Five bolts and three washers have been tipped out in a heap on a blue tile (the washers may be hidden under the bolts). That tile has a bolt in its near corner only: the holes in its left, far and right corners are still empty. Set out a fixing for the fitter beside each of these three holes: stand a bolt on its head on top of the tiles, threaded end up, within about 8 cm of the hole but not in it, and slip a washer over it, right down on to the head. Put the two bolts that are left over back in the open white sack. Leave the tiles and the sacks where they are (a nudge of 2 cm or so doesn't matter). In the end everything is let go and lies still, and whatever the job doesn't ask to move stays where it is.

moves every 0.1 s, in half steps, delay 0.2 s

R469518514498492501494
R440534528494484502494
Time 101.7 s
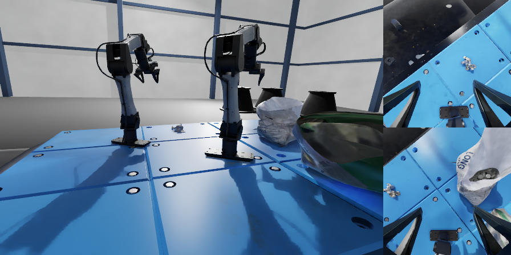C514 R573511509515588545594501465098 L442507563516588545592503462098

R405554543493476503487
R387560551493474503490
R378566552490474502486
R378568552489474500490
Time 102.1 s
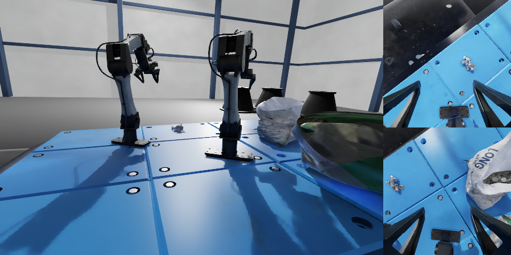C514 R558520516505591542598503482084 L442507563516588545592503462098

R382574555487476501486
R382580556485476499490
R381580557486476497491
R379578558488474496495
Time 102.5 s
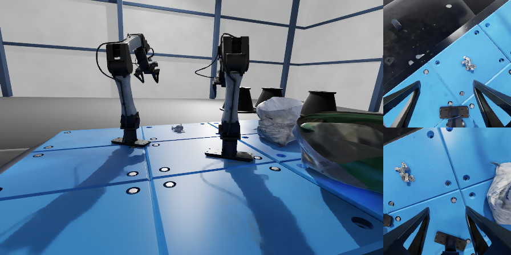C514 R537532525496593536600503502065 L442507563516588545592503462098

R378578556487472494500
R379574558489472494500
R376562568493470494500
R372552573498470494500
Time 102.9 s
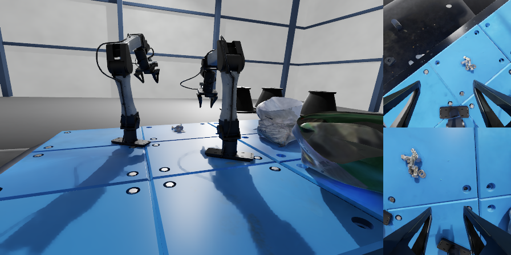C514 R516548532493597524598502521061 L442507563516588545592503462098

R370550574500468494500
R370554574500466494500
R392544564500470496500
R414534550500474496500
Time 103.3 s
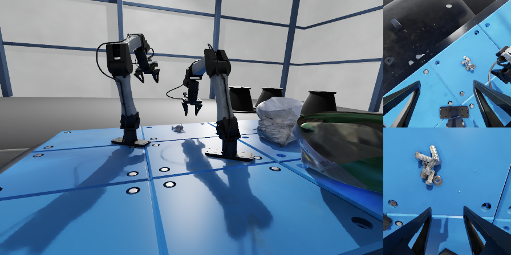C514 R495559543492598517593501538061 L442507563516588545592503462098

R451510530503484497500
R471494520506490500500
R487488511506494500500
R489488511506496500500
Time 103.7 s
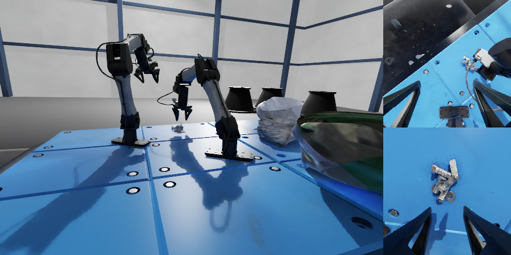C514 R486565548492599514589501546061 L442507563516588545592503462098

R491490510
R491490510
R492492507
R495496504
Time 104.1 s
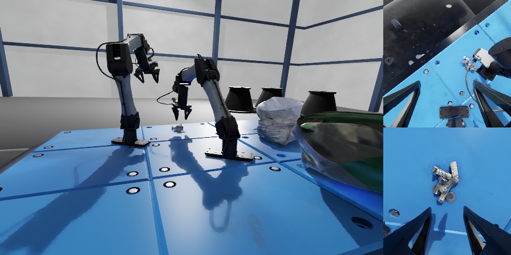C514 R485564549492598516588500547061 L442507563516588545592503462098

hold
hold
hold
hold
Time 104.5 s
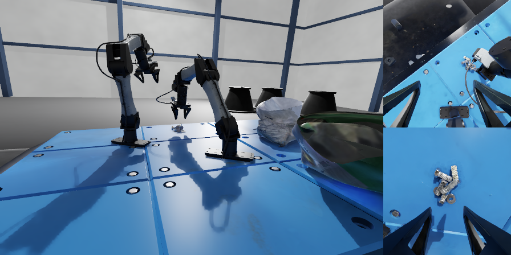C514 R485564549492598517588499548061 L442507563516588545592503462098

hold
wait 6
R497496510504528499485
R496490519510554498485
R494488528516582498481
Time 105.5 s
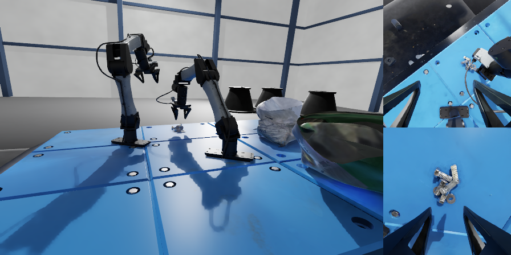C514 R484563550493598517588499547053 L442507563516588545592503462098

R496486534522600500487
R500486539526612505494
R505488541531616507500
R511512534524592506500
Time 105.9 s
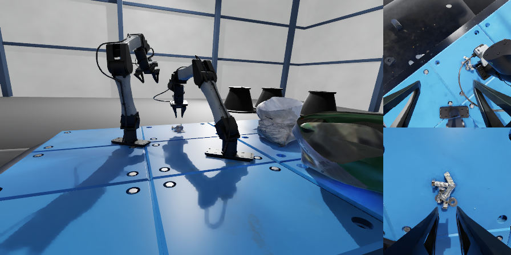C514 R480561555502596527600496508035 L442507563516588545592503462098

R514534525519566504500
R513532516511540502500
R515526505504524499500
R512522498501514497500
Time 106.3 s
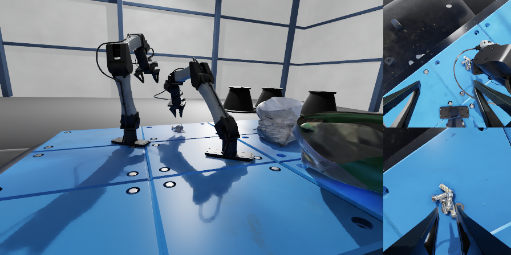C514 R479563560510593536596500472035 L442508563516588545592503462098

R509520496501508497500
R509518496499506496500
R510516494499506496500
R509510495
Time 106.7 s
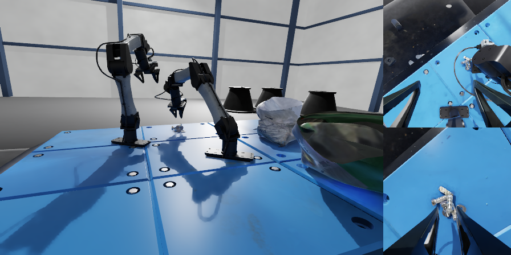C514 R480564561512593536595500468035 L442508563516588545592503462098

R507510495
hold
hold
hold
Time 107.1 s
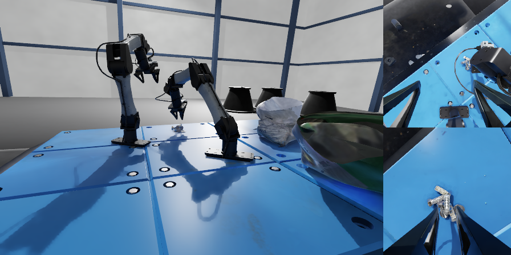C514 R481566560514593535594499466035 L442507563516588545592503462098

hold
hold
R498510501
R499522503
R500530500
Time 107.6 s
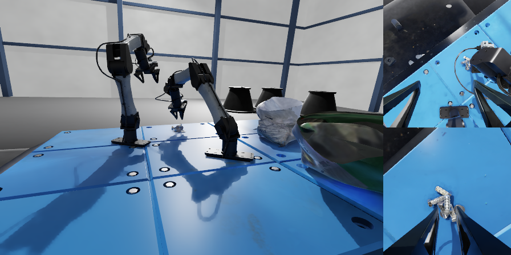C514 R480566561514592536594499466035 L442508563516588545592503462098

R502532499
R504534500497502499500
R508534503
R508538503
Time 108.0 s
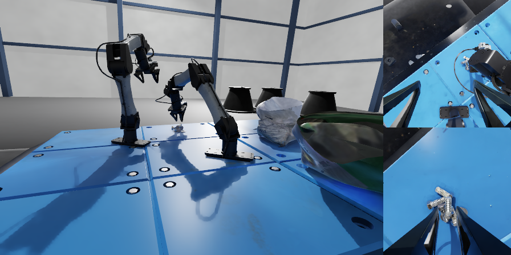C514 R480570561513592536594500466035 L442508563516588545592503462098

R510540503
R510540503
R510538503
R510528503
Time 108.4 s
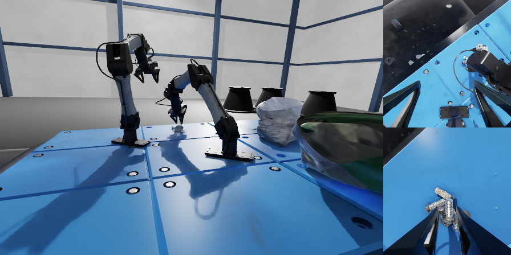C514 R480575561513592537594500466035 L442508563516588545592503462098

R511520502
R510514503
R510512503
R510510503
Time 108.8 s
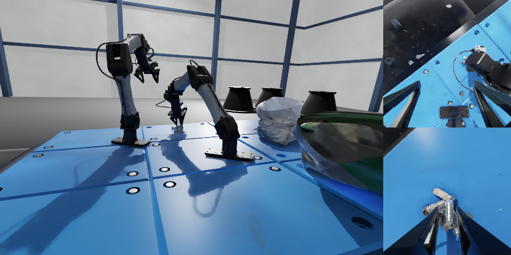C514 R480577561513592536594500466035 L442508563516588545592503462098

R510512503
R507510502
R505508502
R505504502
R505500502
R503498503
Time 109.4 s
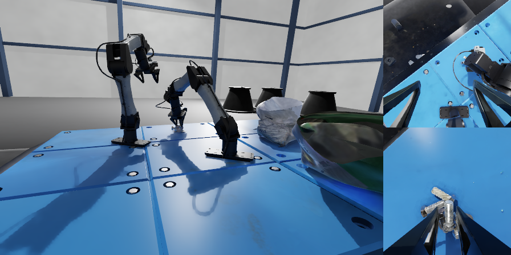C514 R480578561514593535594499465035 L442508563516588545592503462098

hold
hold
hold
R497498499500500500472
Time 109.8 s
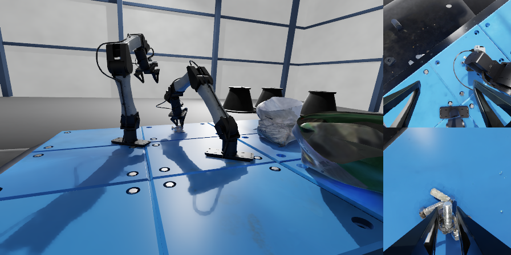C514 R481578561514593535594499465035 L442508563516588545592503462098

R497498499500500500472
R498498501500500500489
R497498499500500500493
R497498499500500500494
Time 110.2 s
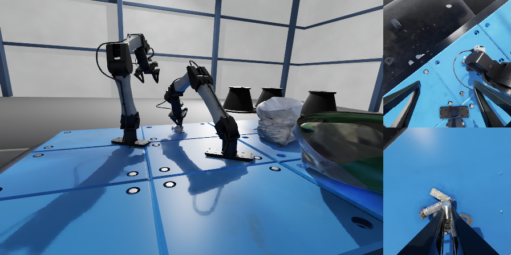C514 R481578561514593535594499465014 L442508563516588545592503462098

R498498501500500500494
R497476499
R495454498
R522426496
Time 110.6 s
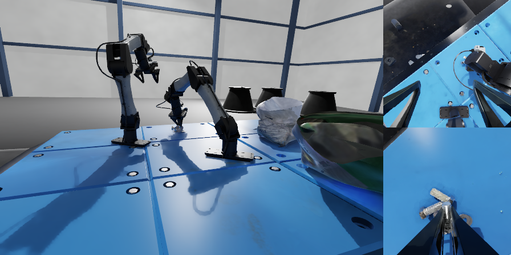C514 R481578561515593534594498465014 L442508563516588545592503462098

R546404497508502505490
R594394483510504505490 L520528507486490492482
R633378472513506506490 L539556513472480483482
R648378468514506508490 L564596522452466476463
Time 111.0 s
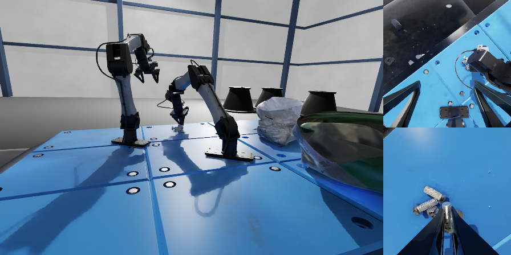C514 R489573557518594530593494464014 L442508563516588545593502462090

R648390466513504506490 L580616529441454469472
R646404461510500505490 L591624529432442469463
R642412458508498503490 L594622526429436472475
R642412456508498503490 L596620525429432478483
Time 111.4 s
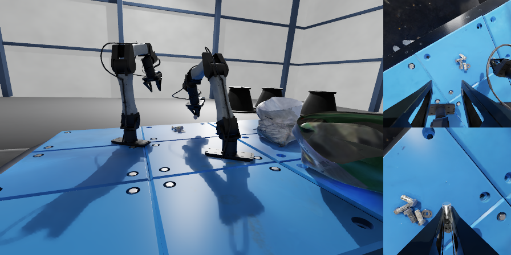C514 R515558552520593532590496457014 L452527567519596520597485481042

R640412452508496503490 L597618524428428485494
R639416450507496502490 L599612528429426495500
R637418449507494502490 L601604534432426501500
R635420450506494500490 L591592529442432505500
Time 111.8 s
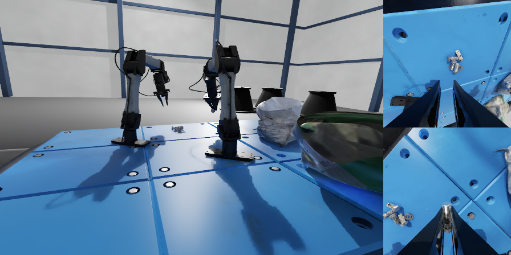C514 R542547546521592532587497451014 L465551571521597486596482521025

R633418450507492502490 L580582523447440508500
R634414459511494500490 L560562511465456505500
R636404469517494500490 L545550504483472500500
R635416471516502498490 L529524502495484498500
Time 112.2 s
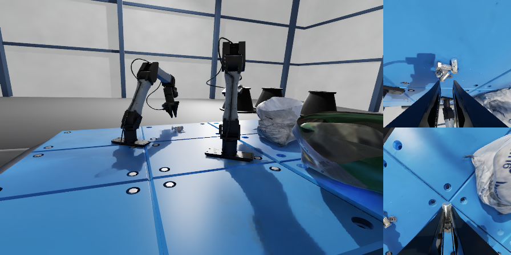C514 R568540537522594527584496447014 L476569573522591464586500551025

R634436476513508499490 L518510495495490498500
R635466482507516502490 L512506493493494498500
R638488485505522502490 L511506496495496498500
R637500483503526503490 L511506496
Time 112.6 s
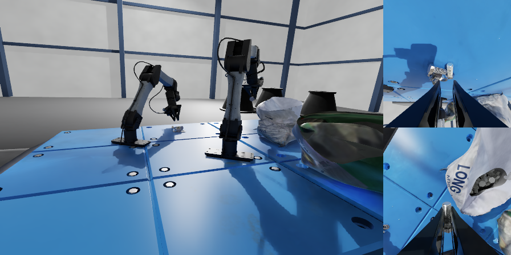C514 R595531531526592528578497438014 L478571574524590464583500556025

R635502482503526503490 L511506496
R610526485500518506490 L509506496
R586552490499510509490 L507504497
R554572494498502511490
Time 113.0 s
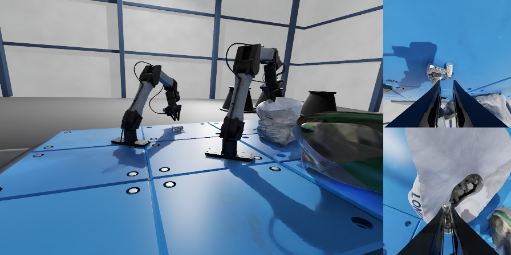C514 R619536526528594520566496425014 L479571573525590463582501557025

R539578500498498511490
R520570501501496508490
R504574499499496509490
R494572496499496509490
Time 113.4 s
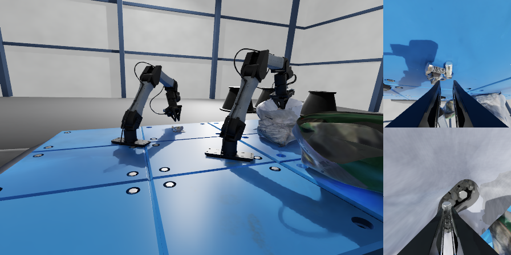C514 R627549524524596515564496423014 L480572573525589463582501558025

R490572497501496508490
R489568498501496508490
R488566496501498508490
R489544498502498506490
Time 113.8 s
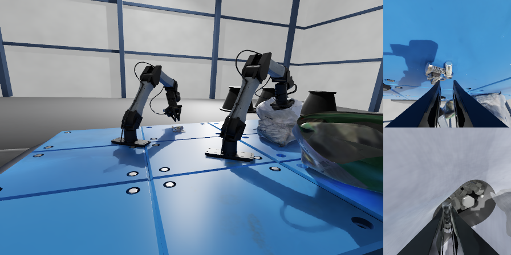C514 R627562524521597513565496424014 L480572573525589463582501558025

R490524497502498506490
R492510501502498506490
R494506502504498505490
R494506502504498505490
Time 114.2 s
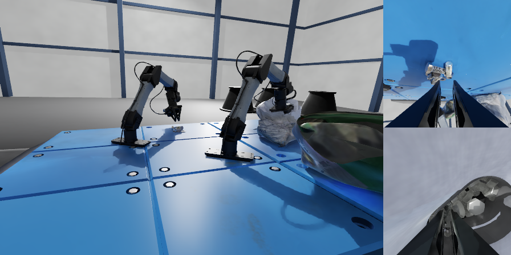C514 R626566523521597512565496424014 L480572573525589463582501558025

R493506503504498505490
R494506502
R496506500
R497504499
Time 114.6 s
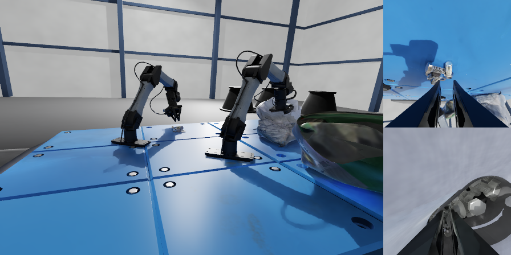C514 R626566523519597514565498424014 L480572573525589463582501558025

hold
hold
hold
hold
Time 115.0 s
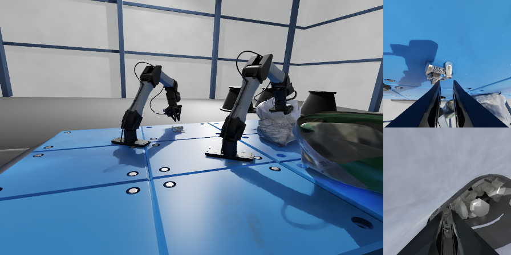C514 R625567523518597514565499424014 L480572573525589463582501558025

L506510500
L513520499
L515528494
L513534489494500502500
L507538484493500503500
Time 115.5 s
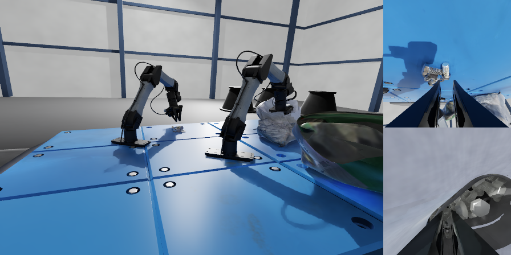C514 R625567523518597514565499424014 L482573574526590465582498557025

L502538484494500502500
L500536483494498502500
L498534484494498502500
L498532484494498502500
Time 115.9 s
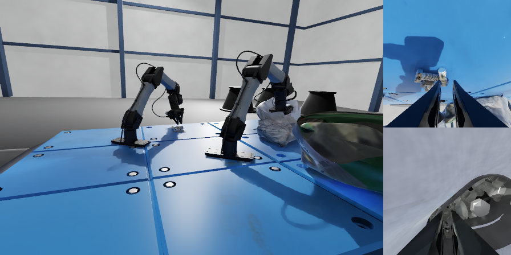C514 R625567523518597514565499424014 L484578574526590465583498556025

L499532486494498502500
L499524486493498503500
L497520486493498503500
L499520486493500503500
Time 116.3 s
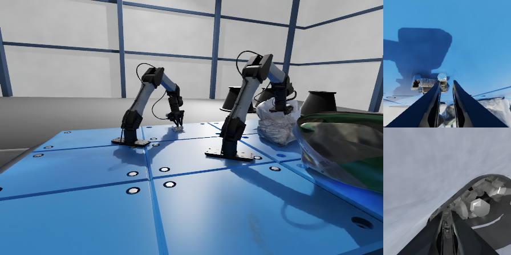C514 R625567523518597514565499424014 L484581573526590465583498556025

L499520486493500503500
L499520486494500502500
L499520486493500503500
L497520486494500502500
L497520486494500502500
L498518488494500502500
L498508490
L498494501
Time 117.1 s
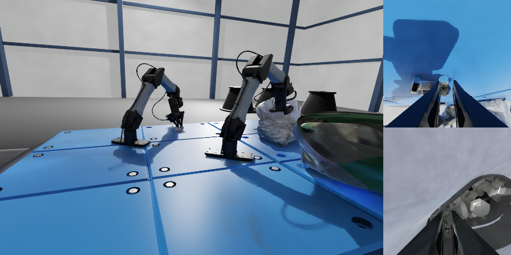C514 R625567523518597514565499424014 L484584571525589463583500556025

L498494501
L498496501
L499496503
L498496501
L499496503
L499496503
L499496503
L499496503
L499496503
R500498500500500500517 L499496503500500500483
R500500500500500500517 L501496502500500500482
R500500500500500500513 L501496502502500499492
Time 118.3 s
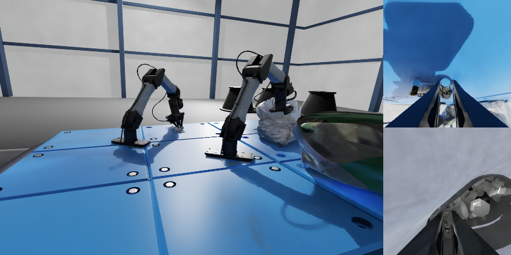C514 R625567523518597514565499424017 L484584571525589463582500557015

L499496503502500499493
L499496503500500500493
hold
R501466504501500497500 L501476502
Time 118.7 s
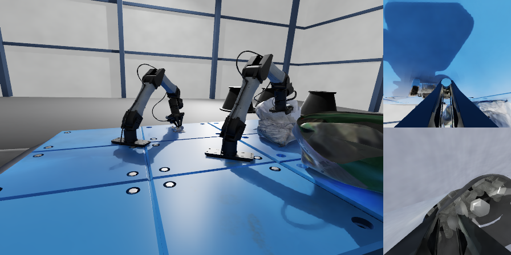C514 R625567523518597514565499424030 L484584571525589463582501557015

R501432508 L501456502
R503390514506500493500 L492432512517504489490
R510362526514498486500 L483416522534510478490
R490346530518498480500 L463416521556520463490
R470332533523498476500 L446426521569528452490
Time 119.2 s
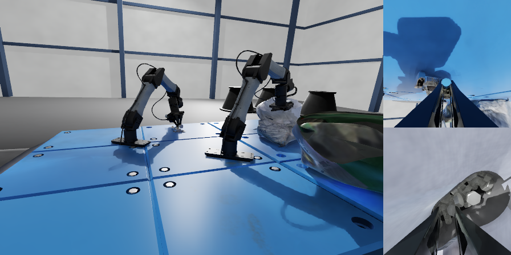C514 R625557523516598513565499424030 L482578570526590464583498556015

R426342537523490476500 L435446510574536454490
R391356545523482476500 L437458503577542460490
R355400541517472483500 L444468498582546468490
R336448531509466490500 L448470499587548475490
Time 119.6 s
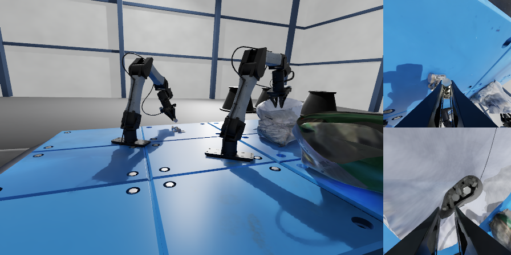C514 R617536528525594524569500428030 L473569576545589499583459538015

R334480530505462496500 L448474499590548484490
R336488531503462497500 L448478499591548492490
R341498534505466496509 L448482499593546502490
R347506536505472496509 L450486498594544509490
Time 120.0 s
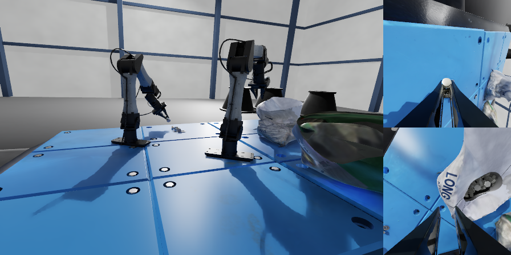C514 R589531532521592532584500445030 L462566579556577531581442498015

R352522534503478497514 L452492497595540519490
R357532536501482497510 L454496497595538523490
R361536535500484500514 L455504494591534531490
R361536535502486499510 L455510494589532536490
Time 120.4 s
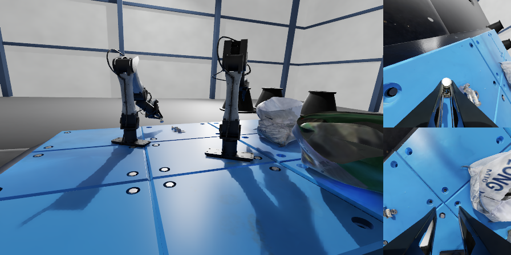C514 R563536539514592536593500463047 L452564581558557558582459459015

R362538537502486499514 L466530490571528533490
R360548537497486499510 L479550485549524528490
R363556538495486498509 L495552482526518518490
R361560541495486498505 L503546486513514510490
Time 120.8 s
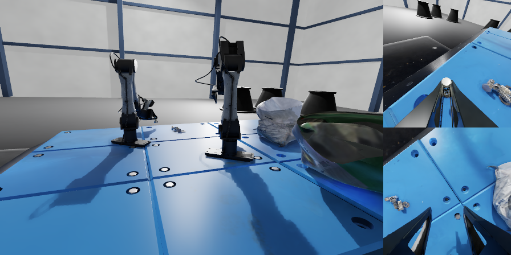C514 R539541545509591540597501476066 L444566583556537574581496441015

R360552544499486498500 L506534489506510504490
R358540549502486499500 L503528492503508503490
R355530552506484500500 L503516492503506501490
R352528555508484499500 L503510492503506501490
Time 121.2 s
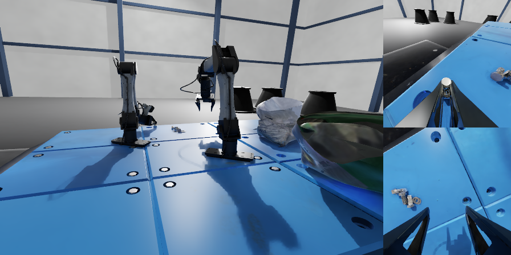C514 R516553549504594535599500488070 L445572582558536573578501438015

R351530554506482500500 L502510493
R349534552506482500500 L502510493
R360534548506484500500 L502508493
R371534544506484498500 L502508493
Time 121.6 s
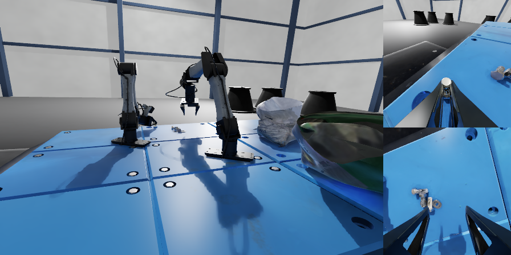C514 R492560557500593536600500500070 L445572582559535573577502437015

R414540531506490498500 L502508493
R450546521506496498500 L500508494
R475528514 L500508496
R487516505 L500508496
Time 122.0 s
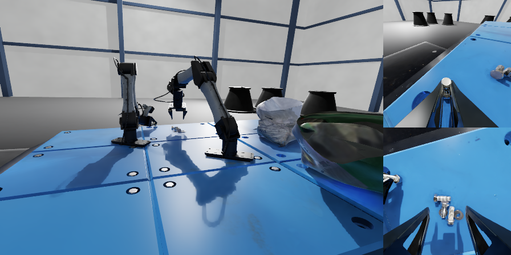C514 R477567562496593537600501508070 L445572581560534573577503436015

R489514500 L500508496
R489514500 L500508496
R489514500 L500508496
R489514500 L500508496
R489510500 L501508497
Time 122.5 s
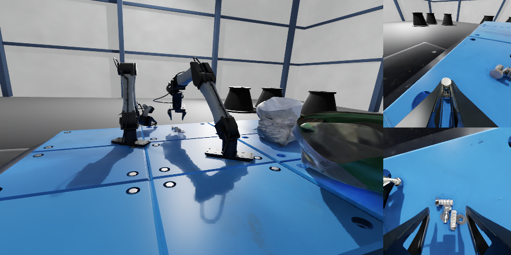C514 R477568563496592538600501508070 L445572581560534572576503435015

R492504501 L501506497
R494496502 L501506497
R498492505 L499506498
R498492505 L499506498
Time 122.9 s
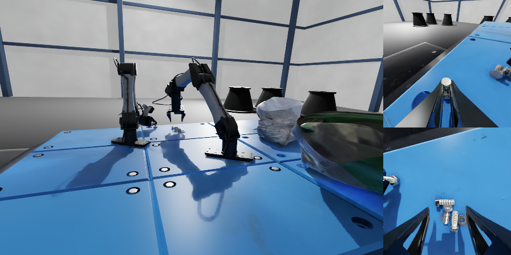C514 R476570562498593537600499508070 L445572581560534572576503435015

R497492503 L499506498
R497494503 L499504498
R498496501 L497506499
R498496501 L497506499
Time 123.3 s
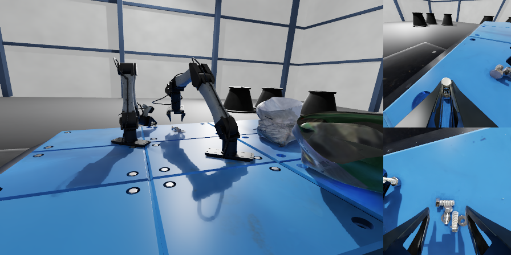C514 R476570563498592538600499507070 L445572581560534572576503435015

L499504498
L499506498
L497504499
L499504498
L499504498
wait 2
L500504500498498501532
L500504500498498501532
L497496503501498502522
L495474519512498504500
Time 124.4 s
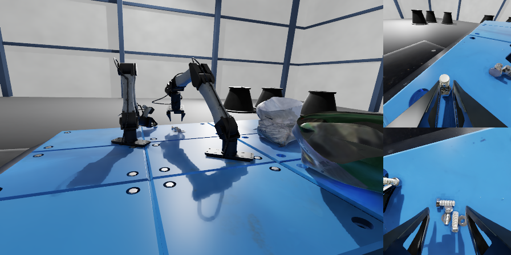C514 R475570563498592538600499507070 L445577578560538570577498436045

L496472519511500502500
L496472519513500501500
L498474518511500502500
R499490475487510501460 L494462507509502501500
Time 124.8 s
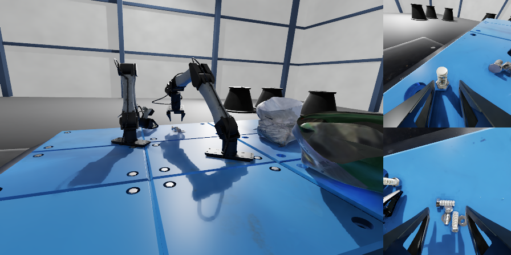C514 R475570563498592538600499507070 L445576579559538571577500436046

R498482449474520499460 L486452492
R491484439469526503479 L485432484504502500500
R487496439466530507500 L484422481503502501500
R491526461474524506500 L480422486486490501500
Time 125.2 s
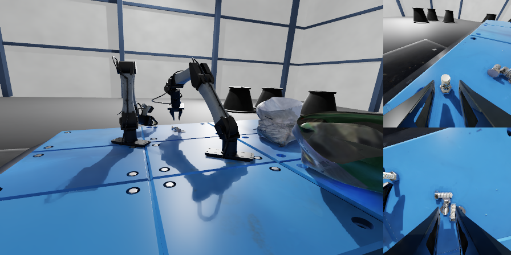C514 R476565556503596529600497501030 L443570579558538572578500438046

R494546485485518506500 L472428494468476502500
R498542494491510505500 L458436503456460508500
R503532492493506503500 L446446510447450514500
R508530486491504499500 L440456511441442521500
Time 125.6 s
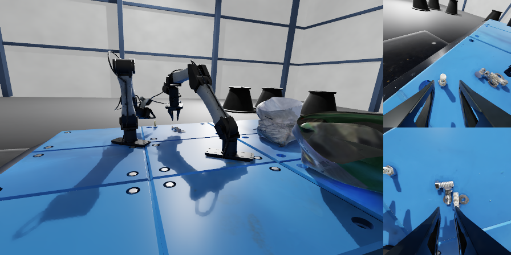C514 R474566553502598522600500492029 L439560574552552568583488446046

R508526486491502499500 L438460511439440526500
R508524488491502499500 L433460509442436533500
R510524487491502499500 L426464509442436540500
R509520490493502498500 L431476505449442539500
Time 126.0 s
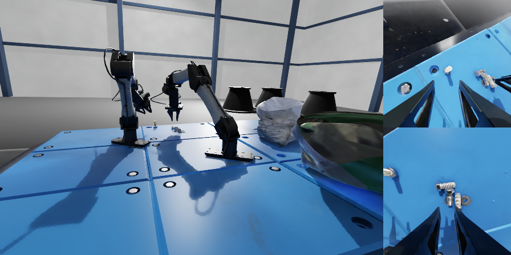C514 R474568552502598521600500491029 L432552573528580554595483474046

R506514493 L436482508460448539500
R502506499 L455492507477464528500
L469502508488476518500
L482508505493486509500
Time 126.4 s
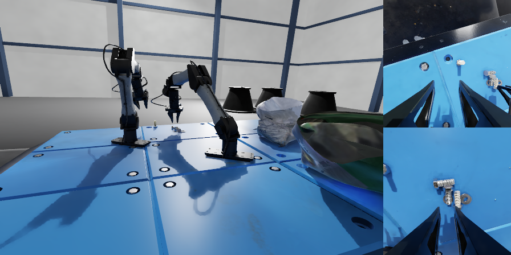C514 R474570551502598518600499491029 L423548573503593536600498499046

L491510504493492505500
L495508504495496504500
L497508503494496502500
L499506503
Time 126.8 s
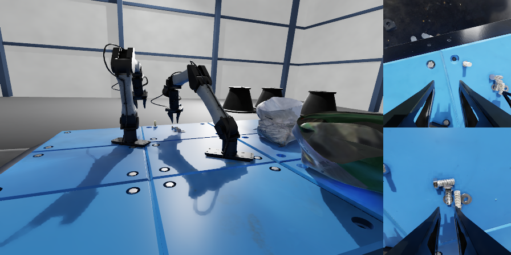C514 R474570551502598517600499491029 L421548573497594535600501504046

hold
hold
hold
hold
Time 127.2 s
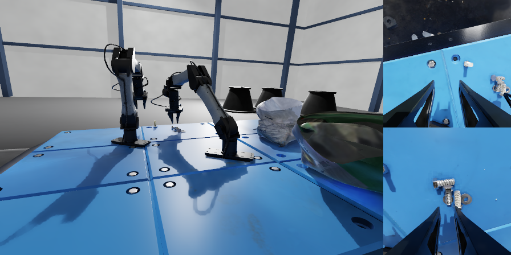C514 R474570551503598517600499491029 L421549573496594533600502506046

R501510504
R500522504502498499500
R501532504
R507540497497496497500
R507540497497496497500
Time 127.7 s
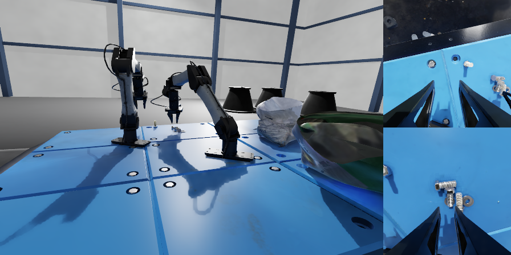C514 R473572552501598519600501491029 L421549573496594533600502506046

R508538499
R508536499
R508536499
R508534499
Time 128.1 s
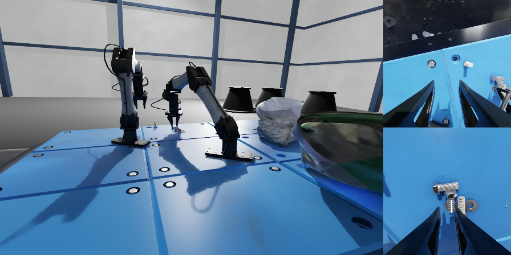C514 R473577552501598519600500491029 L421549573496594533600502506046

R510532498
R510524498
R509520496
R511518496
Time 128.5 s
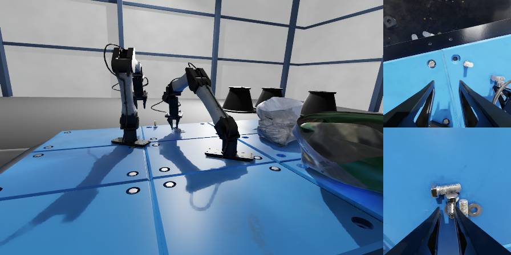C514 R473580553501598519600501491029 L421549573496594533600502506046

R511518496
R510518494
R509518495
R507514495
hold
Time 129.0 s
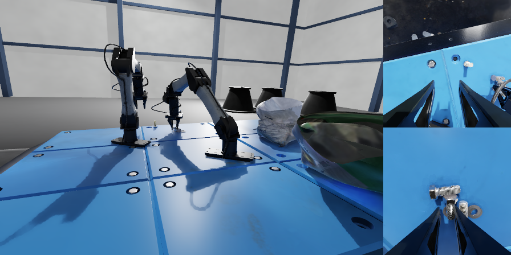C514 R474582552502598518600499491029 L421549573496594533600502506046

R501494502
R501494502
R501494502
R501494502
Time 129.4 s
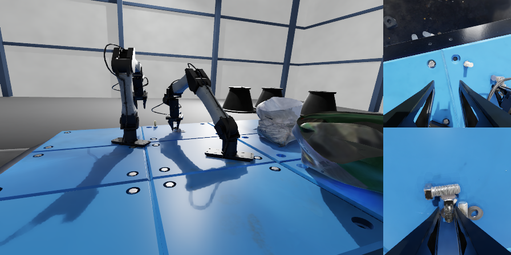C514 R474583552502598517600499492029 L421549573496594533600502506046

R501494502
R501496502
R501496502
R498496501
R498496501
R498496501
R498496501
R498496501500500500478
R498496501500500500478
R498496501500500500492
R498496501500500500494
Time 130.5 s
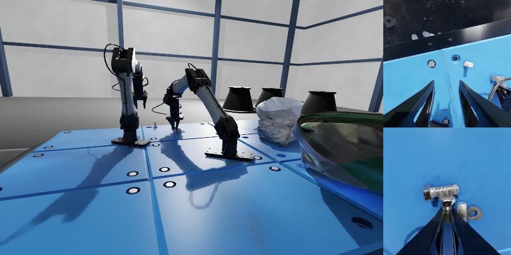C514 R475583552502598517600499492014 L421549573496594533600502506046

R498496501500500500494
R498496501500500500494
R496474500
R493452498
R520428501506502504490 L530508495492522507500
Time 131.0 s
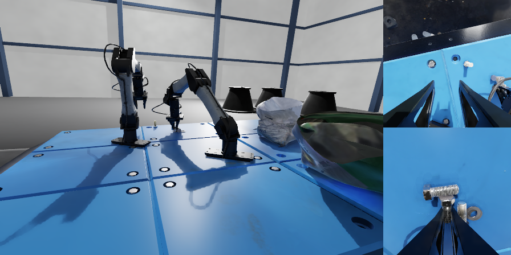C514 R475582551503599516600498492014 L421549573496594533600502506046

R546412502510506505490 L559516492482542515500
R598404488511512506490 L586526490473564524494
R635396482516518507490 L591528492470574529494
R655402478517520506490 L591528492470580533493
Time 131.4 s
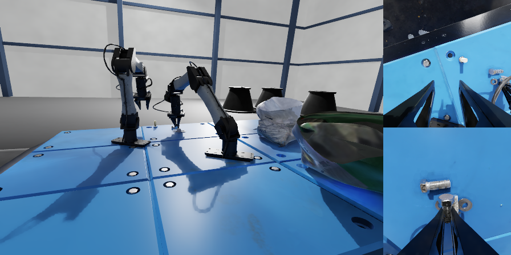C514 R481575549504599515599497489014 L431552571498597524599505487044

R655414474517518504490 L590526493473582534495
R651426469513516501490 L588526494473582536495
R648430468513514499490 L587526496475584535500
R648430468514514499490 L587526496475584535500
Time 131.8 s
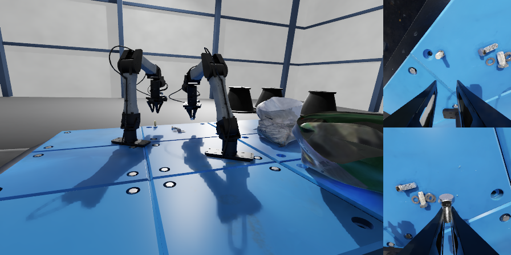C514 R508561546504598521597501475014 L449557567490599507581512443036

R650430465514512497490 L585526497475586535500
R649430464514512497490 L585524499475586535500
R648432462511512496490 L586526501475586535500
R645436459510512494490 L582528502476584533500
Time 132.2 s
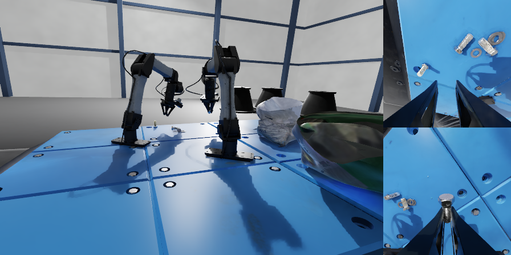C514 R534550543508596528593503464014 L466562564474596499545511411035

R643436459510510492490 L576532503476582533500
R642432462510510492490 L543542505483558524500
R642426468512508491490 L512550508492538514500
R646418478517510489490 L493534509497520508500
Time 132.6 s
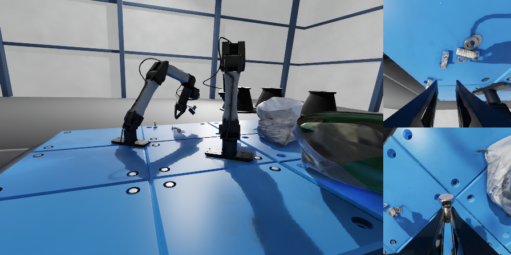C514 R561542535515595527588500452014 L480567561458591500504501400035

R646420478517510489490 L482520505497510510500
R645440476512516491490 L481514501497506510500
R646462478506518493490 L481514501497502508500
R645492482500524500490 L481514501497502508500
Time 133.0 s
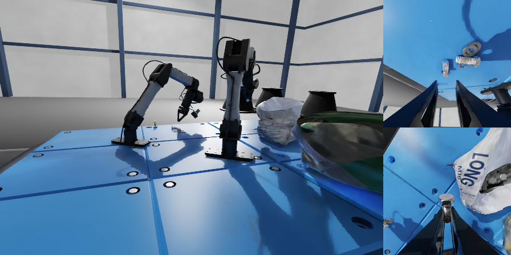C514 R588530530524592532581499441014 L481569563458591503496502400035

R647504481499528503490 L483516500497502508500
R645510482499530503490 L484514498497502508500
R645514480499530503490 L489510500
R618540482496522506490 L493504503
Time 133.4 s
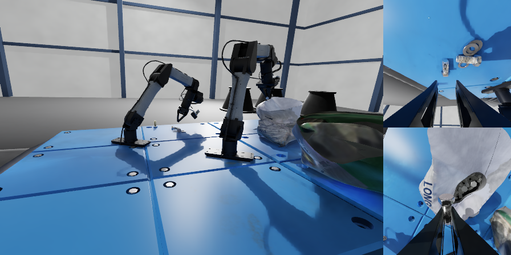C514 R613530526529592525569498427014 L480571562456590503495500400035

R595566485493514509490 L496500501
R562588489492506514490 L498500501
R546598493492500514490
R529588497495498510490
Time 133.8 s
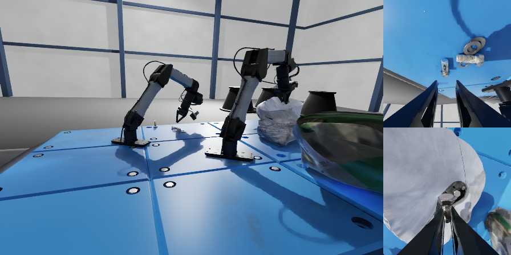C514 R630541522526595516559498420014 L479571563455589502495500400035

R511588496495496510490
R498590494495496510490
R493590494497496510490
R491588493497498508490
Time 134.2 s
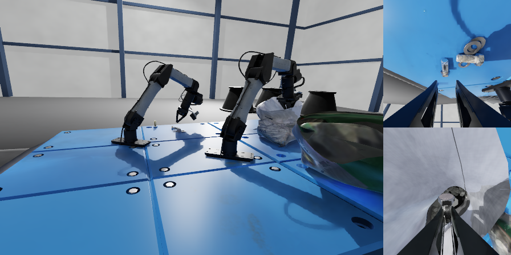C514 R635553521524596515560498420014 L479571563455589502495500400035

R490582491497500508490
R488558492497500508490
R488538492497500508490
R492526495498500507490
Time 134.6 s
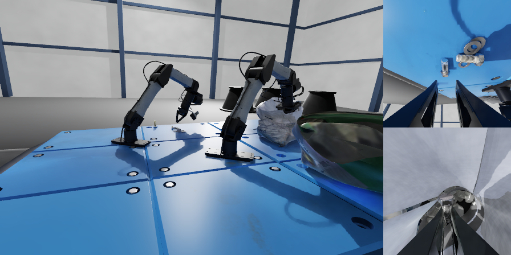C514 R634563521522596514560498420014 L479571563455589502495500400035

R493524494498500505490
R493524494498500505490
R492524495498500505490
R493520494498500505490
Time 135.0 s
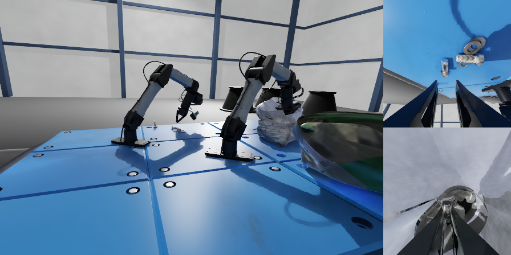C514 R634564521522597514560498420014 L479571563455589502495500400035

R494516496
R497510499
R499510498
R499508498
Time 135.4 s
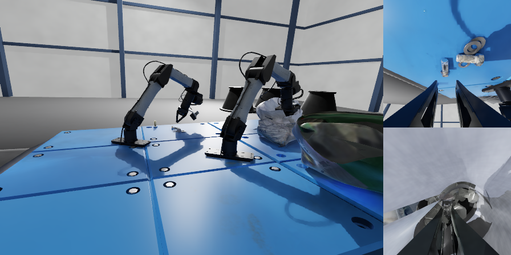C514 R633565521520597514560498420014 L479571563455589502495500400035

R499506498
R499504498
hold
hold
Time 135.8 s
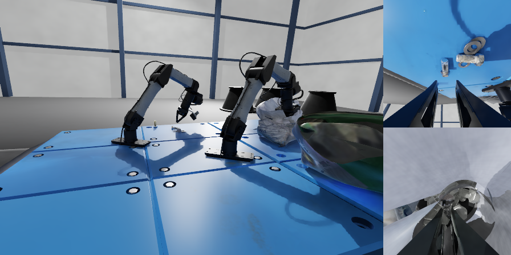C514 R633566520520597513560499420014 L479571563455589502495500400035

hold
L493520505
L487540510501498497500
L478552504
L474550499
L481542496
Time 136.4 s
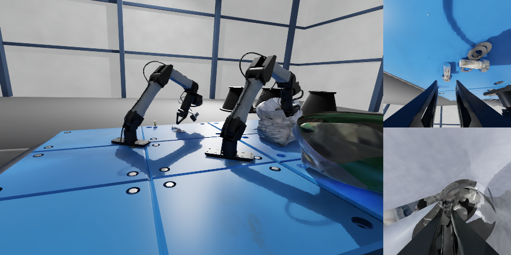C514 R633566520520597513560499420014 L478577564456590503496502400035

L485536495495502504500
L488524496495502504500
L488516496495502504500
L490508497
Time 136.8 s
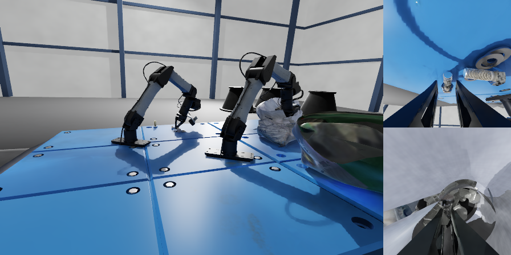C514 R633566520520597513560499420014 L476582564456590503496501400035

L493506498
L493506498
L493506498
L493506498
L495504498
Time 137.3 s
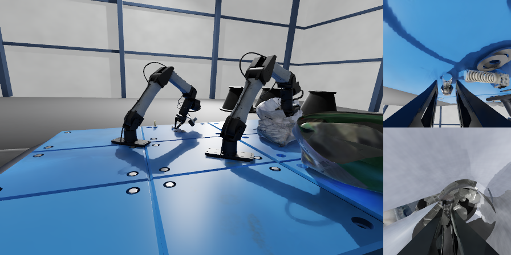C514 R633566520520597513560499420014 L476583564456590502496500400035

hold
hold
hold
hold
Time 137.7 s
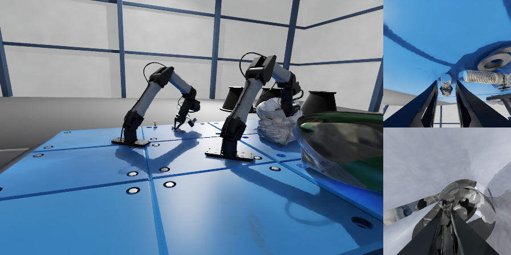C514 R633566520520597513560499420014 L475583563455589501496499400035

R500500500500500500517 L500500500501500502473
R500500500500500500517 L501500502501500502473
R500500500500500500513 L501500502502500499488
L501500502502500499494
L500500500500500500494
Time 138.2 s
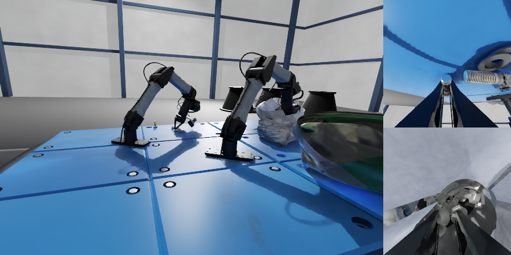C514 R633566520520597513560499420030 L475583563455589501495499400014

L500500500500500500494
R503468503 L500476500
R506438504501500497500 L500454500
R510396515507500491500 L526430494514496482490
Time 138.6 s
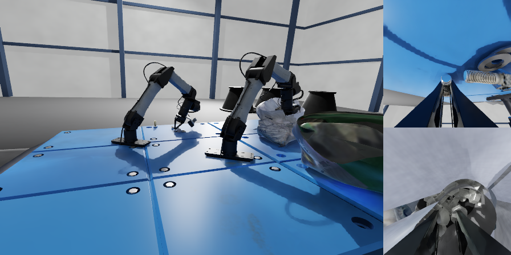C514 R632566520518598512560499420030 L475583563455589501495499400015

R515366527513498484500 L557412493530492462490
R497346531519498478500 L587406481546482435490
R481336535521498472500 L612410463552478418490
R437342535521492472500 L616432446544474408490
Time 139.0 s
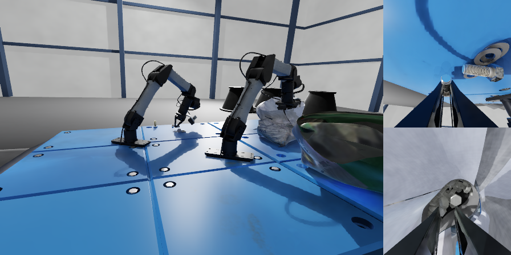C514 R632553520518598512560499420030 L480576564466593512498512401015

R402332547526484468500 L611450438532474406490
R363360545524472473500 L606464435521476404490
R345402537518466480500 L606466435515480400490
R343442533512464487500 L608472435508488398490
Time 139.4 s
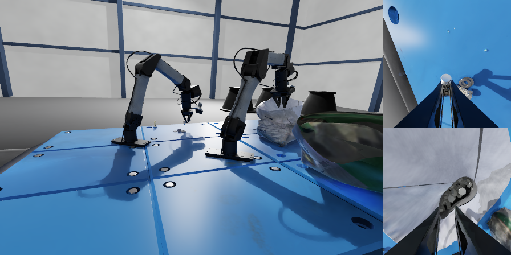C514 R619536525525594522567500426030 L502570560513591538520536409015

R347456532511462489500 L606476431501494397490
R377458526513470489500 L604490430492502398490
R405452520515476488500 L601502429487510400490
R446454510513488490500 L582526436484514420490
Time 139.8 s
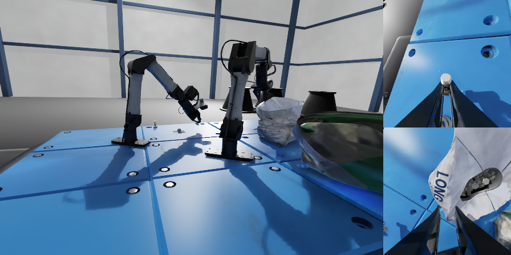C514 R594534530520594528581500442030 L523565554560562551544528414015

R474458506512496491500 L560558438479516446490
R490462502512500491500 L534560455480514471490
R492464501510500492500 L522544468485510484490
R490462502510500492500 L515524479490508491490
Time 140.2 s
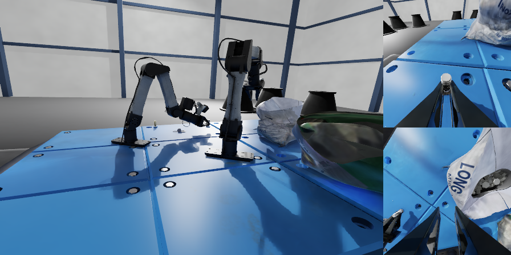C514 R588533531519593530584500446030 L534571548581536547547508412015

R493460503512500491500 L516512481495508491490
R494464502510500492500 L514500482495508493490
R498472501508500493500 L514500482496510495490
R501486502 L512498480495510498490
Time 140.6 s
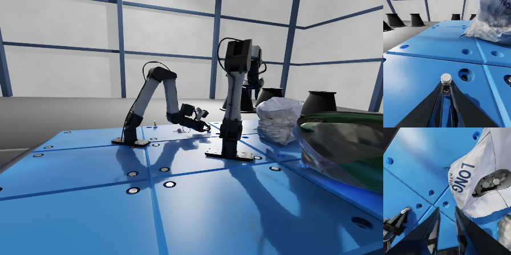C514 R587530531521592533584500446030 L534575548582535546548505412015

R501494504 L512498480495510498490
L512498480495508498490
L512498480495508498490
L512498482497508499490
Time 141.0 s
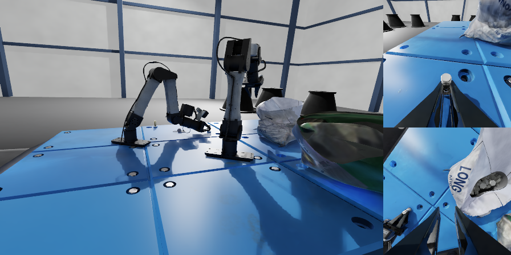C514 R587528531523591534584499446030 L534575548582534546547505412015

L509498486497508499490
L507498491
L506498493
L505498496
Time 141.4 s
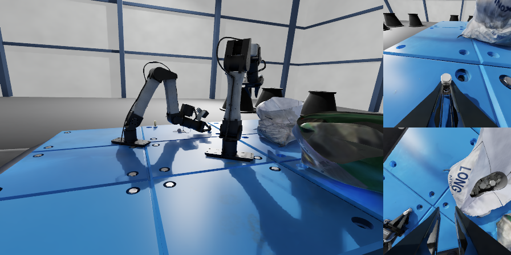C514 R587528531523591534584499446030 L535575546583534543545503411015

L504498499
hold
hold
hold
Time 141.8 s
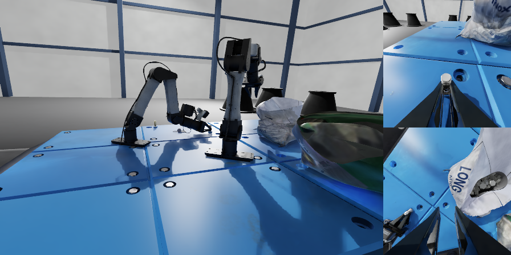C514 R587528531523591534584499446030 L536575545584535542544503410015

hold
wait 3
L501498502500498500530
L501498502500498500530
L501492504501498497520
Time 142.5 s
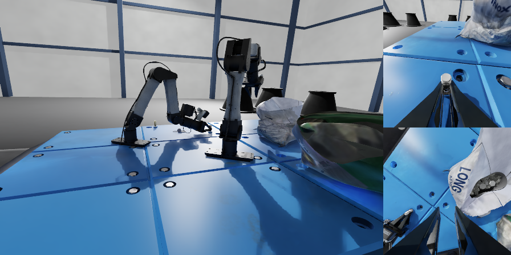C514 R587528531523591534584499446030 L536576545584536541543502410024

L499490509
L499490509
L498490507
L490472502
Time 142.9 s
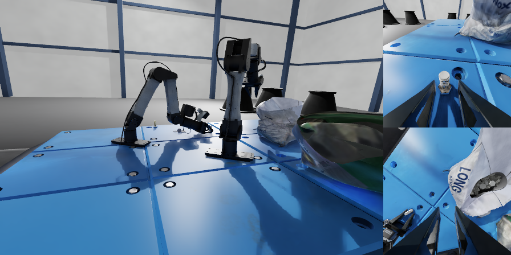C514 R587528531523591534584499446030 L536576544584536541543502410043

L480454497
L464426497503498501500
L454414498504498505500
L417438508509508533500
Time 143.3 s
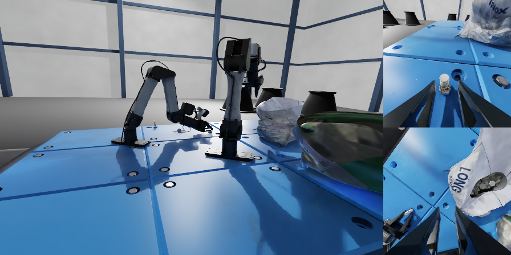C514 R587528531523591534584499446030 L534571543584537541543502410043

L380470523513516561500
L355488531514532570500
L359484529513546566500
L370476531504556548500
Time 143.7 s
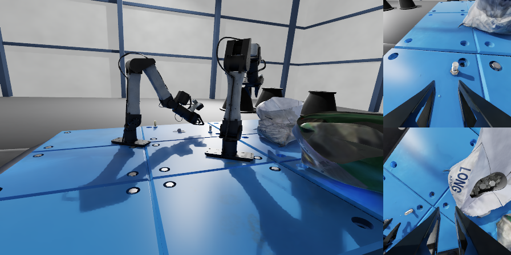C514 R587528531523591534584499446030 L513569545568564536539511408043

L377470533497564531500
L385476530490564513500
L394482524487564499500
L443508514494554490500
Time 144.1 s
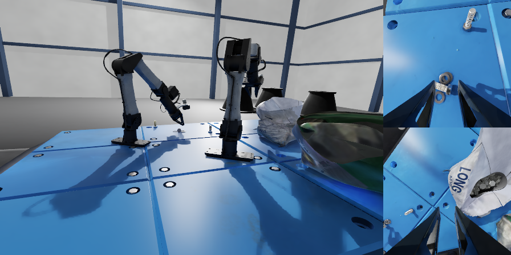C514 R587528531523591534584499446030 L485569550551585515518506402043

L485528506503542486500
L509522496504530488500
L508512493501520491500
L503506492500512494500
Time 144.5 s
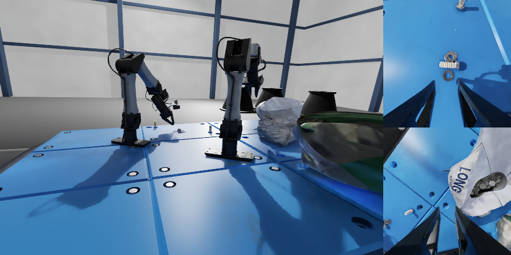C514 R587528531523591534584499446030 L477572552554584502499502400043

L502502493500508494500
L502504493499504496500
L500504496
L500506494
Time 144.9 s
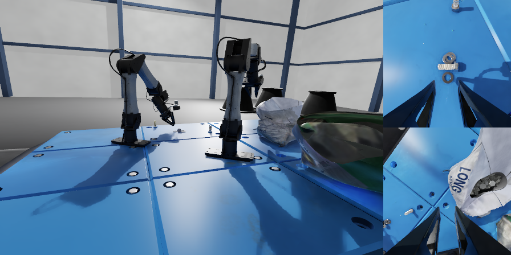C514 R587528531523591534584499446030 L478572552555583500496503400043

L498506494
L498506494
L498506494
L498506494
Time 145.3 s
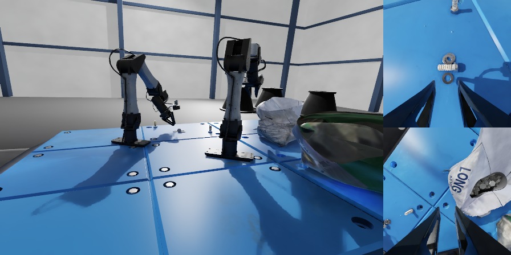C514 R587528531523591534584499446030 L478572552556583500495503400043

L499504496
hold
hold
hold
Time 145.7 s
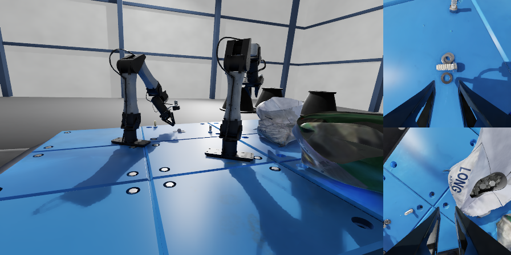C514 R587528531523591534584499446030 L478572551556583499495502400043

L506520500500502500500
L513540501
L513552495
L507550491
L507538491
L506528493
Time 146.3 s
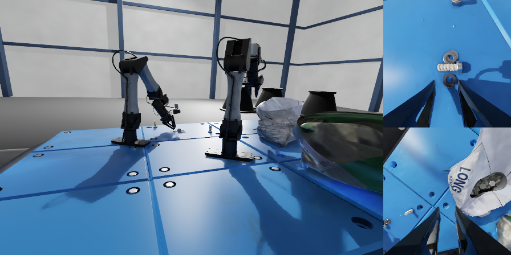C514 R587528531523591534584499446030 L479580552557582500494504400043

L506514493
L506508493
L503508492
L503508492
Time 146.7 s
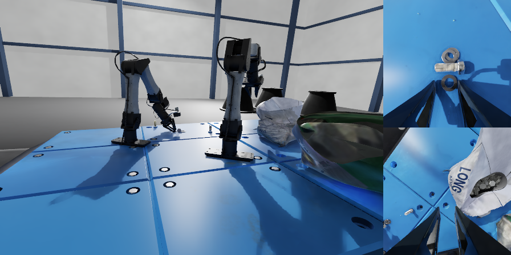C514 R587528531523591534584499446030 L479582552557582500494504400043

L502506493
L502506493
L502506493
L500506496
L497506497
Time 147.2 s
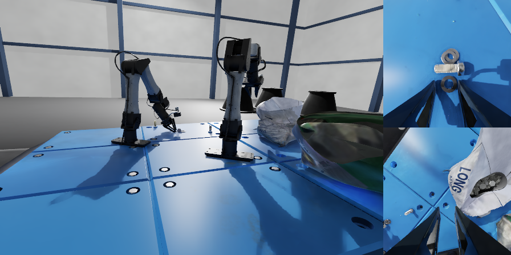C514 R587528531523591534584499446030 L480582552558582499494503400043

L497506499
L497506499
L497506499
L497506499
L497506499
L497506499
L497506499
L496506500
L497506499499500503479
L497506499499500503479
L495506498499500503489
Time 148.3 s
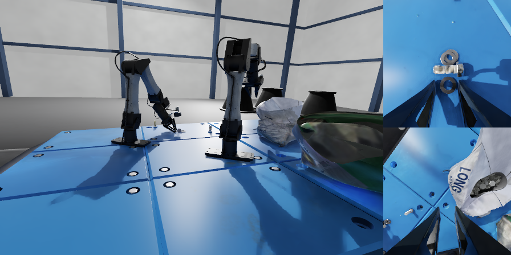C514 R587528531523591534584499446030 L480582552558582499494503400034

L495506498497500503494
L495506498499500503494
L496504501499500503494
L497484499499500503504
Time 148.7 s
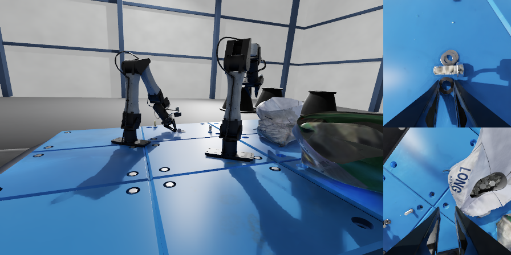C514 R587528531523591534584499446030 L480582552558582499494503400028

L500466500
L489438511503488501500
L480412527509476501500
L459404559519446499500
L445404584525422499500
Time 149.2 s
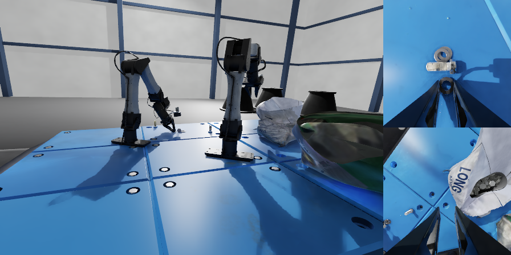C514 R587528531523591534584499446030 L477580547552586494497495400028

L425418589525404497500
L416436576518398495500
L412442571517394489500
L412438571519392484500
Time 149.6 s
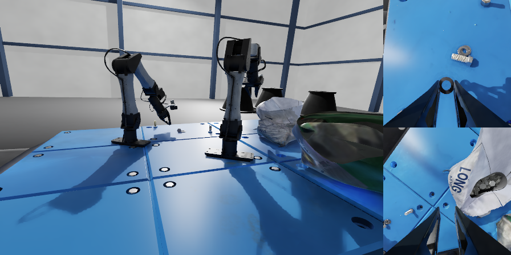C514 R587528531523591534584499446030 L468571560545586525537507407028

L411438569523392476500
L408436568526394473500
L410442561526400468500
L413444557528404468500
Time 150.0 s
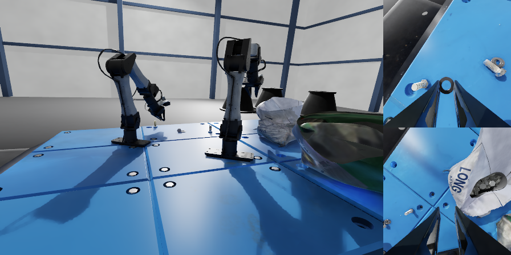C514 R587528531523591534584499446030 L455566572529579554579511440028

L435464542522430474500
L455484528516454481500
L473498519512474487500
L484508515510486492500
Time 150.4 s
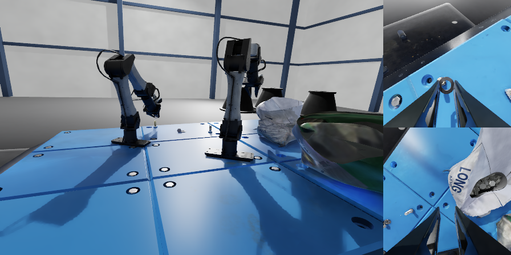C514 R587528531523591534584499446030 L445563579514571569596506474028

L487500511509492495500
L489486511507494497500
L492474514509496496500
L493470516511496496500
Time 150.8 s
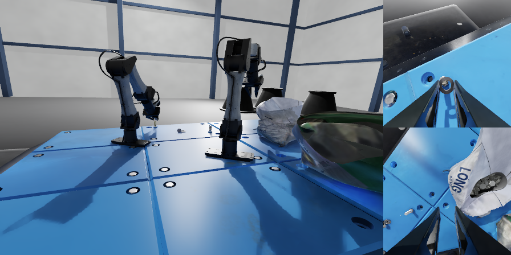C514 R587528531523591534584499446030 L444568579512571569598504479028

L493470516511498496500
L493470516511498496500
L496472512509498496500
L502474510507500497500
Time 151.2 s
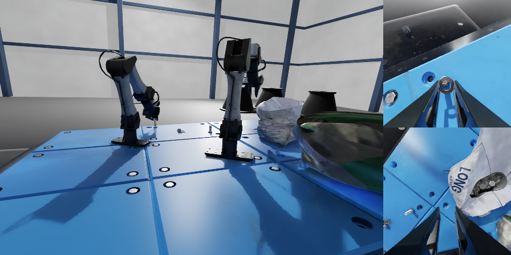C514 R587528531523591534584499446030 L443568580511571570598504481028

L504476509507502497500
L503482507506502498500
L503486507
L503488507
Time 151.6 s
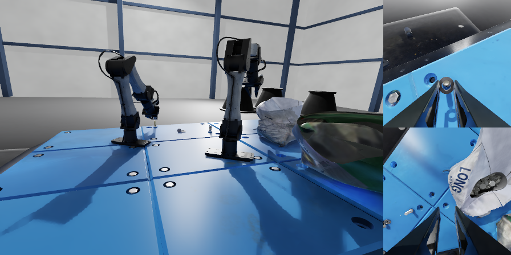C514 R587528531523591534584499446030 L442566580511569572598504482028

L503490507
L504492505
L503496503
hold
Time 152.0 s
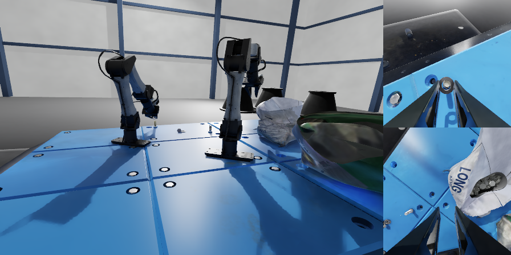C514 R587528531523591534584499446030 L442564581511568572598503482028

hold
hold
hold
hold
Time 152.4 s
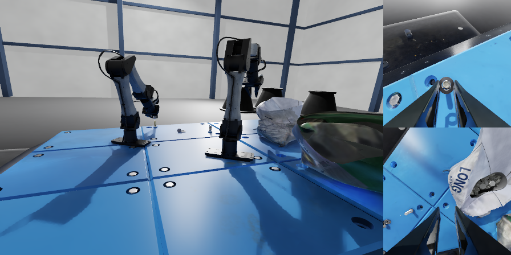C514 R587528531523591534584499446030 L443564582512568573598503481028

L501510497496500501500
L502520495494500502500
L502528495491500504500
L502536493488500502500
L499538492486500503500
L499536492486500503500
L499538492486500503500
L498540490486500503500
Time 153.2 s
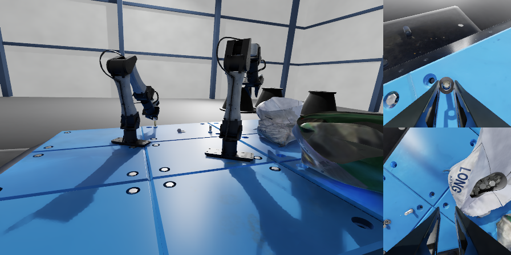C514 R587528531523591534584499446030 L443568581511571570598503481028

L500544494484500504500
L500554496481500505500
L501556497479500506500
L500550500481500505500
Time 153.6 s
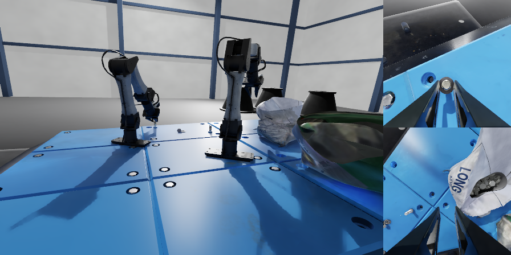C514 R587528531523591535584499446030 L443573581510575565598503481028

L499536498486500503500
L500528494490500502500
L499520492493500503500
L501516491493500503500
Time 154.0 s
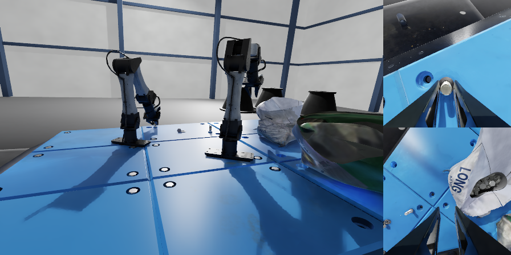C514 R587528531523591535584499446030 L443577582510579561598503481028

L499516492494500502500
L499516492493500503500
L499516492494500502500
L498510494
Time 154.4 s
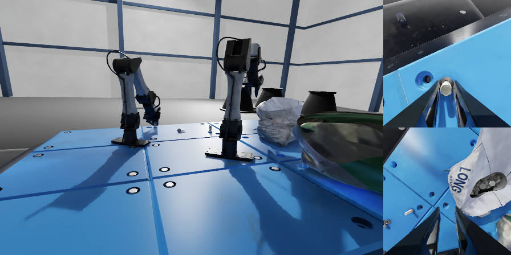C514 R587528531523591535584499446030 L443578582509579560598503481028

L499504496
L499504496
L499504496
L500504496
L500504496
L500504496
L500504496
L500504496
L500504496
L500504496
L500504496498500501523
L499504496498500501523
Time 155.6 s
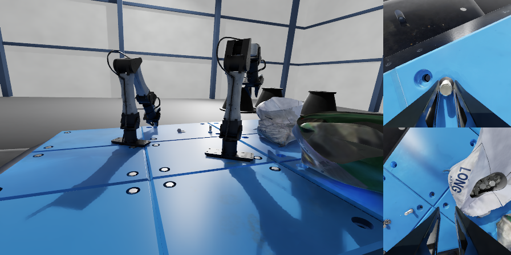C514 R587528531523591535584499446030 L443579581509580559598503481028

L499502498498500501513
L499502496
hold
hold
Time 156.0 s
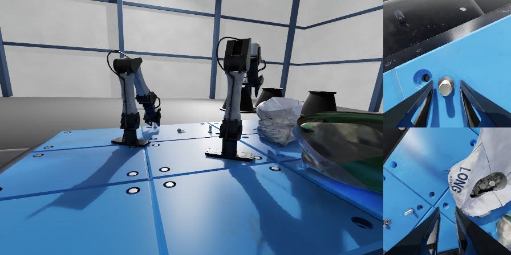C514 R587528531523591535584499446030 L443579581509580559598503480050

L497478499
L497452499
L507406508503500497500
L517362528509500495500
L562364517482502488491
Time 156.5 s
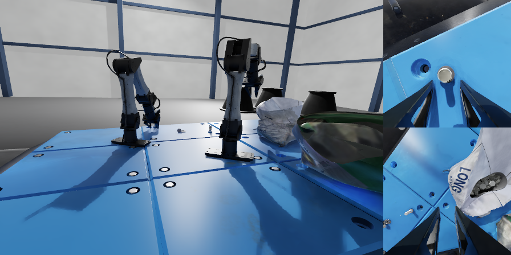C514 R587528531523591535584499446030 L442579575508586550598503480050

L602386492450502483491
L632420481431496482489
L643450476421488484493
L645478471417480496500
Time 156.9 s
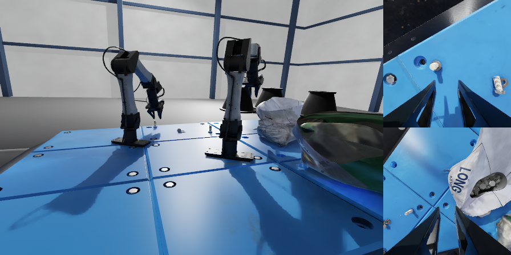C514 R587528531523591535584499446030 L453563569509597522597497475039

L645492469418476504500
L635510471429474510500
L622526472439472515500
L586538479458476512500
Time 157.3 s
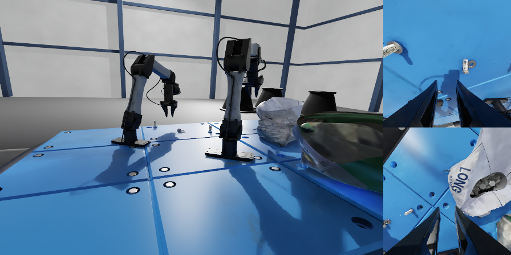C514 R587528531523591535584499446030 L474563560500595470598495482036

L557544486473480508500
L528524495488484502500
L519504504496488500500
L516492507500490496500
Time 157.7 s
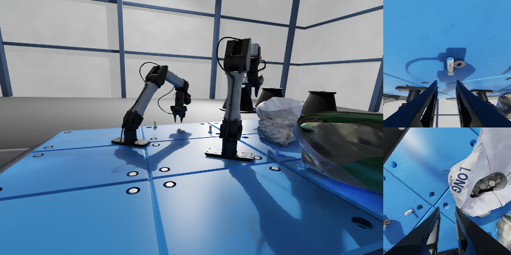C514 R587528531523591535584499446030 L482572555494587451599501489036

L515492505500492496500
L514494503500492496500
L513494506500492496500
L511494506501494497500
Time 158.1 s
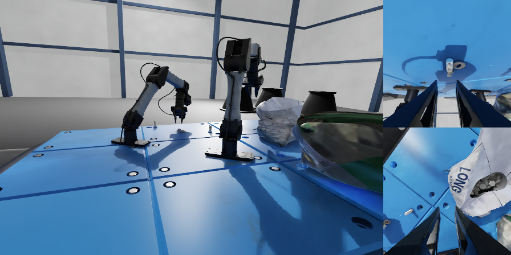C514 R587528531523591535584499446030 L483571555495587451600500490036

L508496505
hold
hold
hold
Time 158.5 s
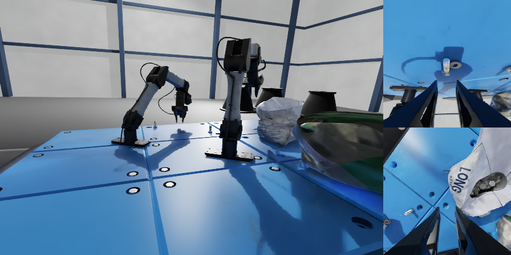C514 R587528531523591535584499446030 L485570556498587452600499493036

hold
hold
hold
hold
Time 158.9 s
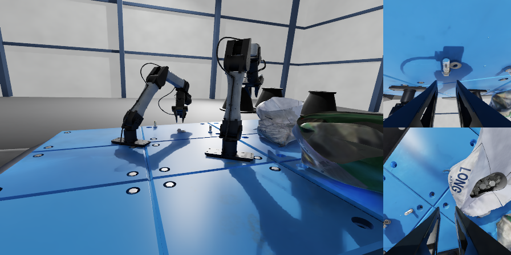C514 R587528531523591535584499446030 L485571556498587451600499493036

L496512500503502501493
L494524500507502502493
L492534497510502503500
L487532490506502504500
L487522488504502505500
L486518492506502504500
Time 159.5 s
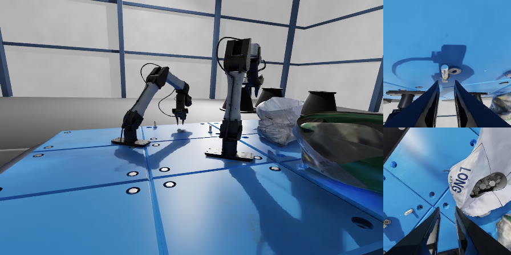C514 R587528531523591535584499446030 L485576556498588453600498493029

L488518492506502504500
L488518492506502504500
L488516492505502502500
L488514492
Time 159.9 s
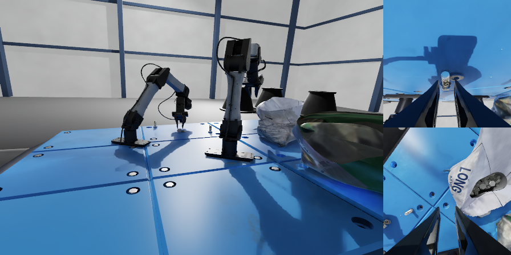C514 R587528531523591535584499446030 L485581555498588453600499493029

L489506494
L490500495
L490496497
L490496497
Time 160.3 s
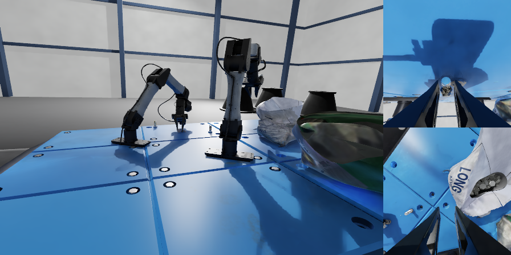C514 R587528531523591535584499446030 L485583554498588453600499493029

L490494497
L490494497
L494492500
L494492502
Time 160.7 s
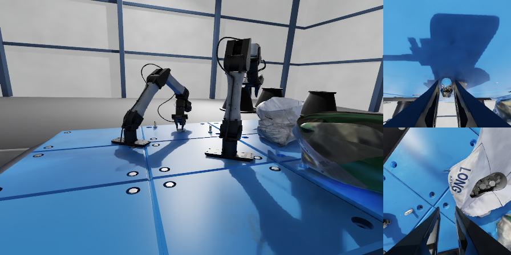C514 R587528531523591535584499446030 L484584553498588453600499493029

L499492503
L499494503
L501496502
hold
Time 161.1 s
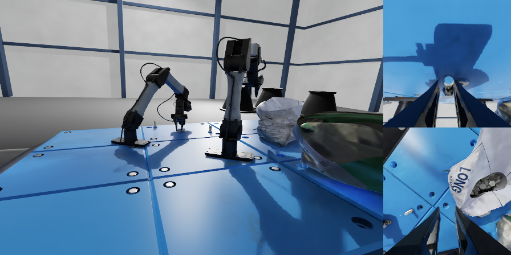C514 R587528531523591535584499446030 L483583554497589455600500492029

hold
hold
L500500500500500500478
L500500500500500500478
L500500500500500500491
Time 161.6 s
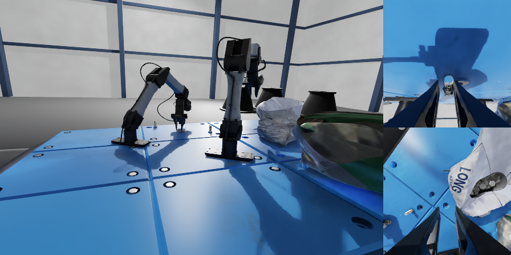C514 R587528531523591535584499446030 L483583554497589455600500492017

L500500500500500500493
L500500500500500500493
L500500500500500500493
L500478500
L500454500
L514434518517506489490
L535422546538514477490
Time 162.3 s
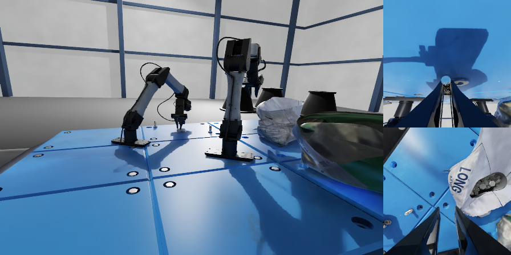C514 R587528531523591535584499446030 L482581552495588453600502492015

L554432571560524462490
L563446585573532457490
L557466581577536460490
L546482568575538467490
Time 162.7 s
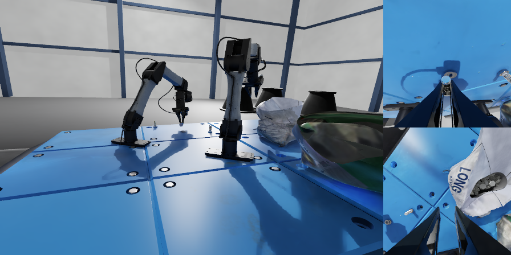C514 R587528531523591535584499446030 L492570565512598484597485483015

L543492567577536472490
L543494567580534475490
L544496569582530479490
L542500569583526483490
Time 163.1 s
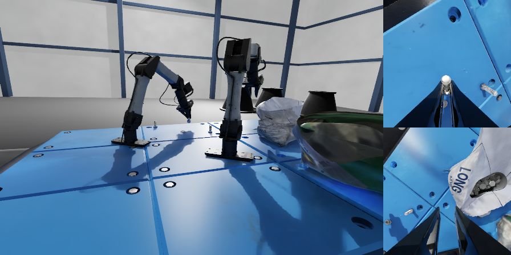C514 R587528531523591535584499446030 L504565581538588528587476458015

L542508569584520484490
L543516571585514486490
L535548557569510495490
L523590543552506506490
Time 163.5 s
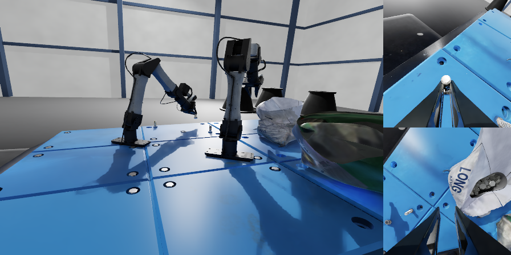C514 R587528531523591535584499446030 L516555596559548565578487439015

L509604522525504514490
L501594508510502515490
L499570503502502512490
L499556503501500508490
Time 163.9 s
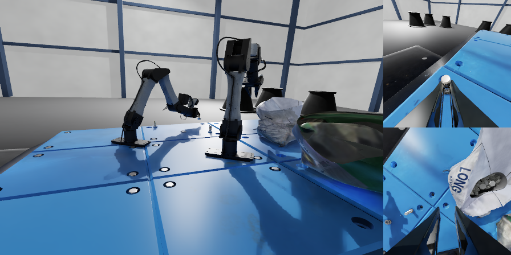C514 R587528531523591535584499446030 L519565601561533572577499436015

L500548500499500509490
L498540501499500509490
L500534500501502508490
L500532500500502506490
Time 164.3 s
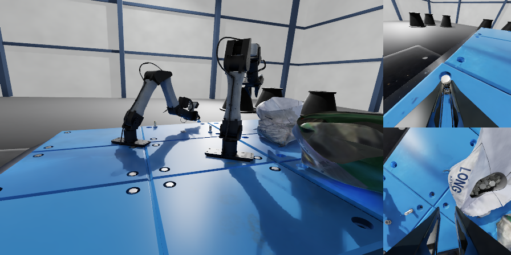C514 R587528531523591535584499446030 L519567602560533573577500436015

L500534500498502507490
L499536498498502507490
L500528500498502507490
L500514500
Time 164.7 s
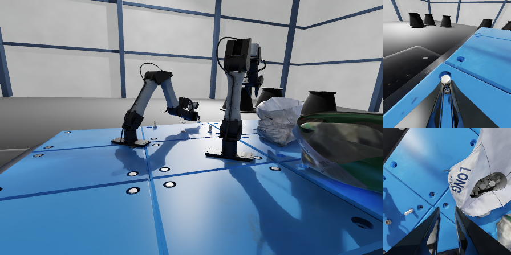C514 R587528531523591535584499446030 L519570601560534572577501436015

hold
hold
hold
L501498502499500498532
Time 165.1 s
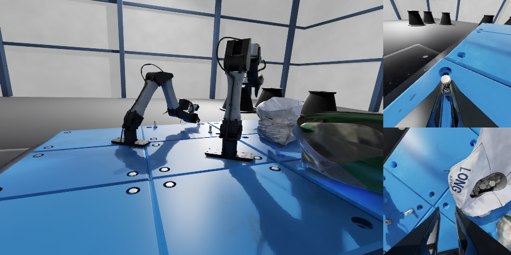C514 R587528531523591535584499446030 L519572601560535572576503435015

L501498502499500498532
L501498502499500498521
hold
hold
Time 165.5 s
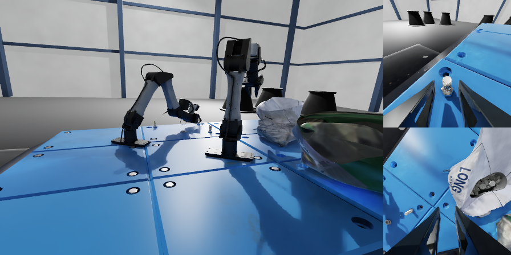C514 R587528531523591535584499446030 L519572601560535572576503435045

hold
R470512505503490501500 L493480494
R440526512504478500500 L486460486
R396544513506464500506 L476432482500498500500
R368544508511454500506 L468402478
R355542507513448499506 L432402473494486502500
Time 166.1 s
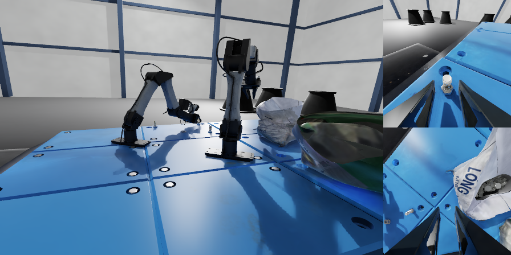C514 R581533535521590538589499454033 L517571600559538571576503435045

R355544507513446501500 L394426466485476510500
R355552509511446502505 L360450466476466516500
R357556506511448502500 L344458473474460516500
R356554505511448502500 L341460472473458515500
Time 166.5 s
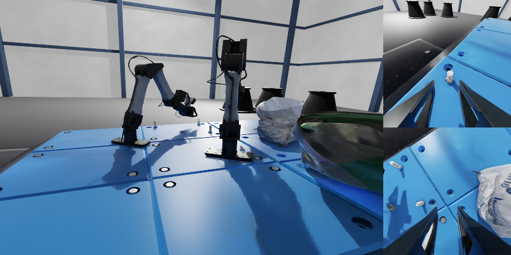C514 R557541539509586550598501482040 L505561594551549571580502440045

R358552504511448502500 L342460469473456513500
R360552503511446502500 L343464467472456511500
R360554503510446503500 L343466467471456509500
R360562503507446502500 L347464470471458507500
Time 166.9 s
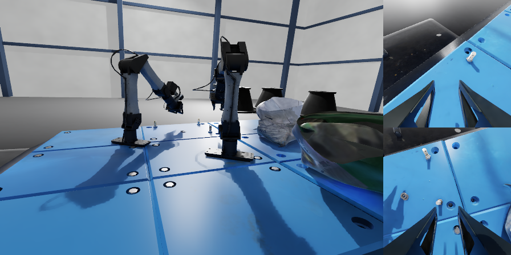C514 R533550543492581558599501511041 L478558588529568567591502458045

R360574503504446500500 L352454474472460506500
R362580498503446501500 L361442479477462502500
R362576498504446500500 L364442476477464501500
R378572496503452501500 L367448472476466499500
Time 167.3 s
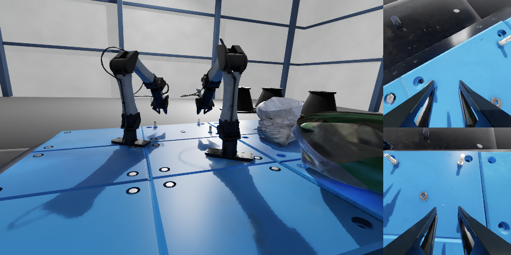C514 R509558548474576560592500540041 L450557581507585553598504481045

R393572495503456501500 L371454471473468498500
R432568496500470500500 L397458478480478497500
R459564494498480501500 L421468486484486498500
R484542493497490499500 L461484494490496497500
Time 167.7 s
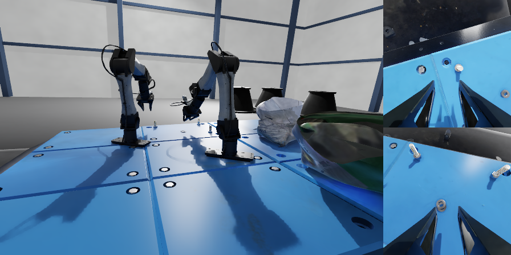C514 R490569550460573555580499560041 L425551575496593537600503504045

R493526488497494499500 L486492497
R496518484496496500500 L501492497
R498516484 L501492497
R501516485 L501492497
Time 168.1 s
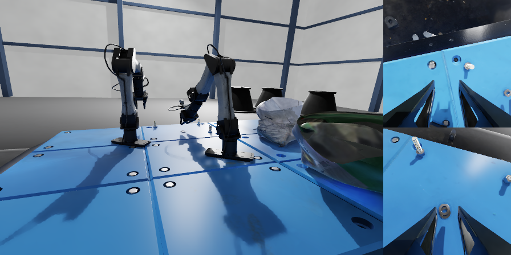C514 R488572551458572555578498562041 L420550574495594533600503506045

R501516485 L501492497
R499514487 L501494497
R499508492 L499496498
R498504494
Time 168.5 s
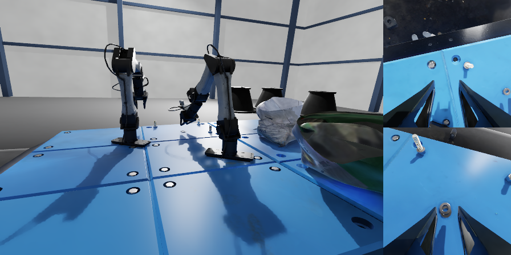C514 R489573549458573553578499563041 L421549574496595532600502505045

hold
hold
hold
hold
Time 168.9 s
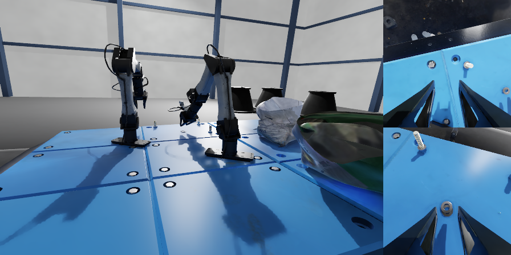C514 R488574549458574553577499563041 L421549574497595532600502505045

R495516504492490490500
R490534506482480481500
R484536515488480485500
R479518528502486495500
R483506524506492500500
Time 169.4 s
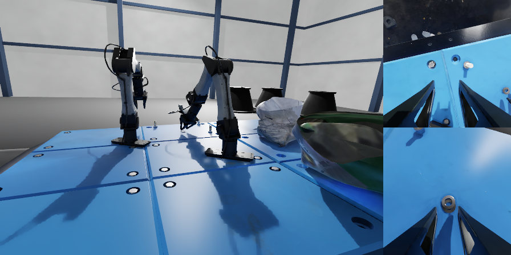C514 R489582546461582541573501568041 L421549574497595532600502505045

R484500525507496502500
R489496521505498502500
R491496516
R492496514
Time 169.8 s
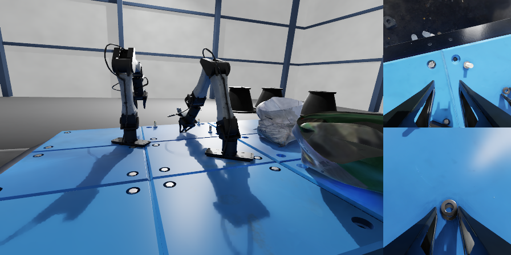C514 R488584548460582541571499570041 L421549574497595532600502505045

R494496513
R494496513
R495496510
R495496510
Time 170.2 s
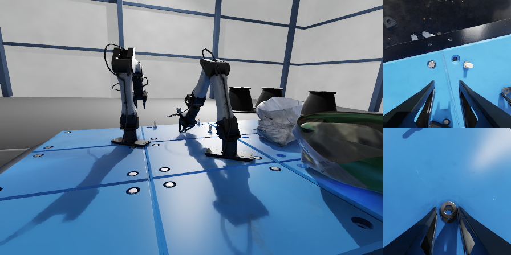C514 R487584548460582541571499571041 L421549574497595532600502505045

R498496507
R500496504
R499496503
R499496503
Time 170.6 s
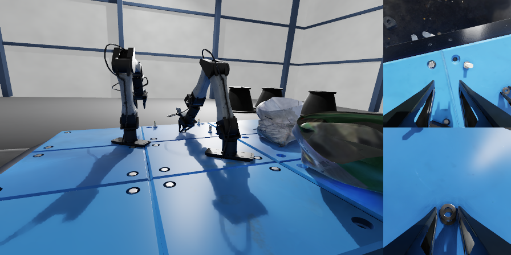C514 R487584549459581542571499571041 L421549574497595532600502505045

R499496503
R501496502
R501496502
R501496502
R501496502
R501496502
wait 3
R500498500500500500481
R500498500500500500481
R500498500500500500490
R500498500500500500493
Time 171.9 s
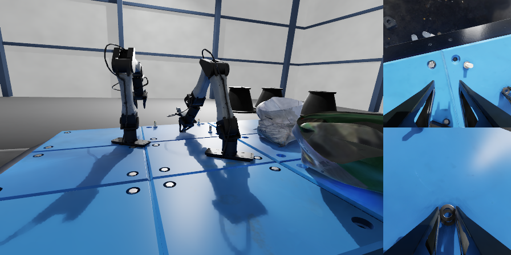C514 R487584549459581542571499571029 L421549574497595532600502505045

R500498500502500499493
R500498500502500499493
R500476500 L534510489504514500500
R500454500 L569518479508530499500
R529428497505512502490 L613536460510548498500
R556404500513526506490 L639554448507562497500
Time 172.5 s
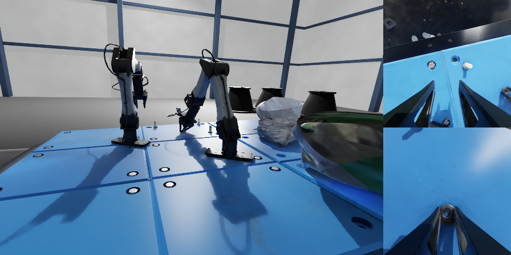C514 R487584548461583539571501571029 L424548574498593537600502501045

R601402495520546507504 L650564439507568495500
R647432479517566506500 L650564438507568495500
R671460470513576506490 L651564435505568496500
R673466469511580506490 L648564434505568496500
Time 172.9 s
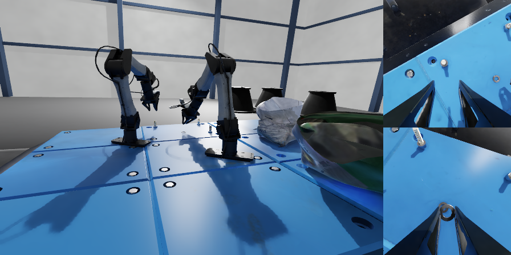C514 R497568548463577552581498559029 L449553567514589544594502466045

R661466474514576508504 L645564433505568496500
R649468474516572509500 L642566430505568496500
R604498481511552506490 L630574432502564499500
R567526485505534502490 L618582433500560500500
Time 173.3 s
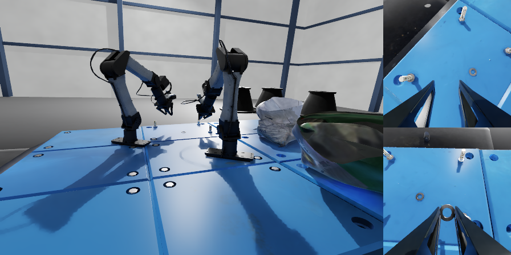C514 R521561545482570569597499526029 L476557559536582544575503434045

R536548488498520501504 L575586449495542504500
R527556487496514500500 L539590461494526507500
R524548489493512498490 L511574472492514507500
R522540485492510497490 L498556473490510508500
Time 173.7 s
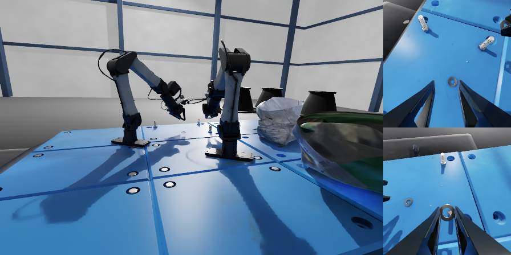C514 R526562545488566574599500515029 L493565553548580537558504419045

R521528488495510498504 L497540475492508507500
R520526486495508498500 L498534477493506505500
R520526486495508498490 L496534478493506505500
R520526486495508498490 L496534478494506507500
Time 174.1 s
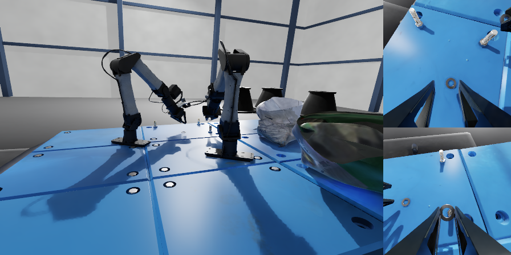C514 R526564545489567573599501515029 L493568553547580536557504418045

R516518492497508497504 L497528482494506507500
R509510496 L500516489
R506506498 L500508494
R504504499500502500490 L499504496
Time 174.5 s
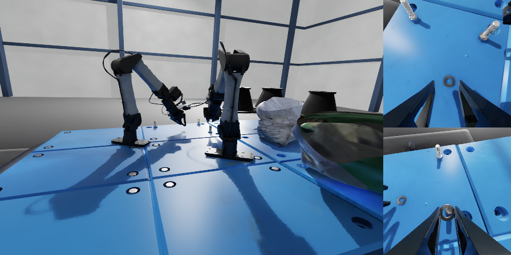C514 R528567544492568572599500512029 L493572550546582533555503416045

hold
R500500500500500500504
hold
R498500501500498500490
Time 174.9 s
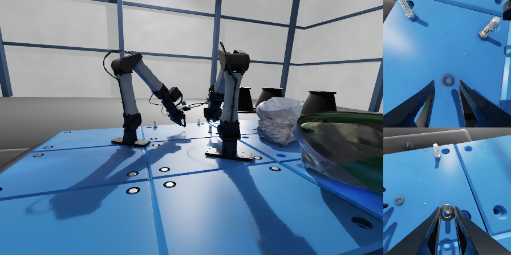C514 R529567543493569572599500511029 L493573550546583532554503416045

R496508501497498499490
R494518502496498500504
R494522500494498500500
R496522500494498500490
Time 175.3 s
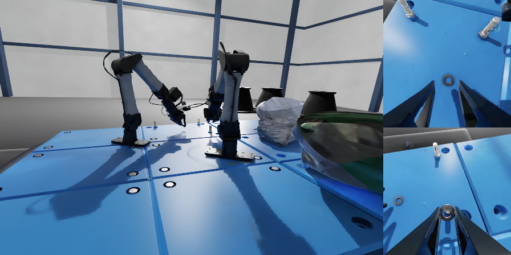C514 R529569543493570571599499511029 L493573550546583532554503416045

R495520498494498500490
R495520498494498500504
R495520498494498500500
R496528495491498499490
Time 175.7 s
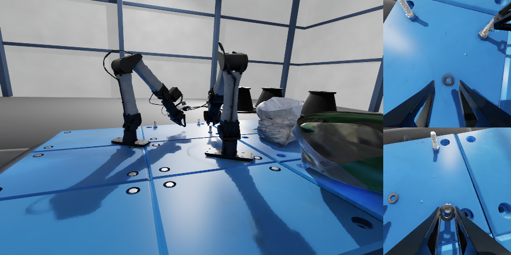C514 R529572543493572569599499511029 L493573550546583532554503416045

R494540496487498499490
R493552498480498499504
R493550503480498499500
R492528518489496500490
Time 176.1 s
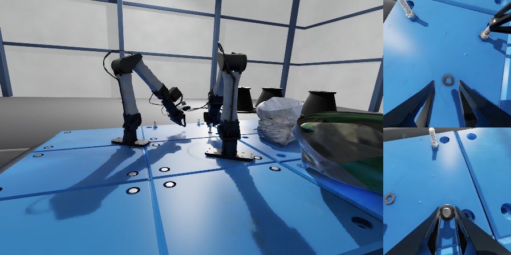C514 R529579542494576564599499510029 L493573550546583532554503416045

R490502525
R491500516498496501504
R492500507
R492500507498496501490
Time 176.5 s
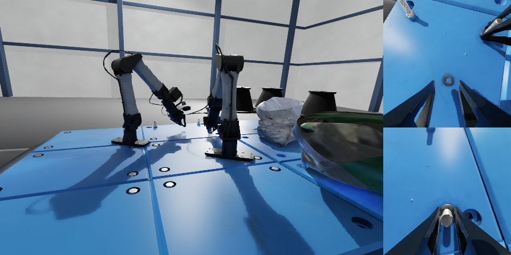C514 R529582543494579561599499510029 L493573550546583532554503416045

R492500507
R492498507498496501504
R493498505
R494498502500498500490
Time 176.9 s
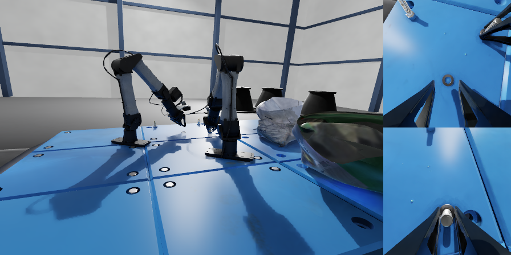C514 R529582544494579561599499510029 L493573550546583532554503416046

R494498502
R496498501500498500504
hold
R498498501500500500490 L502520499
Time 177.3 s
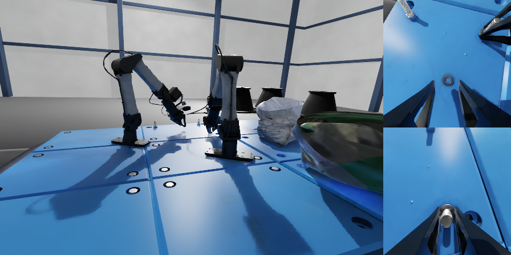C514 R529582544495579561599499510029 L493573550546583532554503416046

L505540496
R498498501503500501504 L502554493
L497556493
R498500501500500500490 L499542496
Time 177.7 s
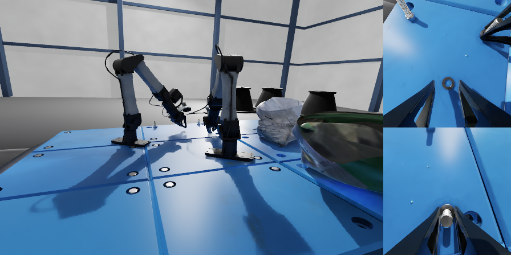C514 R529582544495580560599499510029 L494577550547582533553503416046

L499532496
R498500501501500502504 L497520499
L497510499
R498500501500500500490 L497506499
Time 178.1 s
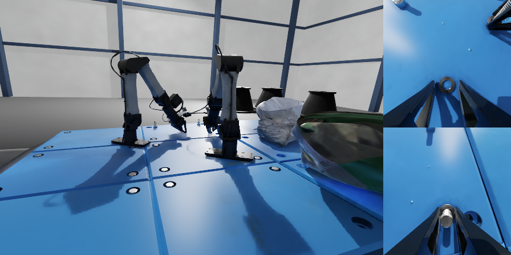C514 R529582544495580560599499510029 L494582549547582532553503415046

L497506499
R500500500500500500504 L497506497
L497506499
L497506499
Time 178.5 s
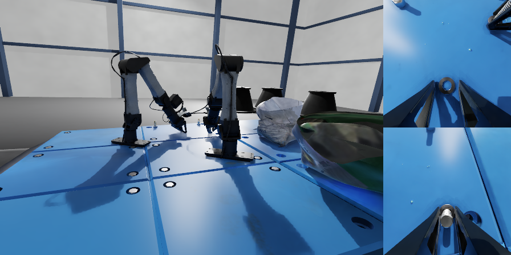C514 R529582544495580560599499510029 L494582549547582533553503415046

R500500500500500500490 L497506499
L497506499
R500500500500500500504 L497506499
L497506499
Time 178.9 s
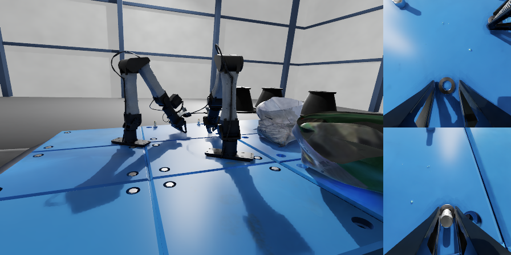C514 R529582544495580560599499510029 L494582550547582533553503416046

R500500500500500500490 L497506497
L497506497
R500500500500500500522 L497506497498500501477
R500500500500500500522 L497506497498502501477
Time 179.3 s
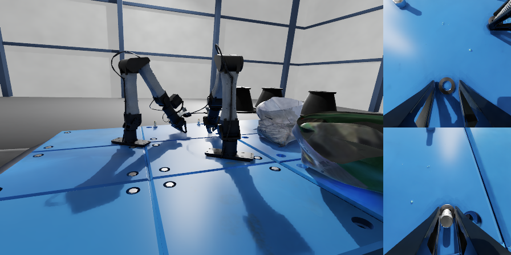C514 R529582544495580560599499510029 L494582550547582533554503416046

R500498500500500500513 L497506497498502501488
R498496501 L496506495498502501493
R499494503 L496506495498502501493
R499496503 L496506495498502501493
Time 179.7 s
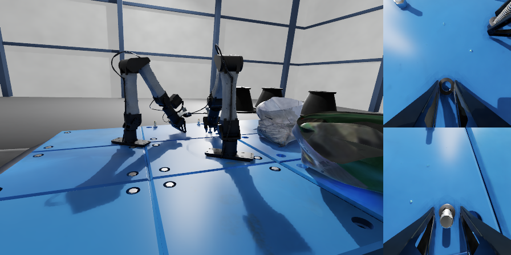C514 R529583544495580560599499510049 L494582550547582533554503416029

R498476501 L497484497
R498454501 L496464500
R500422506 L508434521501498497490
R498388518513500501500 L524406544507494491490
R509376495504502500500 L556394599517488483504
R519378467489504500500 L580386645526480473500
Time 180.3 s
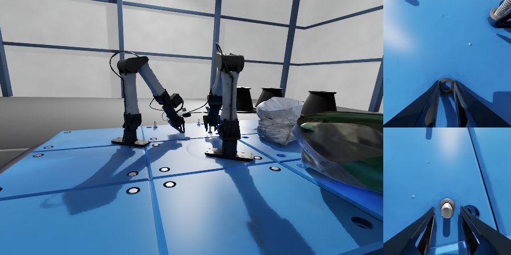C514 R529576541495583556599499511049 L492581548541587527554501416029

R528382446480506499500 L585400664526476473500
R531382441478508498500 L576414663523472476490
R531400452482508498500 L573412665524470478490
R526418466489508498500 L572404669525470477504
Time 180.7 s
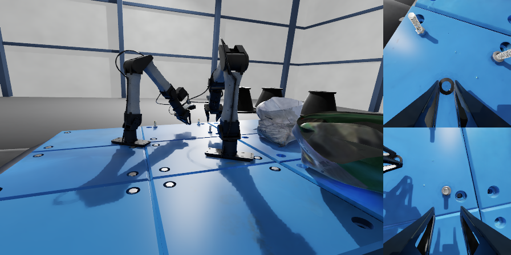C514 R532560529497592539600499510049 L504572569546581537561502421029

R518450486497506499500 L564406660525470477500
R514470497 L557412645524472480500
R511482502506504500500 L534438605519478484490
R513482499504504500500 L519460570516484487490
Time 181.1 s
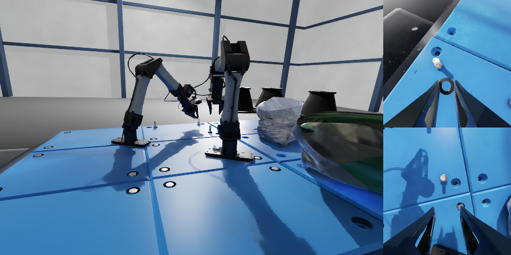C514 R534552525498594533600499508049 L516565592547573549571502430029

R511482500504504500500 L505478547513490490504
R511482500506504500500 L505484541512492493500
R507484502506502500500 L503474535512492493500
R505490502 L500464532512492493490
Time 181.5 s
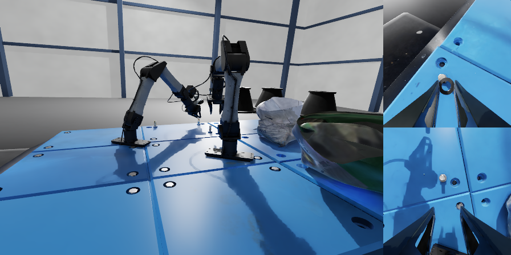C514 R534551524499594533600499507049 L519568597546572552573502432029

R503496503 L499454530512494493490
L499456526512494493504
L499456526512494493500
L499456526510494494500
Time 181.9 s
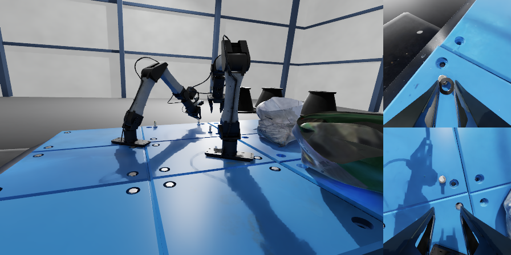C514 R535549525499594535600499506049 L519569598546572553574502433029

L498460522509496495490
L501460519509496495490
L503464514507498495504
L505470509507500495500
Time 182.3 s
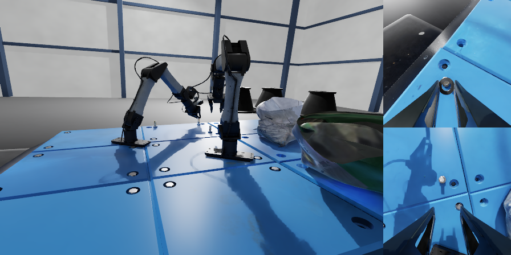C514 R535549525499594535600499506049 L518567600545570555575503434029

L504474505505500496500
L503480501503500497490
L503482501
L503486501501500497504
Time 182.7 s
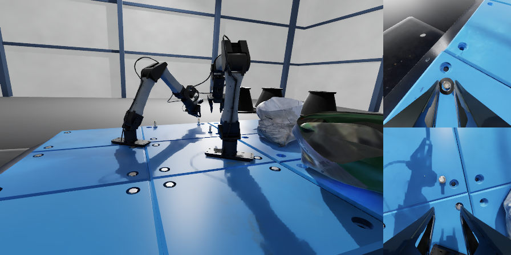C514 R535549525499594535600499506049 L519566601546569557576503435029

L502492499
hold
L499502498500500500490
L499504498
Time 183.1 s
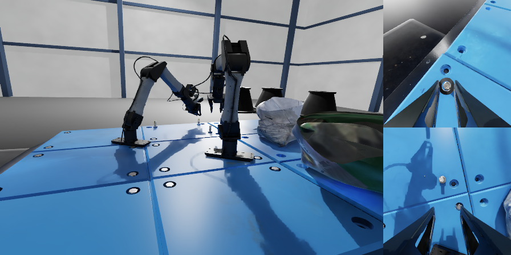C514 R535549525499594535600499506049 L519563602546567558576503435029

L499504498500500500504
L499504498
L499504498
L499504498500500500490
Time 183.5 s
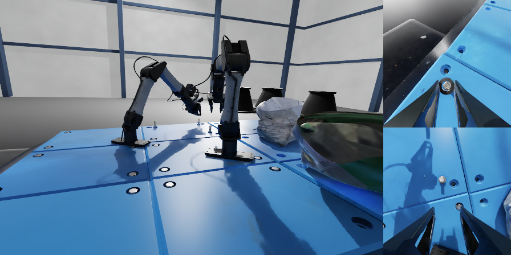C514 R535549525499594535600499506049 L519563602547567558576503435029

L499506496
L499506496498500501504
L498506494
L498508494
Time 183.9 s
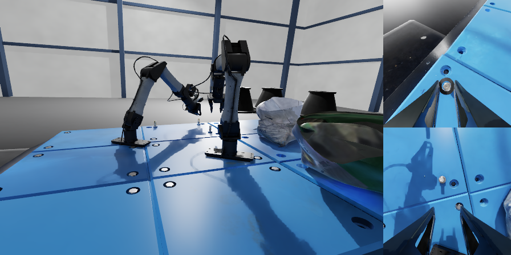C514 R535549525499594535600499506049 L519563602547567558576503435029

L498508494499502503490
L497508497
L499508496499502503504
L499506496
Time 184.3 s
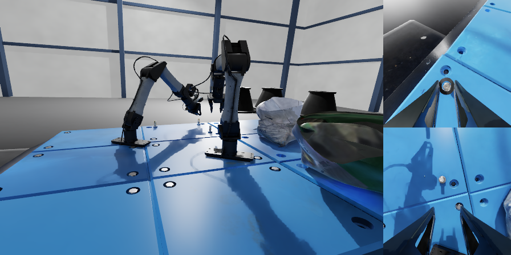C514 R535549525499594535600499506049 L519563602547567558576503435029

L499506496
L499504498498500501490
hold
L500502500500500500504
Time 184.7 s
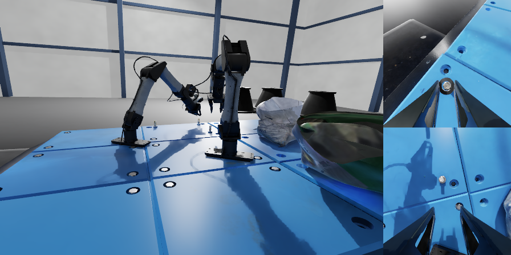C514 R535549525499594535600499506049 L519563601547567558576503435029

hold
L500500500500500500490
L499510498499500503490
L499520496497500503504
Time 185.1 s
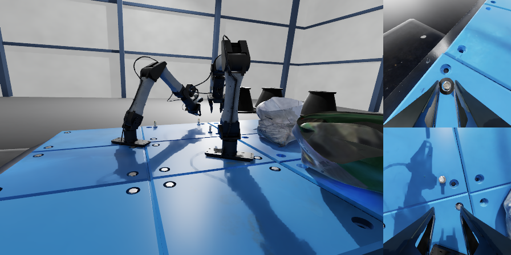C514 R535549525499594535600499506049 L519564601546567558576503435029

L499528496495500504500
L497536497493500505500
L496544495492500507490
L496552495490500508490
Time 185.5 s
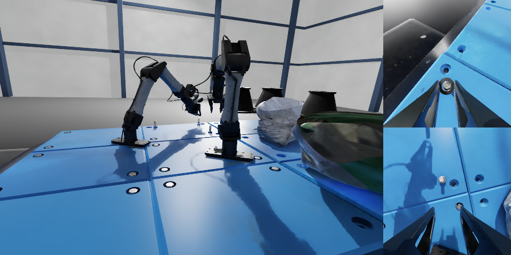C514 R535549525499594535600499506049 L519564601546567557576503435029

L498558494490500508504
L499566496490500508500
L500576500489500511500
L503580503489500511490
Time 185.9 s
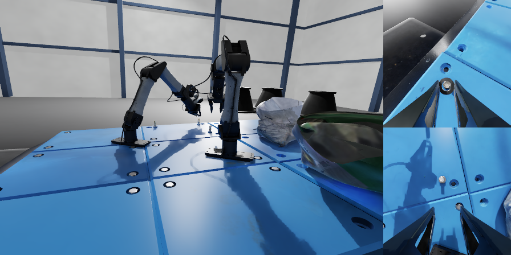C514 R535549525499594535600499506049 L518565601546569557576503435029

L507578506488500509490
L508574510490500508504
L505572507490500508500
L505550507494500507500
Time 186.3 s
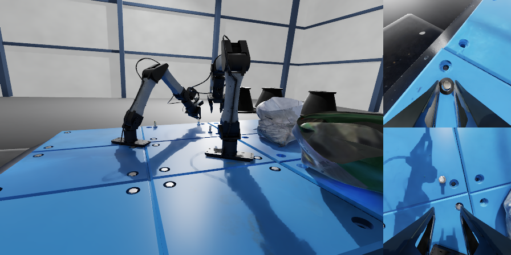C514 R535549525499594535600499506049 L519572601544572554576503435029

L507524508497500503490
L508518510
L508518510498500501504
L508518510
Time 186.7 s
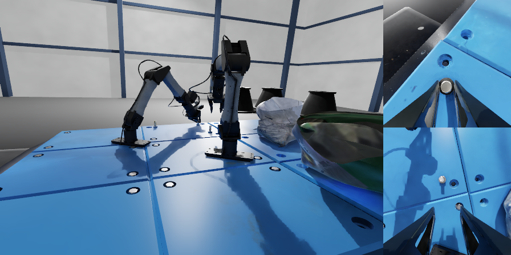C514 R535549525499594535600499506049 L518576601542574552576503435029

L507518506
L503512503498500501490
L503504501
L503500501500500500504
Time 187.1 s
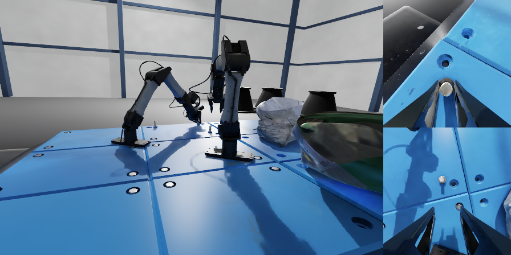C514 R535549525499594535600499506049 L519579602542575552576503435029

hold
L500502500500500500490
hold
L499502498500500500504
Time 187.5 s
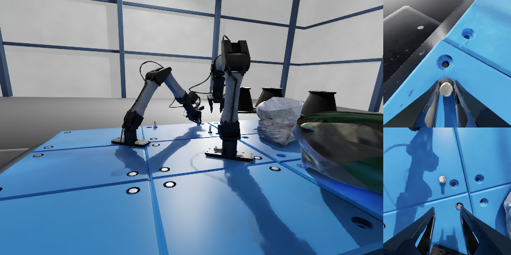C514 R535549525499594535600499506049 L519579602542574552576503435029

L499502498500500500522
L499502498500500500522
L497502499500500500513
hold
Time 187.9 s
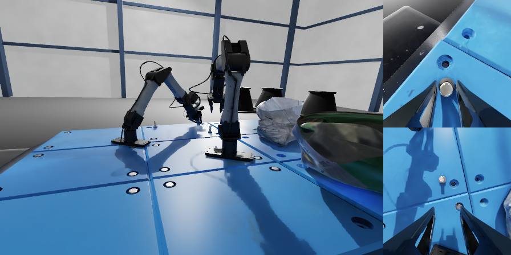C514 R535549525499594535600499506049 L519579602542574552576503435050

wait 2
L499480498
L499458496
L497424497
L501380504505500496500
L476356483512500491500
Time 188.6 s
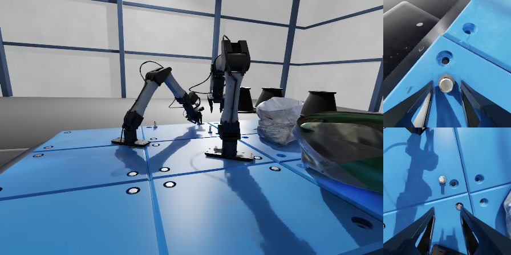C514 R535549525499594535600499506049 L517581599538579548576503435050

L450352459515500488500
L414380428512498491500
L393418413505498496500
L387440407
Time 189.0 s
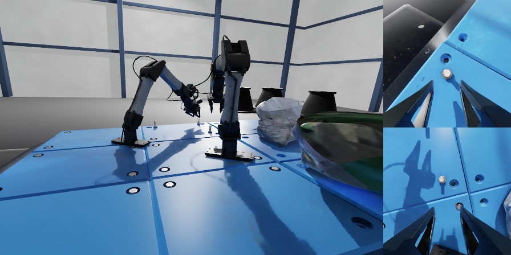C514 R535549525499594535600499506049 L511561594541575552576503435050

L388442404
L392436405501500497500
L394436404
L396440403
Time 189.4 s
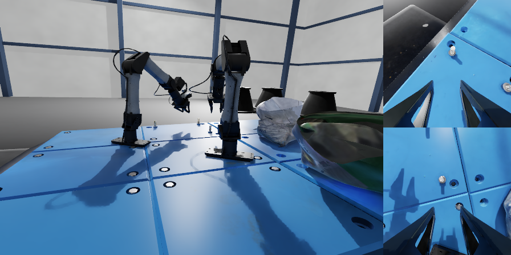C514 R535549525499594535600499506049 L492553579539576552578503437050

L396444403
L398448402502504499500
L400448402
L405450404503504497500
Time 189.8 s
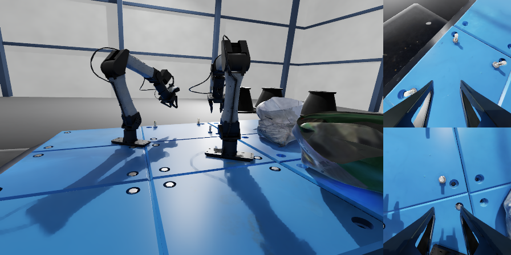C514 R535549525499594535600499506049 L472543563537576553580503439050

L407452405503506497500
L429464422503508497500
L453466439505512496500
L482470464507514495500
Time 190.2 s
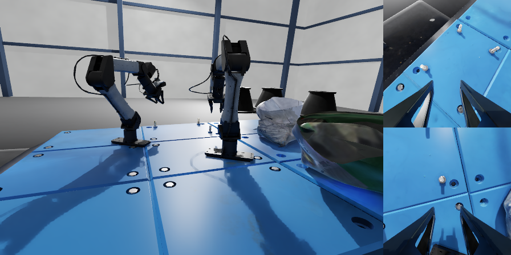C514 R535549525499594535600499506049 L454536548535577553582502443050

L502474482509514496500
L512478491509512496500
L508482493507508495500
L506482493505506496500
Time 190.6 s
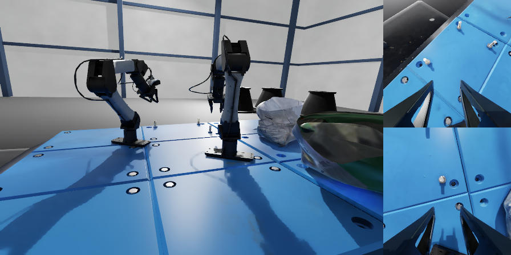C514 R535549525499594535600499506049 L451534544537577553580503440050

L506482493505506496500
L504484494504504499500
L503492497
hold
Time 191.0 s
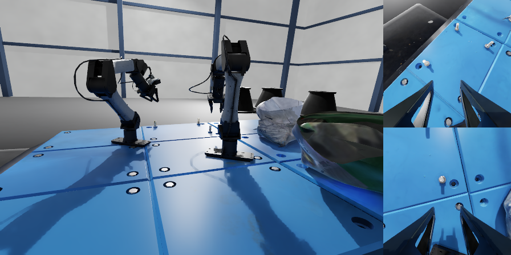C514 R535549525499594535600499506049 L452533543539575553579503438050

hold
hold
hold
hold
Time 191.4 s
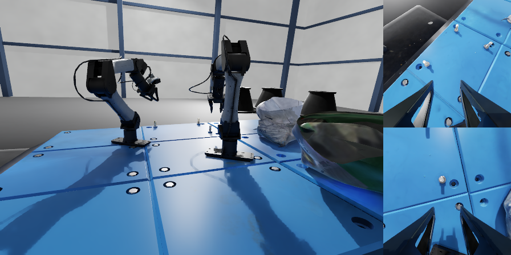C514 R535549525499594535600499506049 L452532543539575554579503438050

hold
hold
hold
hold
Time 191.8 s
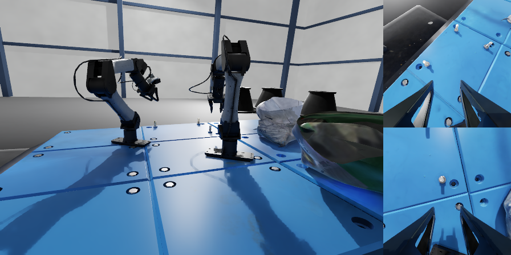C514 R535549525499594535600499506049 L452532543539575554579503438050

hold
hold
hold
hold
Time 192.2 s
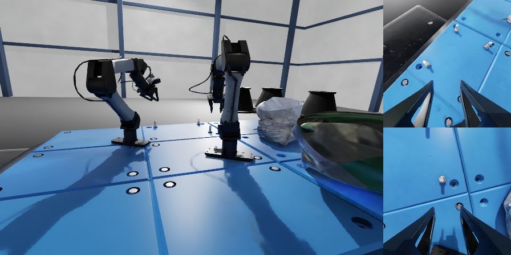C514 R535549525499594535600499506049 L452532543539575554579503438050

done
